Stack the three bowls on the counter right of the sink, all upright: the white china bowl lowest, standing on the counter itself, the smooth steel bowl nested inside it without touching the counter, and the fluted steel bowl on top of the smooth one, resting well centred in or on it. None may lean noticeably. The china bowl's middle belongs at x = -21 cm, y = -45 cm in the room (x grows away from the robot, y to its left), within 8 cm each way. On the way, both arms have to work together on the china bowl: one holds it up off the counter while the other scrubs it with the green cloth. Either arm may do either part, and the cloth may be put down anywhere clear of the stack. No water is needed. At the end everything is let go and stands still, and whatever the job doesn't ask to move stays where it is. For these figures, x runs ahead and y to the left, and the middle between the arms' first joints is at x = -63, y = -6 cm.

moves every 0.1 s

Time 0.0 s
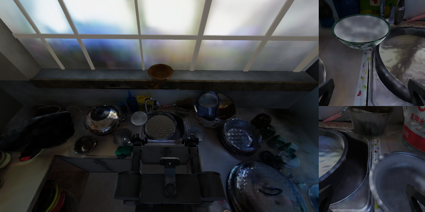C551 R568775381500539592600498501099e578770261 L454773384501537593600498500099e443770264

L499499503499503503495
L498499505498507506495
L494497509497510510487
L492494513497512512490
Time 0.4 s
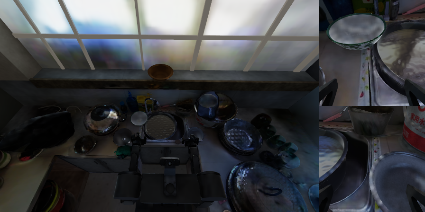C551 R568775381500539592600498501099e578770261 L454772385507540591599507489087e436769266

L494495515497514512484
L494496514496514512490
L493497514495514513484
L493496515496514513490
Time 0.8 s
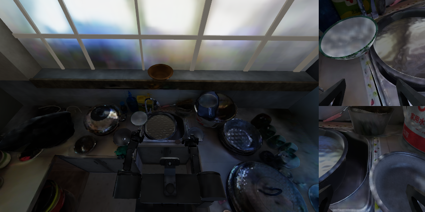C551 R568775381500539592600498501099e578770261 L454770390518547586592523468065e423764275

L492496515496514513485
L492497514496514513491
L492499514496514513489
L491500514495513512495
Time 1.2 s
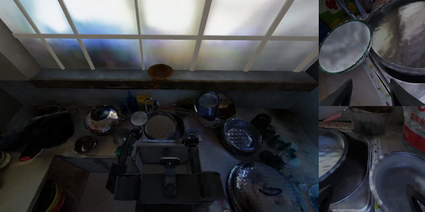C551 R568775381500539592600498501099e578770261 L453769394527556579577536448048e411756286

L491502515495513512500
L491503516495513513500
L490505515495513513500
L490505515495513513500
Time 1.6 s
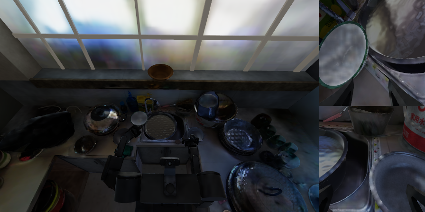C551 R568775381500539592600498501099e578770261 L452770399532565568557544431046e404747297

L489505515495513513500
L488504515496512512500
L489503511498507508500
L489504508498505507500
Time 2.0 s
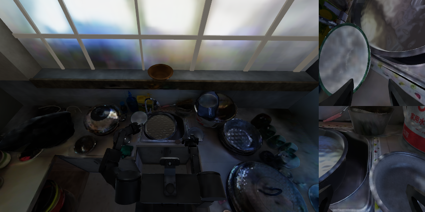C551 R568775381500539592600498501099e578770261 L451770404533571562540548422046e401740306

L492506506497506507500
L492503510497506508500
L491500508498504506500
L491501507498504506500
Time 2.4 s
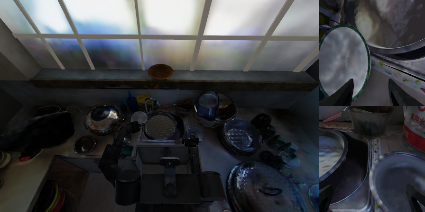C551 R568775381500539592600498501099e578770261 L450771406533576556528549417046e401736312

L490504507498506507500
L492501507499504505500
L492499504
L493502500
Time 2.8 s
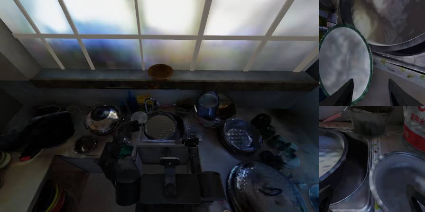C551 R568775381500539592600498501099e578770261 L450772407531579553520549415046e401733315

L494503500
L494502500
L494502500
L495501500
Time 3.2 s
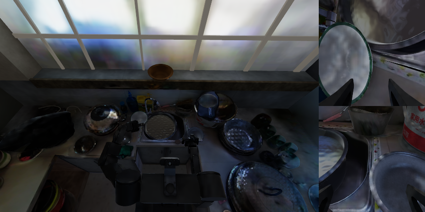C551 R568775381500539592600498501099e578770261 L449772407531579553520549415046e400732315

L497501501
hold
hold
hold
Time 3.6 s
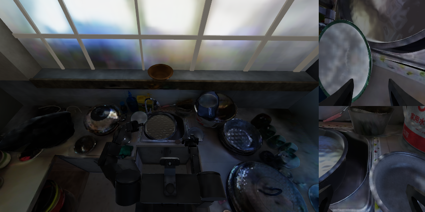C551 R568775381500539592600498501099e578770261 L448773407530579553520549415046e400732315

hold
L502504504
L504510508
L508517512
L514521514
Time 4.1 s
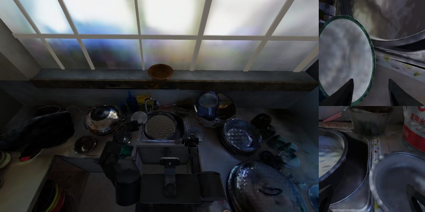C551 R568775381500539592600498501099e578770261 L448776411529579554520550416046e402732317

L516523514
L514523514
L510520512
L510517510
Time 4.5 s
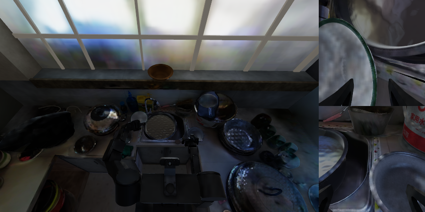C551 R568775381500539592600498501099e578770261 L451784416530579553520549415046e407733322

L508511506499500499469
L507506502499500499469
L506502501499500499467
L507501501500500499486
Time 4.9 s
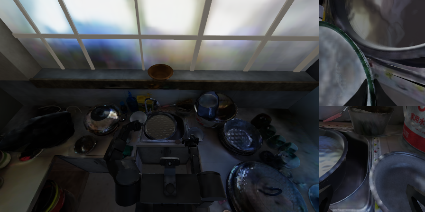C551 R568775381500539592600498501099e578770261 L451786417530580552520548415008e408733324

L506500502500500499493
L507501502500500499493
L507491502500500499493
L508482502
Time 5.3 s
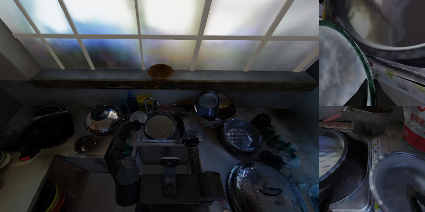C551 R568775381500539592600498501099e578770261 L451786417528581551520547414008e409733324

R499493500 L513472499501501498493
R498487500 L518462499503502497493
R493479500498499502491 L528457496505504496493
R489475500497498504491 L533463490505504497493
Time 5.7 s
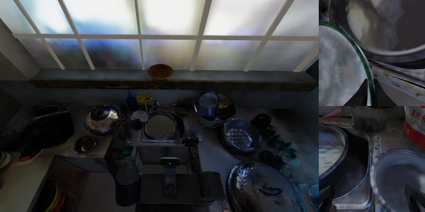C551 R567773380499544590600499501092e578770261 L456777414528582549519546413008e409733324

R488474503500498505495 L530473490504504498493
R484477501498498505484 L535479487504505497493
R478482499494498507483 L538481483503505497493
R474477500495497508491 L541479481503505496493
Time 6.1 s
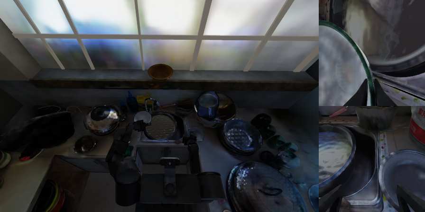C551 R562767379494552585600506503072e576771265 L465774407529582548515546412008e410737321

R480480502499497506500 L530482489504504496493
R481482502498497506484 L529483487504504496493
R477487499493497508483 L527484481503503498493
R471479501494497509490 L535483475503504497493
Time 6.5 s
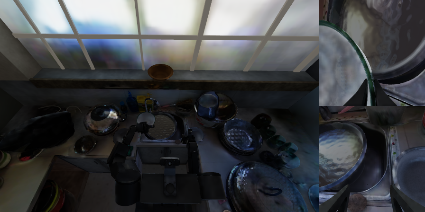C551 R557764378488558581599514505054e573772270 L472771402530582548513547412008e412740320

R469478502495496509492 L539484472503506496493
R470482502494496509492e494499524 L538484471503506495493
R470485502493496509495e497497526 L533486470503505497493
R480487502497496504500 L522489480502504497493
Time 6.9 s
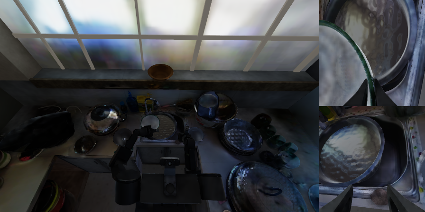C551 R546759379477565573596527506046e569771279 L482770391533582547509547412008e415745316

R483489503497498504500 L525489478502505496493
R477492502493497506500 L526489474503504497493
R467488505493496509500e498495528 L532490465502505497493
R477491505496497506500e510494523 L528491474501505497493
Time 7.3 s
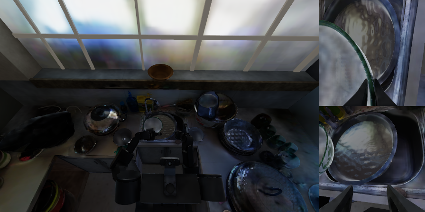C551 R537755380468567567592538506046e566770287 L490769381535581546506547412008e417749312

R482497503496495502500 L525491477502505497493
R487501502493497503500 L521488479503503497493
R483498504494498504500e506494521 L523489476502504497493
R481494505496498505500e510493522 L524490477502505496493
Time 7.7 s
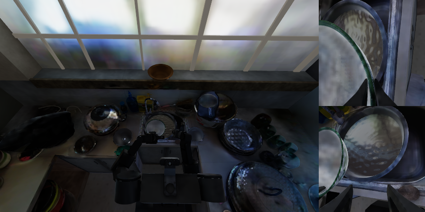C551 R533754380463570561590544504046e568769292 L494768376536581546504548412008e419751310

R486497502498496501500 L519492483501504496493
R496501502497499500500 L514491487502502497493
R495502501496499501500e515494513 L512490490502502497493
R493500503497498501500e518492516 L514491487502503497493
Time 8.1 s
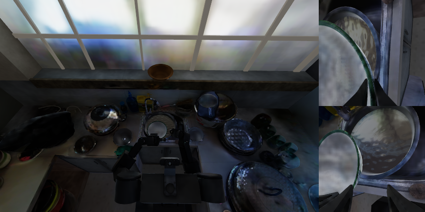C551 R527753380458571556588548505046e571767297 L498768370538581545502548412008e420753309

R496499503499498498500 L514492488501502498493
R497500502498500500500 L513492489501502497493e501501500
R493501500e513493511 L513491489502502496493e500499501
R493500502498498501500e517491514 L510491489502503498493
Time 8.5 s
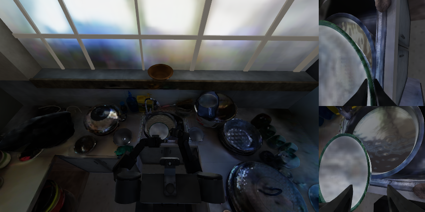C551 R525753381456572554587550505046e574765300 L502768367540581544501547412008e421753308

R497500502499497498500 L506492492502502499493
R502501503 L503492495
R501502501e507497503 L503492496
R501502501e507497503 L503493496
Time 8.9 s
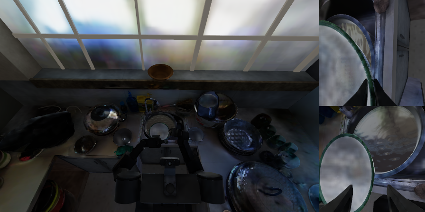C551 R525753381456572553587550505046e577764303 L502768367539581544501548412008e421753309

R502501501 L503493496
R502501501 L503493496
R501501501 L502495497
L501497499
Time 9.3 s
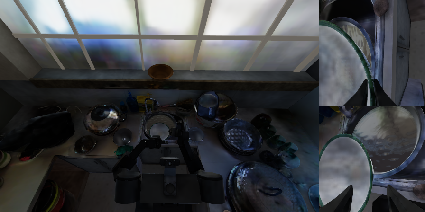C551 R525753381456572553587549505046e578763303 L503766366541580545500549413008e421754308

hold
hold
hold
hold
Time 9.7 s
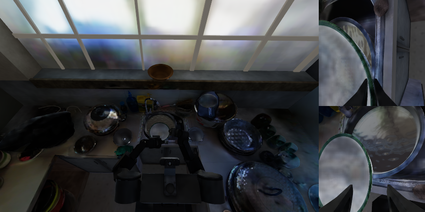C551 R525753381456573553587549505046e578763304 L503766366541580545501549413008e421754308

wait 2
R498505503
R495509505499499499500
R491515507498498498500e507494510
R488516509498498497500e507492513
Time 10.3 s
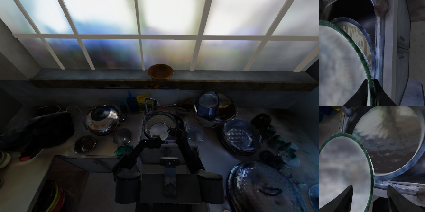C551 R522756383456573552587548506046e579762305 L503766366541580545501549413008e421754308

R491518509498498495500
R491518509498499497500
R490517507498498498500 Le495495504
R489513506498498498500e501494511 Le494494504
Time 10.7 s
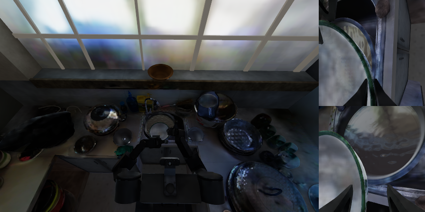C551 R521763387459577550590543506046e580761308 L503766366542579545503548412008e420753308

R489506503498499500469e503493512
R494501501500499499469 L501498502
R502502501500500499466 L501497502
R500502500500500500485 L501499501
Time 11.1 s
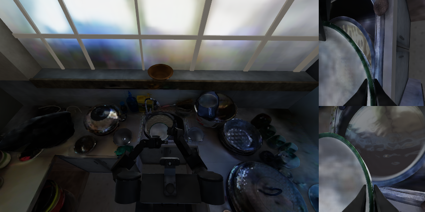C551 R518764388459577549590544506010e581759311 L502766365541580545501549413008e419752309

R498502500500500500491
R498502500500500500491e507495505
R498502500500499500491e509494506 L501499500500501500518e496495504
L502498500500501499518e496495504
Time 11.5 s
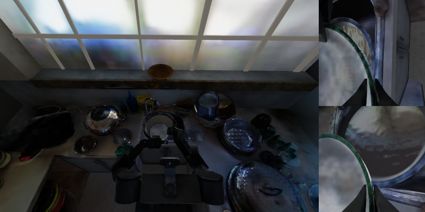C551 R518764388459577549590544506010e583757313 L502766366541580545501549413010e419752309

R499500498 L499499500500500500535
R496496498 L495507497498499502522
R496495499 L490499491498497501512
R497494500e506495506 L486488487498494500500
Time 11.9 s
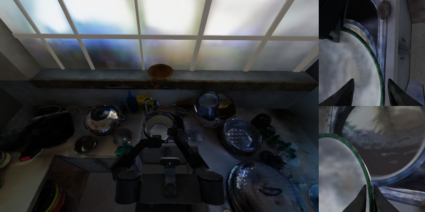C551 R519767388460578547590543505010e583757312 L502761365541578546503550413045e417751310

R497494500e507494507 L480483484499491499500
R499494501 L478487480498489498500e479494484
R503495503501502501491 L474497480498486497511e476495476
R503498502500504502491 L471504482498485498511
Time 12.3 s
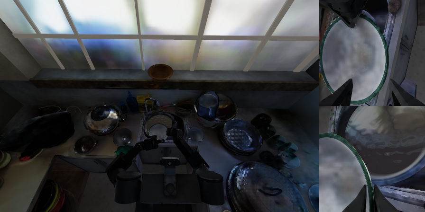C551 R517766387459578547590543507009e584756314 L493755361536577553521549415052e411749304

R502499501499505503491 L473515481497483497516
R501501499498505503492e500500500 L472515485497481497510
R499503497498505503492e500501499 L471516485496481497514e487502464
R497503495498504503492 L471516486498481497509e487499466
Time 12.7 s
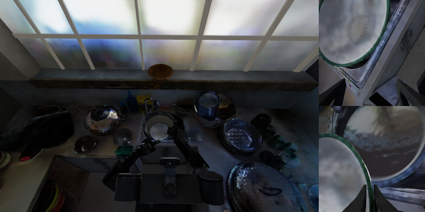C551 R519765388460577550589546499009e584756313 L482758357525576561546546424070e408753290

R495504494498503503492 L470517485498482498514
R494505493498502502492 L472518483496482497510
R493504495 L472516485496482497515
R492501496 L472516486497481497510
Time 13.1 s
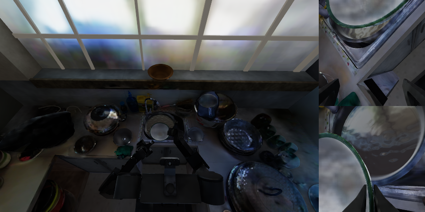C551 R520766387461577550588547496009e584757312 L471762353512576564567542438087e406754277

R491500496 L473517487497481496512
R491500496 L476518487497481495507
R492501496 L475518491497481496507
R493501497 L476521492496481496500e509505476
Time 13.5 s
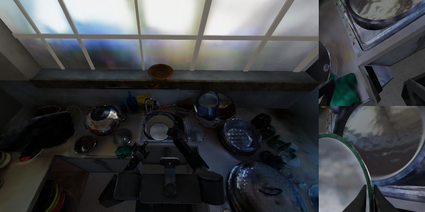C551 R519766387461577550588548496009e583757312 L460766351499576565583536458098e408756266

R496501498 L474523496497480497500
R498501499 L474527497496481496500
Re504497503 L473529497495481496500
Re504497503 L472528497495480497500
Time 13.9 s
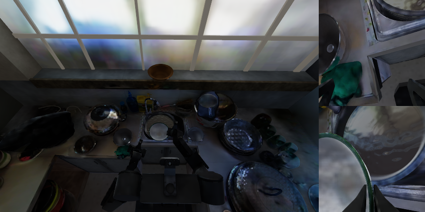C551 R518767386460577550587549495009e583757312 L450771352487577563593531482099e412758261

L473528498496480497500
R505497503 L477527497496482496500
R504497503 L483522495495488498500
R504498503 L486519495496490499500
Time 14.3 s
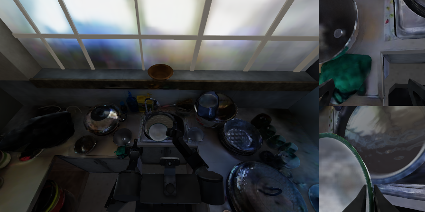C551 R517766386459577549587549496009e583757313 L443776353479578558597526499099e417761259

R504500502 L486518496497490498500
R503501501 L488519496496490498500
L489517495496492499500
L493513496497495499500
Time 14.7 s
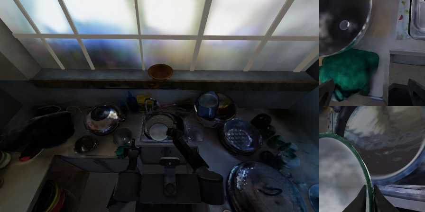C551 R518766387460577550588548496009e584757313 L438780353474580555596524511099e420762258

L494512497498495499500
L494512497498494499500e510504497
L494513497497494499500
L493513497497494499500
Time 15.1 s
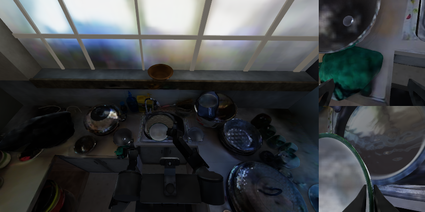C551 R518766387460577550588548496009e584757313 L436782353472580552596522517099e423763257

L493512497497496500500
L496510497498497500500
L498508497
L499507497
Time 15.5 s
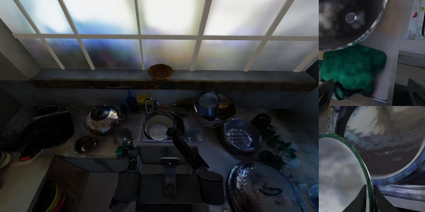C551 R518766387460577550588548496009e584757313 L434783353471581551596522520099e423763257

L499507497
L499507497
L499507497
L500506497
L501504498
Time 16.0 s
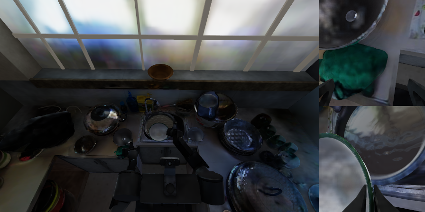C551 R518766387460577550587548496009e584757313 L434784352470581550595522520099e424764257

L501502499
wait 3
L492509504499494500500
L485517508500488500500
L487520510499491499500
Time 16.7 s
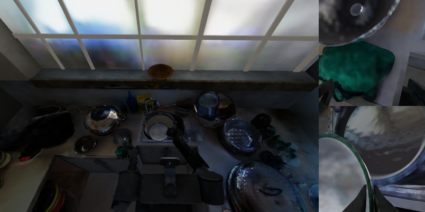C551 R518766387460577550588548496009e584757313 L431789353466582546593523528099e426765258

L491516511500497499500
L492510509
L494508506
L495505506
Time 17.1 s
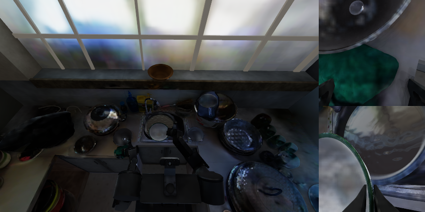C551 R518766387460577550588548496009e584757313 L429793356465581546593523530099e427765259

L495505506
L495504505
L495503505
L492503503500500499484
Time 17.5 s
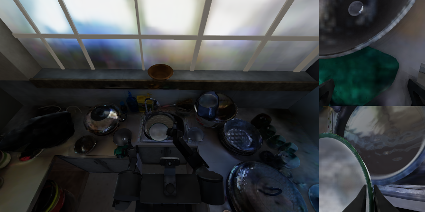C551 R518766387460577550588548496009e584757313 L429794357466581547593522530095e427765260

L489502500500500498484
L485502497499499498474
L485501496500500499484
L485500497501500499473
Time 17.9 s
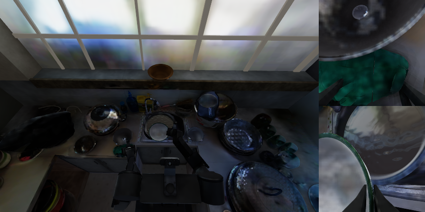C551 R518766387460577550588548496009e584757313 L425793358468581550593518531067e425765259

L485502493499500498477
L485508489497500497470
L485516485495499498482e495496487
L485517482494499499473e496496486
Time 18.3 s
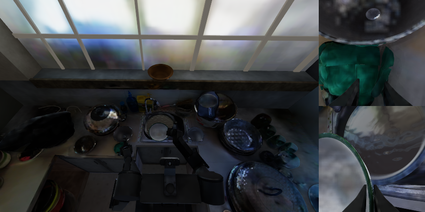C551 R518766387460577550588548496009e584757313 L421789359470579553594515531027e422763258

L487517482494499498484
L491517484494499499478
L494514488495500500483
L495513489495500500484
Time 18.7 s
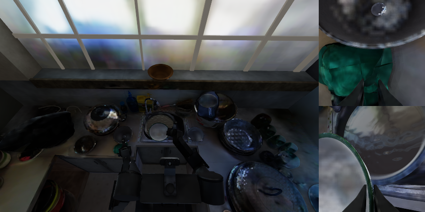C551 R518766387460577550588548496009e584757313 L419790358471580552594514531017e422763256

L495513489495500500484
L503508485496503500484
L510503482496506499490
L519495478497510499490
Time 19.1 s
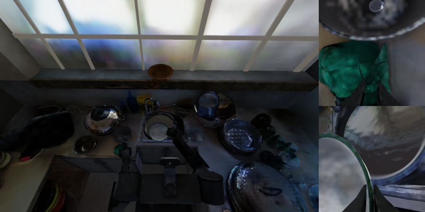C551 R518766387460577550588548496009e584757313 L420790355473581552595515527015e420762254

L526487479499514498486
L529477482501516498486
L525466487504516500486
L520457494505517499490
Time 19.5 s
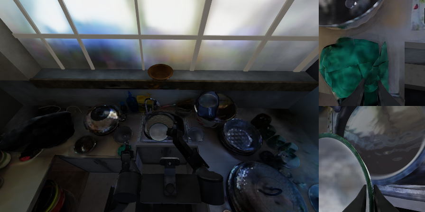C551 R518766387460577550588548496009e584757313 L431783348486582556599512507015e416757248

L517456495504517499490
L509454498505515501490
L507455499505514500490
L504461499504512500490
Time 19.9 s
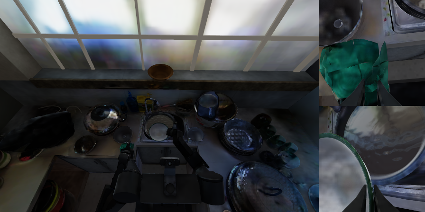C551 R518766387460577550588548496009e584757313 L436769347500580560599510487015e406751248

L502466500504510501490
L501479501503506501490
L501488500502503501490e489491503
L501494500e492494502
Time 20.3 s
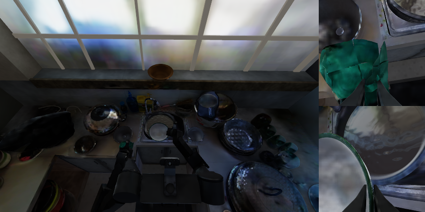C551 R518766387460577550588548496009e584757313 L435763347503579562598511482015e402748249

L502495499
L504496499
L504496499
L502496500
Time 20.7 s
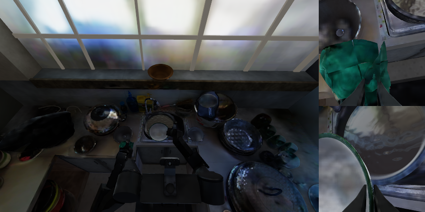C551 R518766387460577550588548496009e584757313 L436762347503578562598511481015e401747249

L501498500
hold
hold
hold
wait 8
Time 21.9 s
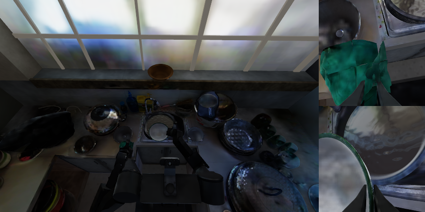C551 R518766387460577550588548496009e584757313 L436762347504578562597511481014e400747249

hold
hold
hold
hold
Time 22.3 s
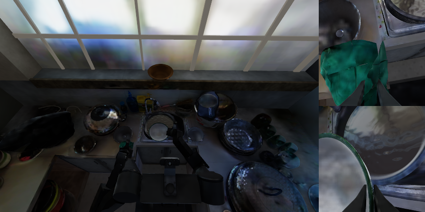C551 R518766387460577550588548496009e584757313 L436762347504578562597511481014e400747249

hold
hold
hold
hold
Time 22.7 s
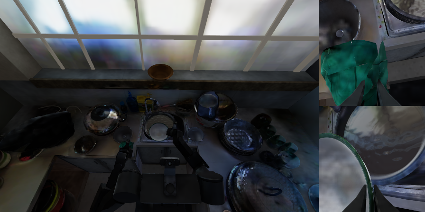C551 R518766387460577550588548496009e584757313 L436762347504578562597511480014e400747251

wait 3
L504493510499502499490
L509487520498504498490
L513475538499506497490
L514473544498507496490e483492567
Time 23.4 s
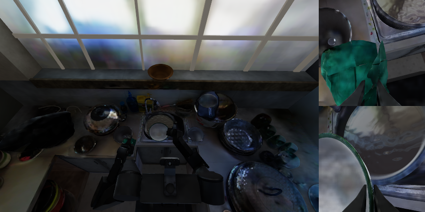C551 R518766387460577550588548496009e584757313 L441757352511581558596506474014e399748260

L513475543499506497490e482484564
L510481534498506500490
L514485530497505498490
L521487527497505496490e498489545
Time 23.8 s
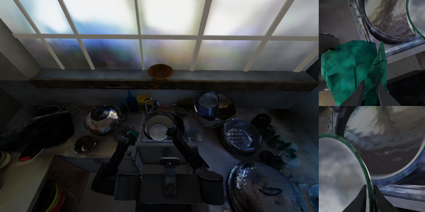C551 R518766387460577550588548496009e584757313 L448748366521582554593500464014e395743284

L529487525497506495490e499486545
L524490519497506499490
L526491516498505498490
L534494513497505496490e510494534
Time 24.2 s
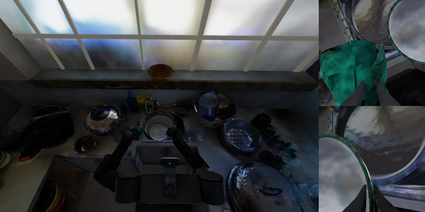C551 R518766387460577550588548496009e584757313 L459744372528583549590495456013e396739298

L542495511497507495490e511492537
L523495509499504499490
L522496510499503497490
L532497509497505496490e511492528
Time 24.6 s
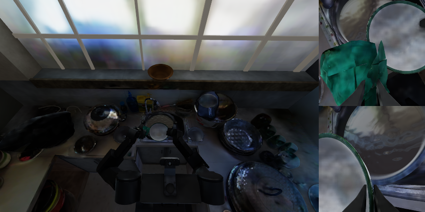C551 R518766387460577550588548496009e584757313 L470742374535583543586490450013e399737307

L541494511497506495490e514488537
L523495510500504499490
L525499509498503498490
L532502509496504497490e515492527
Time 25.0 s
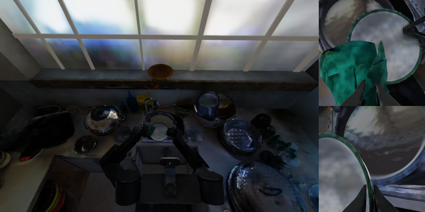C551 R518766387460577550588548496009e584757313 L482742376540583538582485445013e404734317

L542499511497506496490e518488534
L534506512496506500490
L532517513492505499490
L525516509493503499490
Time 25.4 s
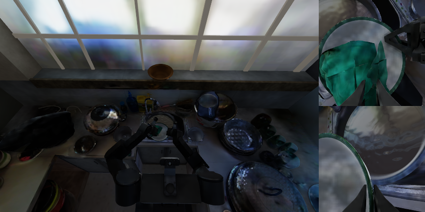C551 R518766387460577550588548496009e584757313 L495745378545585528577479440013e410732326

L513519509493501501490e505486517
L506520508493501502490e498480516
L498522510494500506490
L497520509495498504490
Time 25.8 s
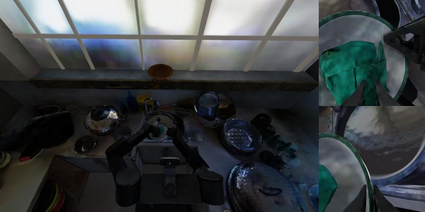C551 R518766387460577550588548496009e584757313 L498753380543588520576476440013e412728331

L500516505495499502490e500489508
L502513504496500501490e499486510
L497509506499500503490
L494509506498498503490
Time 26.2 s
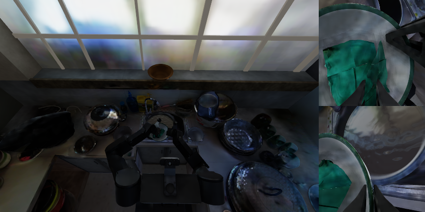C551 R518766387460577550588548496009e584757313 L499757380543589516576474440013e412725333

L496507504
L498508503e498488506
L499509503e498487507
L494509504499500503490
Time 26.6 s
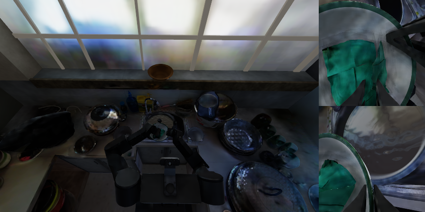C551 R518766387460577550588548496010e584757313 L500759380543589515576474440013e412723334

L494509504498499502490
L495508504498498502490
L495507503498498502490
L496506502
L496506502
L496506502
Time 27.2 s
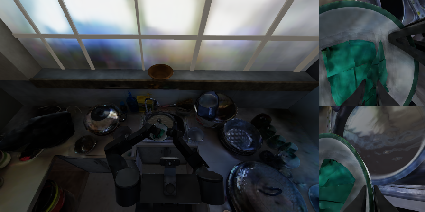C551 R518767387460577549588548496010e584757313 L499760380543589515576474440013e411722335

L496506502
L497505501
L499503501
hold
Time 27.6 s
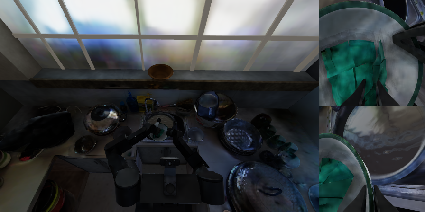C551 R518767387460577549588548496010e584757313 L498760381541590515577474441013e411722335

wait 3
L497501496
L494501493
L499501488
L504502484
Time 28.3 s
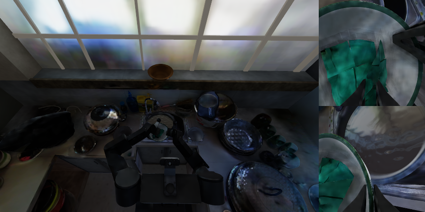C551 R517766386459577549587548497010e584757313 L498759380541590516578474443013e411722335

R502502501 L513503489e506497506
R502502501 L521505495e513496512
R502501502 L517502507500503500490
R502501502 L511498518
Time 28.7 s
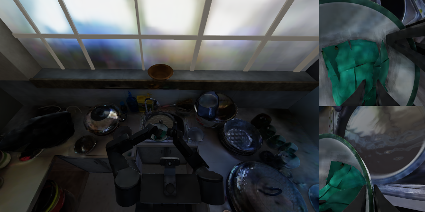C551 R518766386459577550587549496010e584757313 L502762379540591513577474442013e414721337

L496495522
R499502499 L488494523
R498503498 L480494515
R498503498 L473493509502497500490
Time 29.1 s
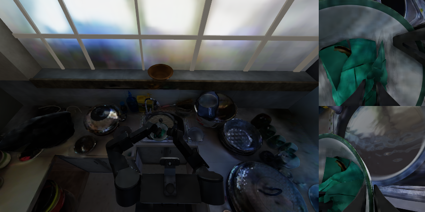C551 R518765387459576551587549496010e584757313 L501763382542590510574473439013e413719338

R498503498 L471493500502496500490e476489488
R500504498 L472496493502495501490e475491485
R501504499 L480501488502496502490
R503502502 L495504481
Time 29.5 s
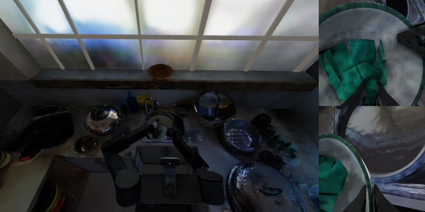C551 R516766386458577548588548498010e584757313 L495760381542589515577473442013e408717335

R504501503 L511506481
R504501503 L520509481
R504500504 L525509489498503501490
R504499504 L527507498498503500490
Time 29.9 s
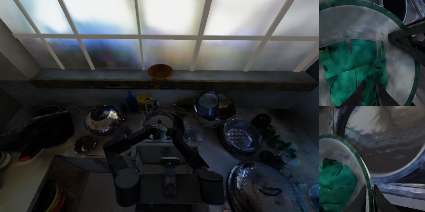C551 R517767386459577548588548497010e584757313 L500761378541590515578475442013e411718337

R503499503 L517503511
R501498501 L508500522
R497496499 L494499523
R495497498 L486497521
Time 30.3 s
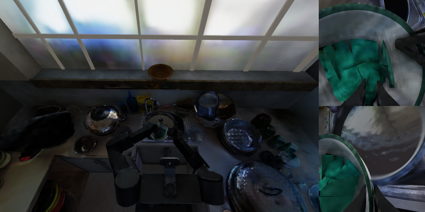C551 R519767387461577550588548495010e584757313 L501763383540591512577474442012e414718339

R495497498 L482494510
R496500498 L475492505
R496500498 L476494496502498500490
L480498487
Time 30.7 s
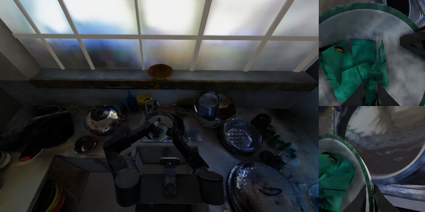C551 R517766386459577549587549497010e583757313 L497761383541590513576474440012e410717337

R504502500 L491501483
R506503502 L499505478
R507503503 L511508480
R508502504 L520508481
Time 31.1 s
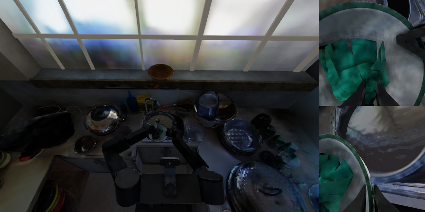C551 R515766385458577548587549498010e583757313 L496761380540590517579475443012e409718335

R508502505 L526509490498503500490
R508502505 L528507497498504499490
R508502504 L518504511
R505502502 L509500521
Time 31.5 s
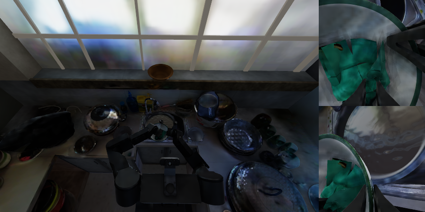C551 R518766386460577549587548496010e584757313 L503764379541590513577474441012e414720338

L496498523
L488495521
L481494512
L474493507502497500490
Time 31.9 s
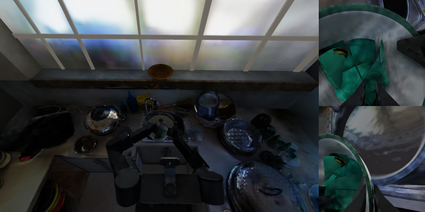C551 R518766387460577550588548496010e584757313 L501764384541590511575473440012e414719338

L473494497502497500490
L478496486
L490498481
L499504476
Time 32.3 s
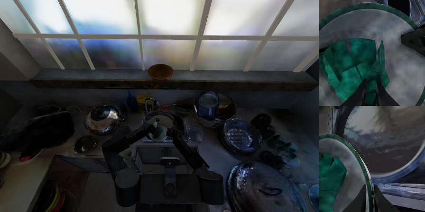C551 R517767386459578548588548497010e584757313 L495761382541590516577475442012e409717336

R502499502 L513506477
R503499503 L520507479
R503498504 L525508490498503500490
R503498504 L527507498498503500490
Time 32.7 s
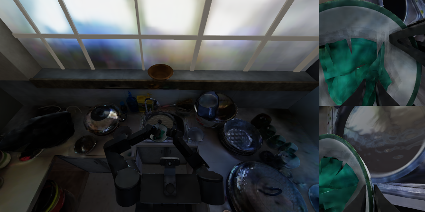C551 R517767386460578548588548497010e584757313 L501762379541590515577474442012e412719337

R503498503 L518504511
R501498501 L508501521
R496498498 L496500521
R493498497 L488499519
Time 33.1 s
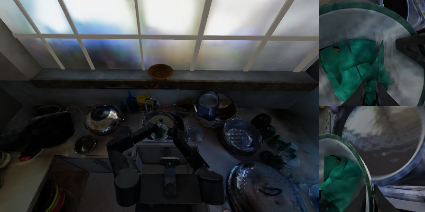C551 R519766387461577550588547495010e584757313 L503764383540591512576474441012e415719339

R495500497 L481494510
R495500498 L474494507502498499490
R497500499 L476495505502497500490
L485496498502497500490
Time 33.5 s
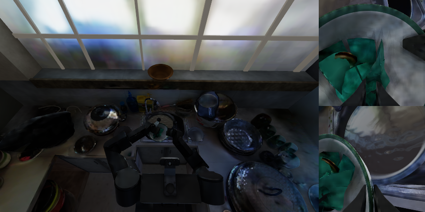C551 R517766386459577550587548497010e583757313 L497763384541590513576474441012e411717337

R504501501 L491496493
R505502501 L492497490
R505502502 L494502491
R505502502 L498503492
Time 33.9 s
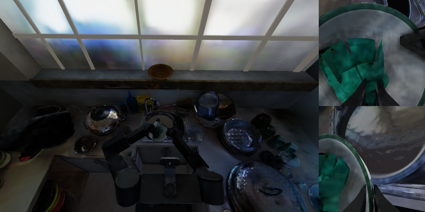C551 R516766386459577549587549497010e583757313 L496761383541590515577474441012e409717336

R503501502 L502504493
R503501502 L504504492
R503501502 L507505491
R503501501 L510505491e504501503
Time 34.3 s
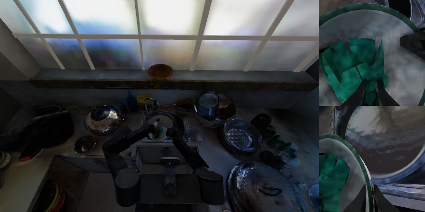C551 R516766386459577549587549497010e583757313 L496761383541590516578475443012e409717336

R503501501 L508505491e503501502
R503501501 L506503491499503500490
R503501501 L504501493
R503500501 L503501493
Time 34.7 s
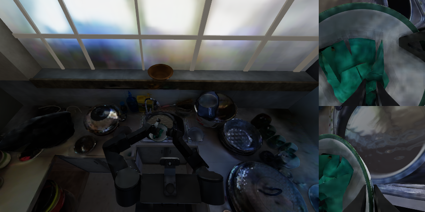C551 R517766386459577549587549497010e583757313 L497762382541590517578475442012e410717337

R503501501 L500500500500500500490
R503501501
R502501501
R502501501
R503501501
R502501501
R502501501
R502501501
R502501501
R502501501
R502501501
R502501501
R502501501 L501486499503501499490
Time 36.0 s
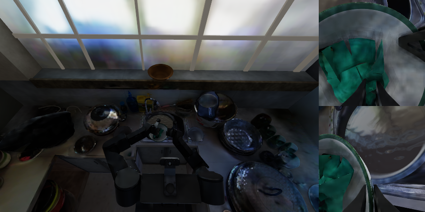C551 R517766386459577549587549497010e583757313 L497762382541590517578475442012e410717336

R502501501 L501473499506501498490
R502501501 L499461498508502497490
R502501500 L499453500510503497490
L500455502511502497490
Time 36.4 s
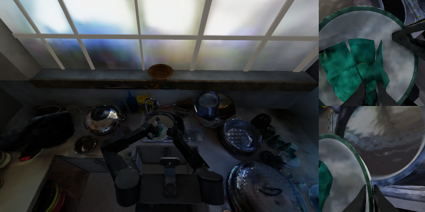C551 R518766387460577550587548496010e584757313 L496754381542589520577477441012e407714336

R497502497 L493458499512503498490
R495501497 L483460496513505499490
R495501497 L485470499510503500490
R505501495500501501491 L481482499508502501490
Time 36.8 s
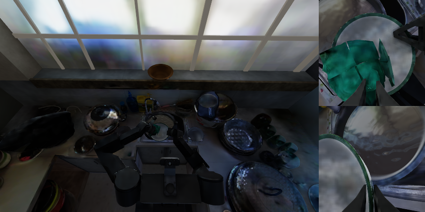C551 R519766387460577550587548495010e585757313 L489744380542586528575484436012e399708331

R515501493500503500491 L479489494508504502490
R521500492500504501491 L468492493508503504490
R530500491500505500491 L464496493508502505490
R534498490500507501491 L470498491507503504490
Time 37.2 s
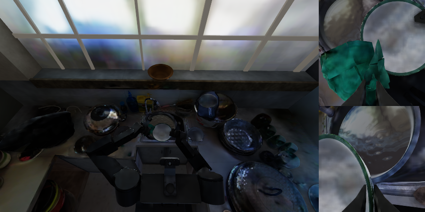C551 R527766385463577552587548490010e589757309 L476743379537586534574495433012e391704324

R535497488500507501491 L469502488506504504490
R523498491500505501491 L479501492505502503490
R524498491501505500491 L479501492504502503490
R530497490501506500491 L479501490505505503490
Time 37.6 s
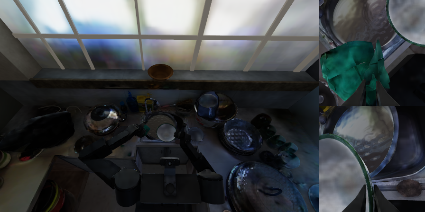C551 R537765382467577555586549484010e595758304 L466744377534586538572502430012e384700316

R540498488501507500491 L466504489506503505490e482492469
R530500491500506500491 L475502493504501504490e488496477
R527498491500506501491 L481500493503501502490
R528497489500505501491 L480498494505503501490
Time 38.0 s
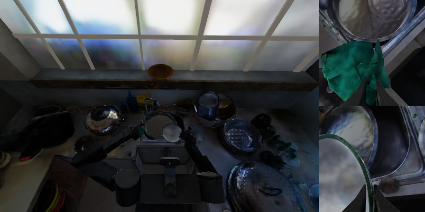C551 R548765380472577558585548477010e600757298 L456748374531587539570507429012e379698308

R537497487500507501491 L464501492505502503490
R529500490500506500491 L473501494503500503490
R526499490500505500491 L476501496503500502490
R528498488500505501491e516496481 L478502494503502500490
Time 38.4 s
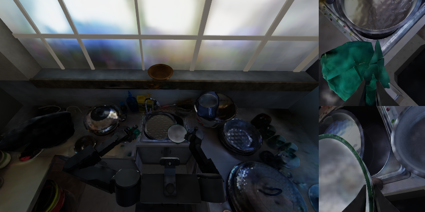C551 R560764376476576560582549470010e606757291 L445749370530586542567512427012e375692298

R538498487500508500491 L463505491
R530498491501506499491 L470503496
R526497491501505500491 L476503495
R528498489500505501491 L477504493
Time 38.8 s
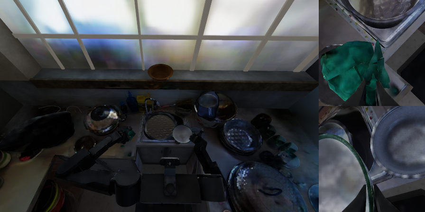C551 R571764373481576562579549463010e611755284 L434751368530586542568513427012e372686291

R540498487500508500491 L464506491
R530499491500506499491 L470505495
R527497491501505500491 L474505495
R529497489500505500491 L475506493
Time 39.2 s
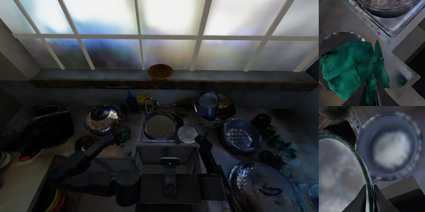C551 R583763370486576564575550457010e614754278 L423753366530585543568512428012e371681285

R541498486500508499491 L463508489
R529500490500506499491 L470505494
R525500489500505500491 L474505495
R528500486500506500491 L476506494
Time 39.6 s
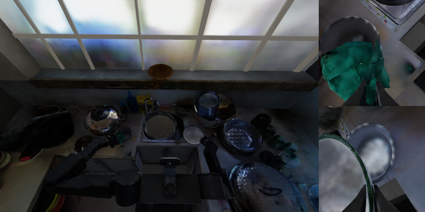C551 R594763367491576565572550451010e617753270 L411756363530585543568513428012e370677281

R539501482500508499491 L464509490
R528501486500505499491 L471505493
R525501486500505499491 L474505495
R528502483500506500491 L476508494
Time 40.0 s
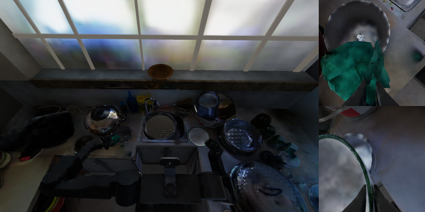C551 R605764361497575566568550446010e618752262 L401759360530585543568513428012e370674278

R536504477499508499491 L466512491
R525504482499506499491 L473507493
R524503484499505499491e497499480 L479511496
R528502482500506500491 L484517497
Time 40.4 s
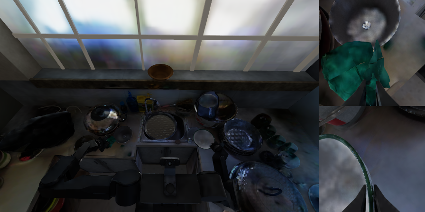C551 R615764355503575566564549441010e617751254 L390763358528585544569514429012e370674278

R536507476499509501491 L479526495
R523511480498507502491 L488519498
R520513482498506501491 L495523501
R524512481499507501491 L497528503
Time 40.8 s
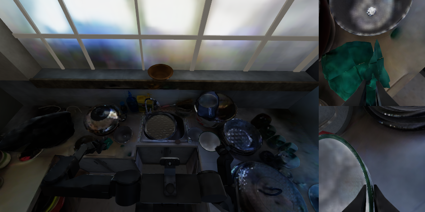C551 R625765349508575566559549436010e616751247 L383770357527586544569514429012e370677281

R530514477499508501491 L497535500
R528525479498507502491 L498535500
R523532482498506502491 L498533502
R516526487498505502491 L501523502e501520505
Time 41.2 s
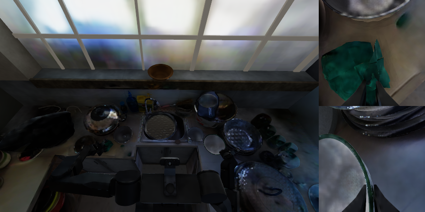C551 R634772343514575565554549432010e612751241 L380783356527586543569514429012e371684285

R509529490497503502491 L505518501e501517502
R505532496 L506512505
R503534496498501502491 L506506507502501499518
R500532494498501503491 L508500506502502499518
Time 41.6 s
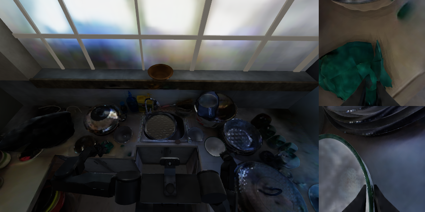C551 R638781343515575564553549431010e609753239 L379788356527587542569513429019e371688286

R497522496 L507495505502502499532
R496517496 L507492504502502499520
R496511496498500502515 L508482505502502499511
R495508496498500502515 L508471505502503499500
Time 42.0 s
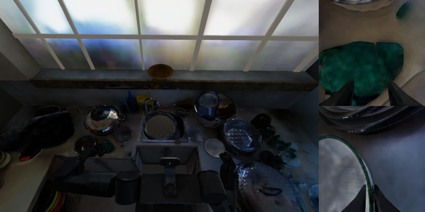C551 R638785342515575564553549431016e608754239 L379786355527587541568513428045e371687285

R495505497499500502529 L513465507503505499500
R495505496499500501519 L519465512505508500500
R493498488498498500511 L532474515507513500500
R492491480498496499500 L537483514507517501500
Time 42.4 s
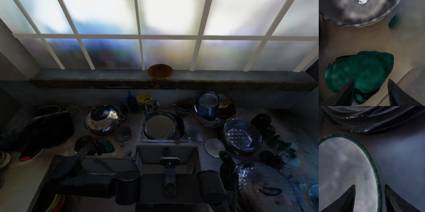C551 R636782342514575565554549432039e608753238 L383778356528587541560517422045e370682283

R491482475498494496500 L543489514507519500500
R493478474498493495500 L544491517507519501500
R487478485499489492500 L548494517507520500500
R485482494499487489500 L551495516507521499500
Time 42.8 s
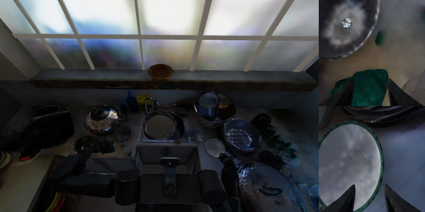C551 R632774335512574566565545438039e610748230 L395777358533586538539524411045e371684285

R478491504498485488500 L547494516507519499500
R471499511497483488500 L544493516508518500500
R469503514497482489500e513495509 L539493514507516500500
R470503514498482489500e512496512 L535492511505514499500
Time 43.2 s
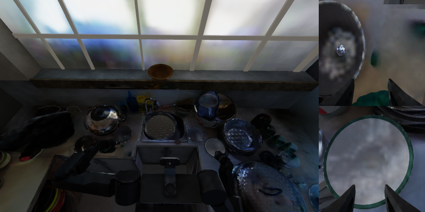C551 R622772340510573568583531454039e614745232 L406778361538585535519530407045e371687288

R471502516498483489500 L524492510504509498500
R470501516498483488500 L516492509504504498500
R470500517498482488500 L511493507503502499500
R469502516498482489500 L511493505502503499500
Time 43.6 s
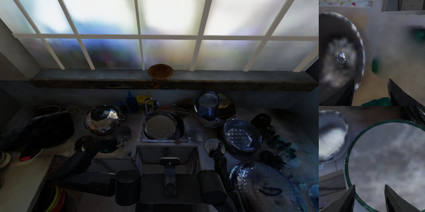C551 R611772348506572569595516474039e620744239 L408777361540585535516531406045e372688288

R471502515498483488500 L511494505502503498500
R471504515498483488500 L511493506503502498500
R470506514498483489500 L509495505
R472507514498483489500 L507497502
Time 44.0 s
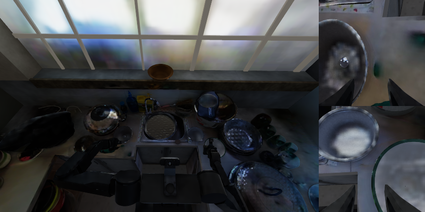C551 R599771355501571570600501498039e624744249 L411776362542584536515533407045e372688289

R473510514497483488500 L503499501
R476512514496484487500 L501499502
R477513514496485488500
R477513514497485487500
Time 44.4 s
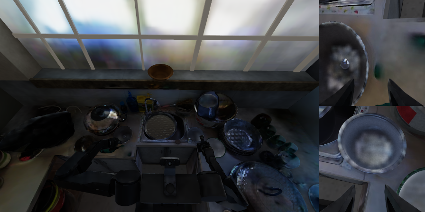C551 R587771363497572569597484521039e626744261 L411776363542583536514533407045e372689289

R477513514497485487500
R479513512497486489500
R489512507497491492500
R493513505497493493500
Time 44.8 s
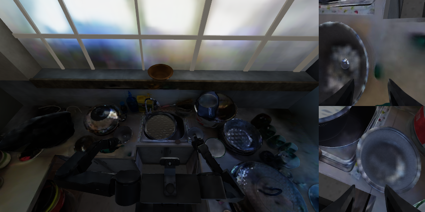C551 R579772368493573568589473537039e626744271 L411776363542583536514533407045e372689289

R492513504497493492500
R492511505497494493500
R493510504497495495500
R497511501497497496500
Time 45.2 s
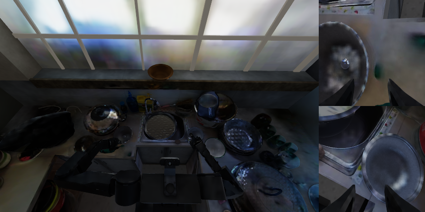C551 R575773371493574567583467544039e626744276 L411776363542583536514533407045e372689289

R498511500498497497500
R496511500498497497500
R496511501497497496500
R495510501498497496500
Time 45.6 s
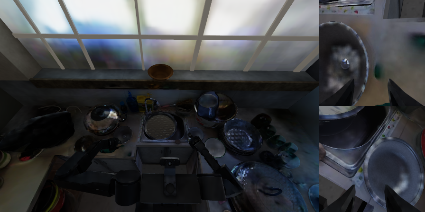C551 R574773372493574567579463548039e626743279 L411776363542583536514533407045e372689289

R494510501498497497500
R495511498497498498500
R497510498
R498510497
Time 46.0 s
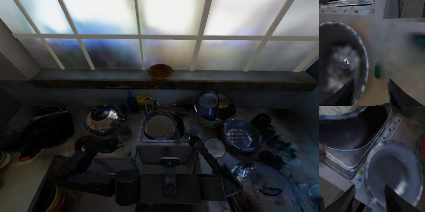C551 R573773373493574567577462550039e626743280 L411776363542583536514533407045e372689289

R498511497
R498510497
R499508497
R500504498
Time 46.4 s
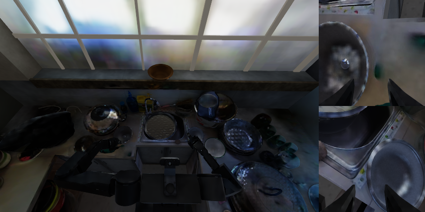C551 R572775373494575566577462551039e625744281 L411776363542583536514533407045e372689289

R500503498
R499502499
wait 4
R500506504 L503506503
R500512509 L506513507
R499518514 L510521511
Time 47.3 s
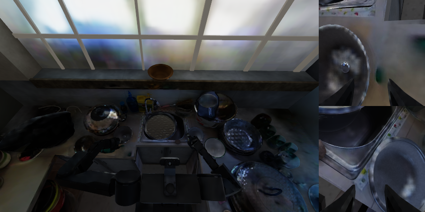C551 R572779374493576565577463551039e624745281 L414778365543583536514534407045e372691291

R499519518 L509526512
R500517518 L506524510
R501516515 L504522506
R501509510500500500476 L499515502498499501470
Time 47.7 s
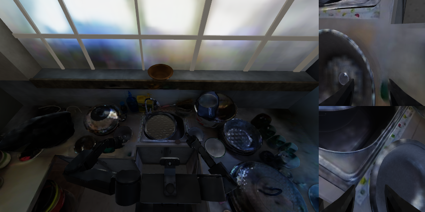C551 R572786379494576565577463551034e621747285 L418785370543582537514534407039e375698296

R501502506500500500476 L497509499498499501471
R501497504501500500471 L496505498499500501468
R500497503501500501486 L497504498499500501486
R500499503501500500494 L498504498499499500495
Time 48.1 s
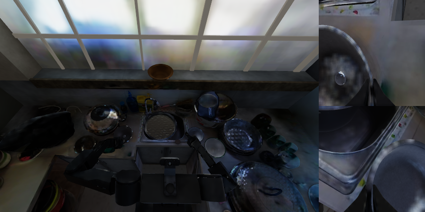C551 R572787380494576565577463551007e621747285 L417786370542583536513534407005e375699296

R500499503500500500494 L500503499
R500487503500503500494 L503494497
R500474503501505501494 L507484495
R500458503503506502494 L518474494
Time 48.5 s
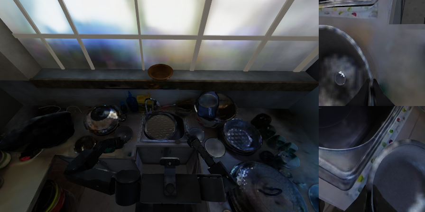C551 R573786379498578562578463550007e621747286 L418786369542584535515532406005e375699296

R499444505504506502494 L523466495501502500496
R505445504506506502494 L531468498502503499496
R509452499506505503494 L536474499502503499496
R513467492503504501494 L533482497501503499496
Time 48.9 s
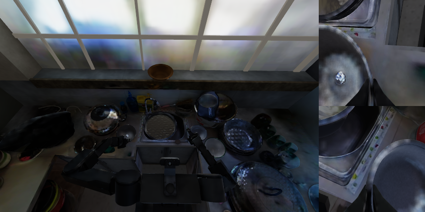C551 R573771379501578563583464542007e621747287 L427776367540585534513532406005e374696295

R522476487503503500494 L537485499501504498496
R529482482503503499494 L541488501501504498496
R533485478502504499494 L545488501501504497496
R531485478502503499494 L545489500501504497496e507519510
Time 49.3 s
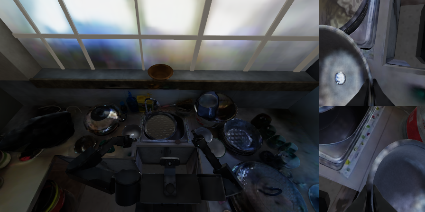C551 R582767371504578563585464538007e627742278 L442772367541585533509533406005e376700299

R531485478503503499494 L543491499501504498496e509520511
R532487476503503499494 L545492499501503497496
R530492478502502499494 L544499492499504498496
R528494480502502499494 L544500492499504498496
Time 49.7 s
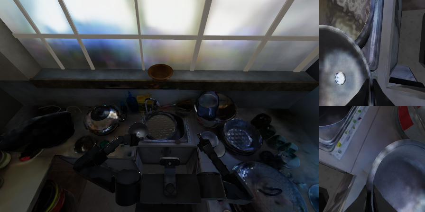C551 R593767361506577563587465535007e634735266 L457770368543584534507535407005e381707305

R527495482502502499494 L543500492499504498496
R523500484502502498494 L544499493499504497496
R520504487502502498494 L544498495499504498496
R517508489 L543497497499504498496
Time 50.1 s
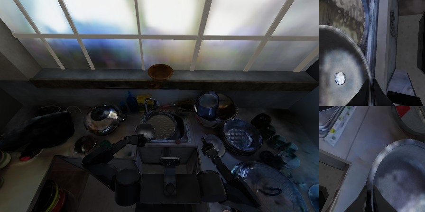C551 R599770355507576564588465532007e636731258 L472770367544584532504534406005e387714312

R518508492501502498494 L544496497500504498496
R517511493500503497494 L542497496500504498496
R514511495 L542497495499504498496
R509505498 L541497496499504499496
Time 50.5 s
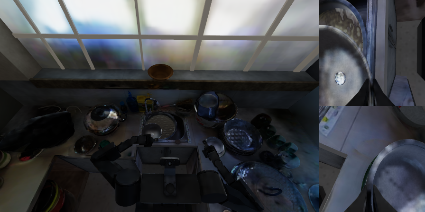C551 R603775352510576564588463530007e637729254 L487770366546584530500534406005e396721319

R506500500 L542497496500504499496e527521517
R504496502 L541498497500503499496e528521516
R503495502 L539499498499502498496
R503495502 L531502499
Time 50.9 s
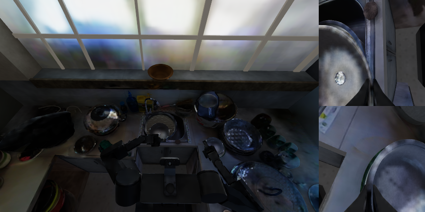C551 R603776352510576564588463530007e637729254 L503768365548583528497534406005e406728326

R503495502 L523504498499501500496
R503495502 L519503498
R502496501 L512502500
R501497501 L510501501500501500496
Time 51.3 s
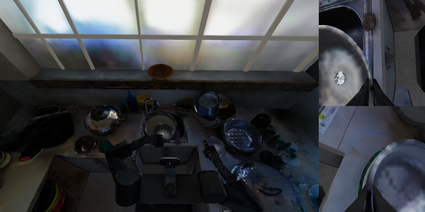C551 R604775352510576564588463530007e637729253 L510769364549583527496533406005e412731329

L509501501
L509500501
L509500500
L508500501500501500496
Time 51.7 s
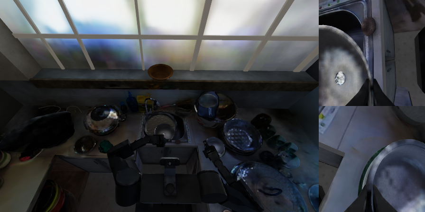C551 R604775352510576564588463530007e637729253 L513769365549583527495533406005e415732330

L508501501
L508501500
L506501499
L503501500
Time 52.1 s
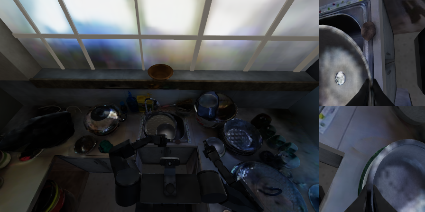C551 R604775352511576564588463530007e637729253 L516769364550583526495533406005e417732331

hold
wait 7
R503504499
R506508498499499501494
R510512496
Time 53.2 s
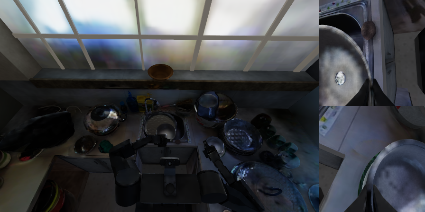C551 R604775352509575566587462531007e637728253 L516769365549583526495533406005e417732332

R514516495497500500494
R511517496
R508516497
R504514498
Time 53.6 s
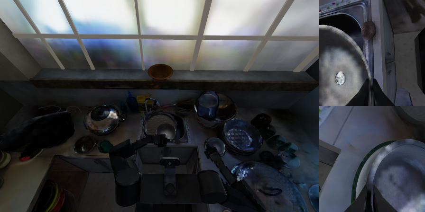C551 R607778352509575565587462532007e638727252 L516769365549583526495533406005e417732332

R501515497
R500513497498500501514
R499510497498501501505
R498509496
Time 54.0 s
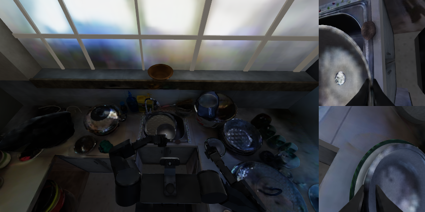C551 R608779352509575565587462532013e638727252 L516769365549583526495533406005e417732332

R498509496
R498509496
R498508497
R498508497
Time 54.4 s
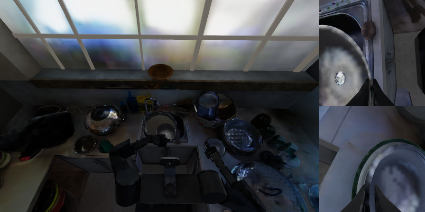C551 R608780352509576565587462532012e638727252 L516769365549583526495533406005e417732332

R499507497499500501505
R500504498499500501505
R499503498
R499502499
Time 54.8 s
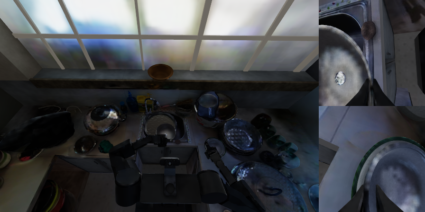C551 R608780352509576565587463531015e638727252 L516769365549583526495533406005e417732332

R499502499
R499502499
R499500497
R498498495
R496491489
R496484485
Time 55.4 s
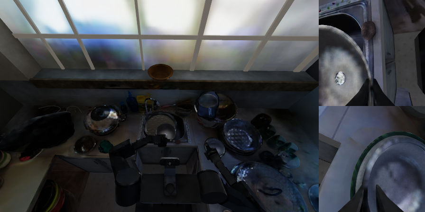C551 R608781349509577563588464531015e638727251 L516769365549583526495533406005e417732332

R488475487500500502506
R482468494501500503506
R472467506502500506508
R467471514502501509506
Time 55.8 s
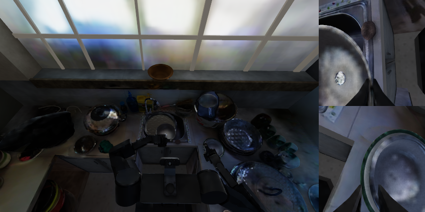C551 R601774346507580559591470530023e637727250 L516769365549583526495533406005e417732332

R469473521504502509500
R465480518502501509507
R464484518500502510506
R462481523502502511500
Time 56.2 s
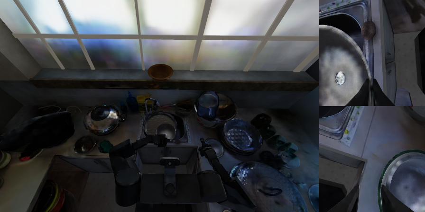C551 R592770351502581558594480526029e632736257 L516769365549583526495533406005e417732332

R473484517503501508500
R474486514501501507507
R471486515499503508507
R461481524502502511505
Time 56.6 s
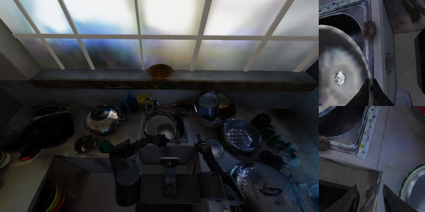C551 R579766358493582557597493522035e625746267 L516769365549583527495533406005e417732332

R474484517502501508500
R478488514501502507506e491505526
R475488517500504507506e489505531
R465485521500502509500
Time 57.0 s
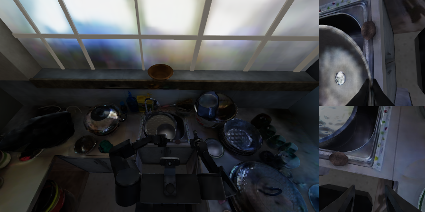C551 R569762364487581557598503518040e619750278 L516769365549583527495533406005e417732332

R475487516501501507500
R479492515500502506500
R476493518499504507500e488501530
R465490523500504510500e482502538
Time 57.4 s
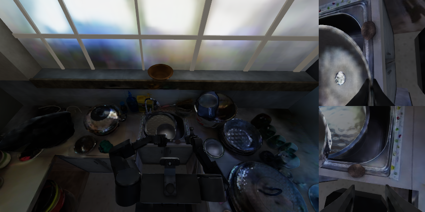C551 R558760370481580556598514513041e611754288 L516769365549583527495533406005e417732332

R477490515501501506500
R479495513499502506500
R478497514498503507504e487499522
R474495517500502507500e487497526
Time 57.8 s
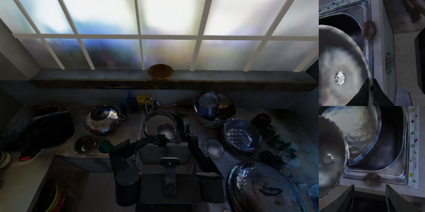C551 R549759376475579556597524509043e606755297 L516769365549583527495533406005e417732332

R480493515501501505500
R489496509500501504500
R489497507499501504500e499494513
R492496508500502503500e503491515
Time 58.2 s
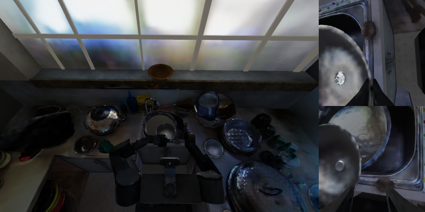C551 R543759379471578555595530507044e603755302 L516769365549583527495533406005e417732332

R493494508
R498496507501501501500
R497497506500501502500
R495496506e503492512
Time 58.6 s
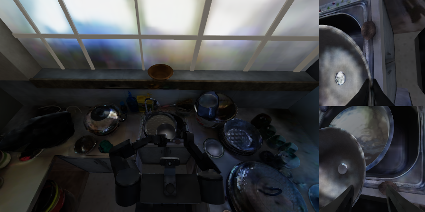C551 R540759380470578555594532506044e602753305 L516769365549583527495533406005e417732332

R493494507501501503500e504490514
R497494506
R505497504
R506498503
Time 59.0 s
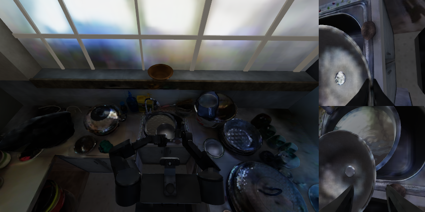C551 R537758381468577555594534507044e602752308 L516769365549583527495533406005e417732332

R506497503
R506496503
R506496503
R506496503
R506497502
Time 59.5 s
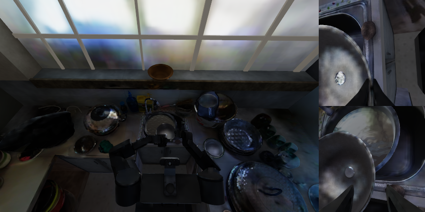C551 R538758382468577556594534507044e602751308 L516769365549583527495533406005e417732332

R505498501
R502498501
hold
hold
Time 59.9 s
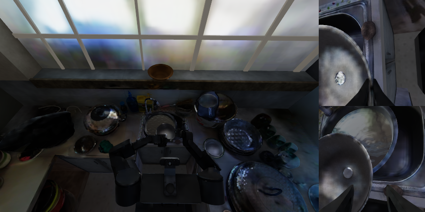C551 R539758382469577556594533507044e603751308 L516769365549583527495533406005e417732332

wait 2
R498506504
R496513507
R493523510499501501500
R490529511
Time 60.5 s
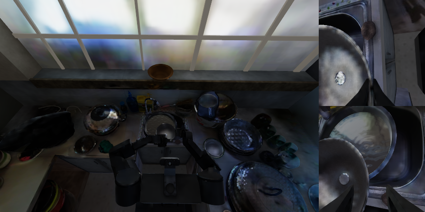C551 R539761386470575558594532507044e602751308 L516769365549583527495533406005e417732332

R486530508497500503500
R486527506497500503500
R492517503498501501472
R494509501498501501472
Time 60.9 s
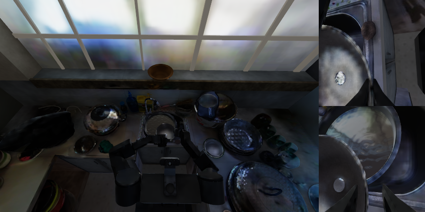C551 R536768389469576557594533507024e599753308 L516769365549583527495533406005e417732332

R494505499499500502468
R494504499499500502486
R498506500
R499506500
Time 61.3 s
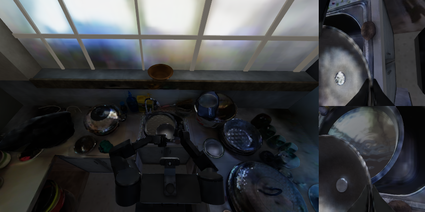C551 R535768389468576557594534508004e598754308 L516769365549583526495533406005e417732332

R499506500 L498500500500500501521
R499506500 L498500500500500501521
R499505499 L499498500500500500537
R496501499 L499498499500500500522
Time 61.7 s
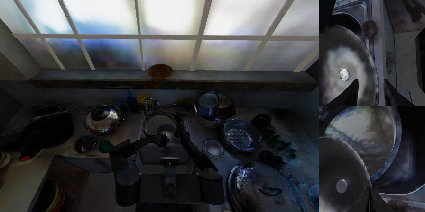C551 R536770389469577556594534506003e598754307 L516769365549583527495534406039e417732332

R495498500 L493489495500501500512
R496498500 L487480491
L477474491
L471474492
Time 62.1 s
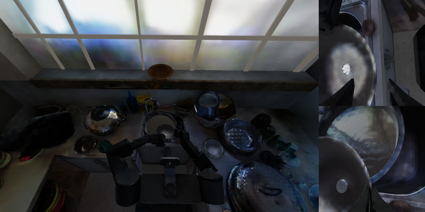C551 R535770389468576556593535506003e597755307 L510762362549583526494533406044e412728331

L475481493
R509498496500502500498 L473486495
R518497493500504500498 L469490493
R523496491501505499498 L462491495
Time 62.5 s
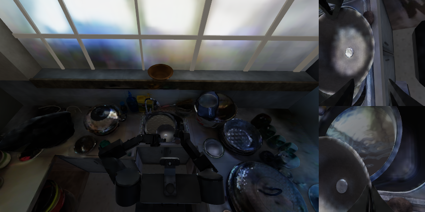C551 R536770388468576556593537504003e597755306 L501758361549583526493534406045e403724327

R533494489501507498498 L461494496
R540492487501508498498 L465495495
R542491486502508498498 L464497494
R541491486501508498498 L468499495e479490476
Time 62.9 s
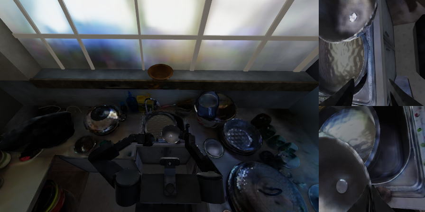C551 R549769382475577559593536492003e605755298 L485755361548583528493535407045e391715318

R541491485501508498498 L475500495e484493480
R541490486502509498498 L480502493
R531492490501506498498 L484504493
R529492490501505498498 L490503495
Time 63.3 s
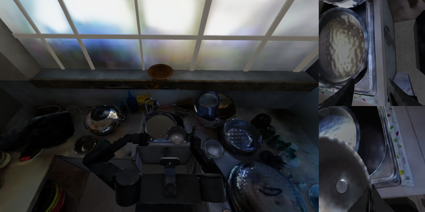C551 R561767377481577561592536483003e611754291 L478754361548583529494536407045e387712313

R534491488501507498498 L499504494
R542491484501509498498 L501504494
R530494488501505498498 L501504494
R528492489501505498498 L501504494
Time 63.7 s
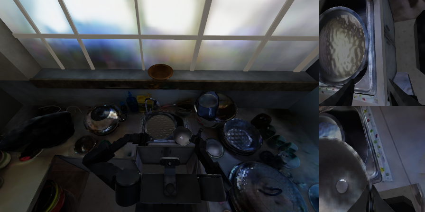C551 R573765373488577562590535474003e616752284 L478754361548583529494536407045e386712313

R532492487500507499498 L501504494
R540491484501508498498 L501502496
R529493488501505498498 L500500498
R527493488501505498498
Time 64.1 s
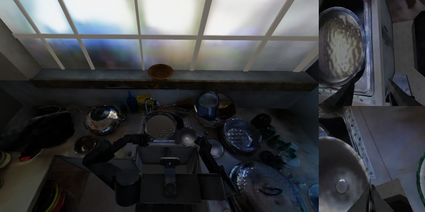C551 R584764368494577563587535465003e620750276 L478755360548583527494534406045e386713312

R531492487500506499498
R540491483500507498498
R530493488501505497498
R528493488501505498498
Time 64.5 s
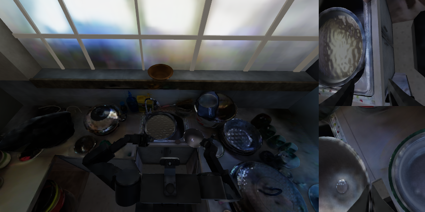C551 R595763362500578563584535458003e623747268 L478755360548583527494534406045e386713312

R530494485501505499498
R539493482501506497498
R528494487500504497498
R526492489501504498498e504494482
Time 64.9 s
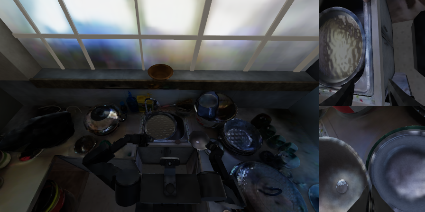C551 R606763357505578563581534451003e625745259 L478755360548583527494534406045e386713312

R530492487501505499498e503494478
R537495481500508499498
R524498487500504499498
R526496489500504498498
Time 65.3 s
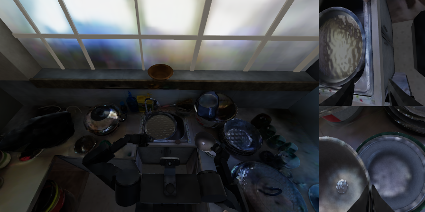C551 R616761351509577563576535446003e625743250 L478755360548583527494534406045e386713312

R532497487500506499498
R538498484500507498498
R527500489499505498498
R522502493499504499498
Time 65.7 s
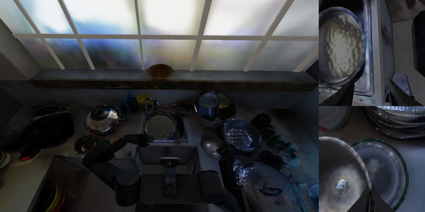C551 R626761346514577562573534440003e624742244 L478755360548583527494534406045e386713312

R521504495500503499498
R524505493500504499498
R519507493499503500498
R513505495499502500498
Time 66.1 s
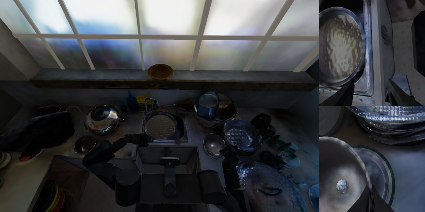C551 R634762343517577562571534438003e624741241 L478755360548583527494534406045e386713312

R510506497
R508507498499502500498
R508507498
R507507499
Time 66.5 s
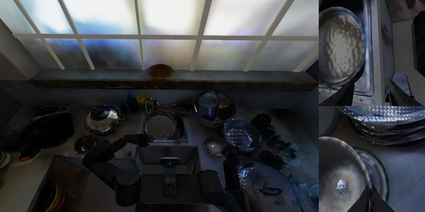C551 R636764343518577561570533437003e624741240 L478755360548583527494534406045e386713312

R507506499
R507507498500502500498
R505505498
R502503498
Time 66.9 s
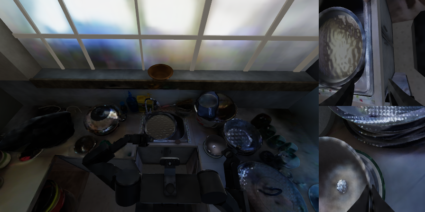C551 R638766342520577561569534436003e623741239 L478755360548583527494534406045e386713312

hold
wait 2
R501505500
R501509500500501501498
R501513499
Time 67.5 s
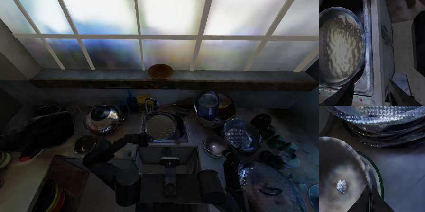C551 R639768342520577561568534435003e622742239 L478755360548583527494534406045e386713312

R499513500
R499511500
R497510500
R497507500500500501514
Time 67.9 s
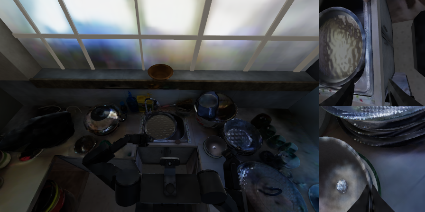C551 R640770342521576561567534435004e621743239 L478755360548583527494534406045e386713312

R497504500500499501512
R497503500499499500522
R498503499499500500513
R496494492499500500511
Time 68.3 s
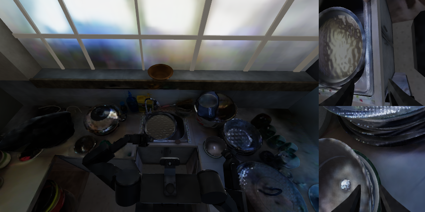C551 R639771342520577561567535435025e620743238 L478755360548583527494534406045e386713312

R494485486499499500505
R491472479500498499517
R492461477501499499516
R491461479502499498526
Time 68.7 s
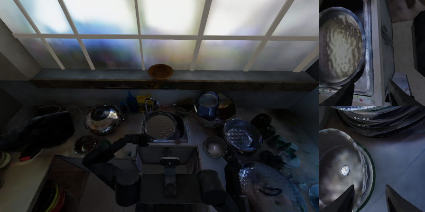C551 R636763332519578559566535433046e620740231 L478755360548583527494534406045e386713312

R492463483502498497518
R495475492502498498511
R499485500502498498500
R499494503
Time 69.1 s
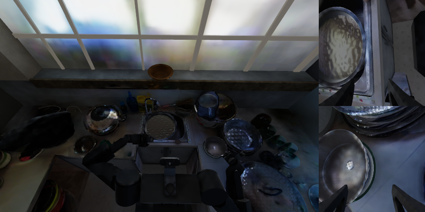C551 R635757328520577560566535434059e620738227 L478755360548583527494534406045e386713312

R500495503
R500495503
R500495503
R500495503
R500496502
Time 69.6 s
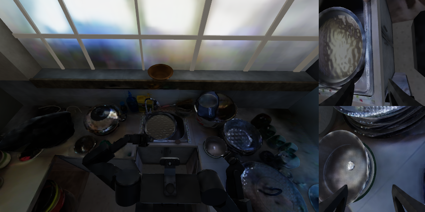C551 R635756329520577561567535434059e620737228 L478755360548583527494534406045e386713312

R499498501
hold
hold
hold
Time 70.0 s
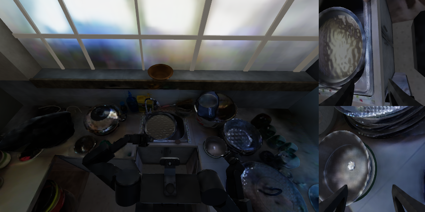C551 R635756329520577561567535435059e620737228 L478755360548583527494534406045e386713312

hold
hold
hold
hold
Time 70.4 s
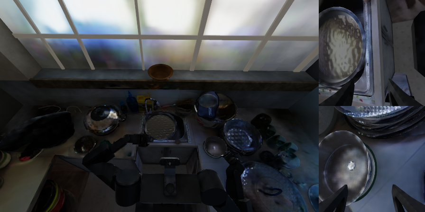C551 R635756329520577561567535435059e620737228 L478755360548583527494534406045e386713312

hold
hold
hold
hold
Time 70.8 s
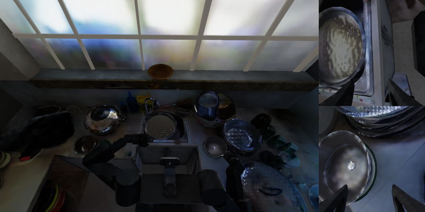C551 R635756329520577561567535435059e620737228 L478755360548583527494534406045e386713312

done
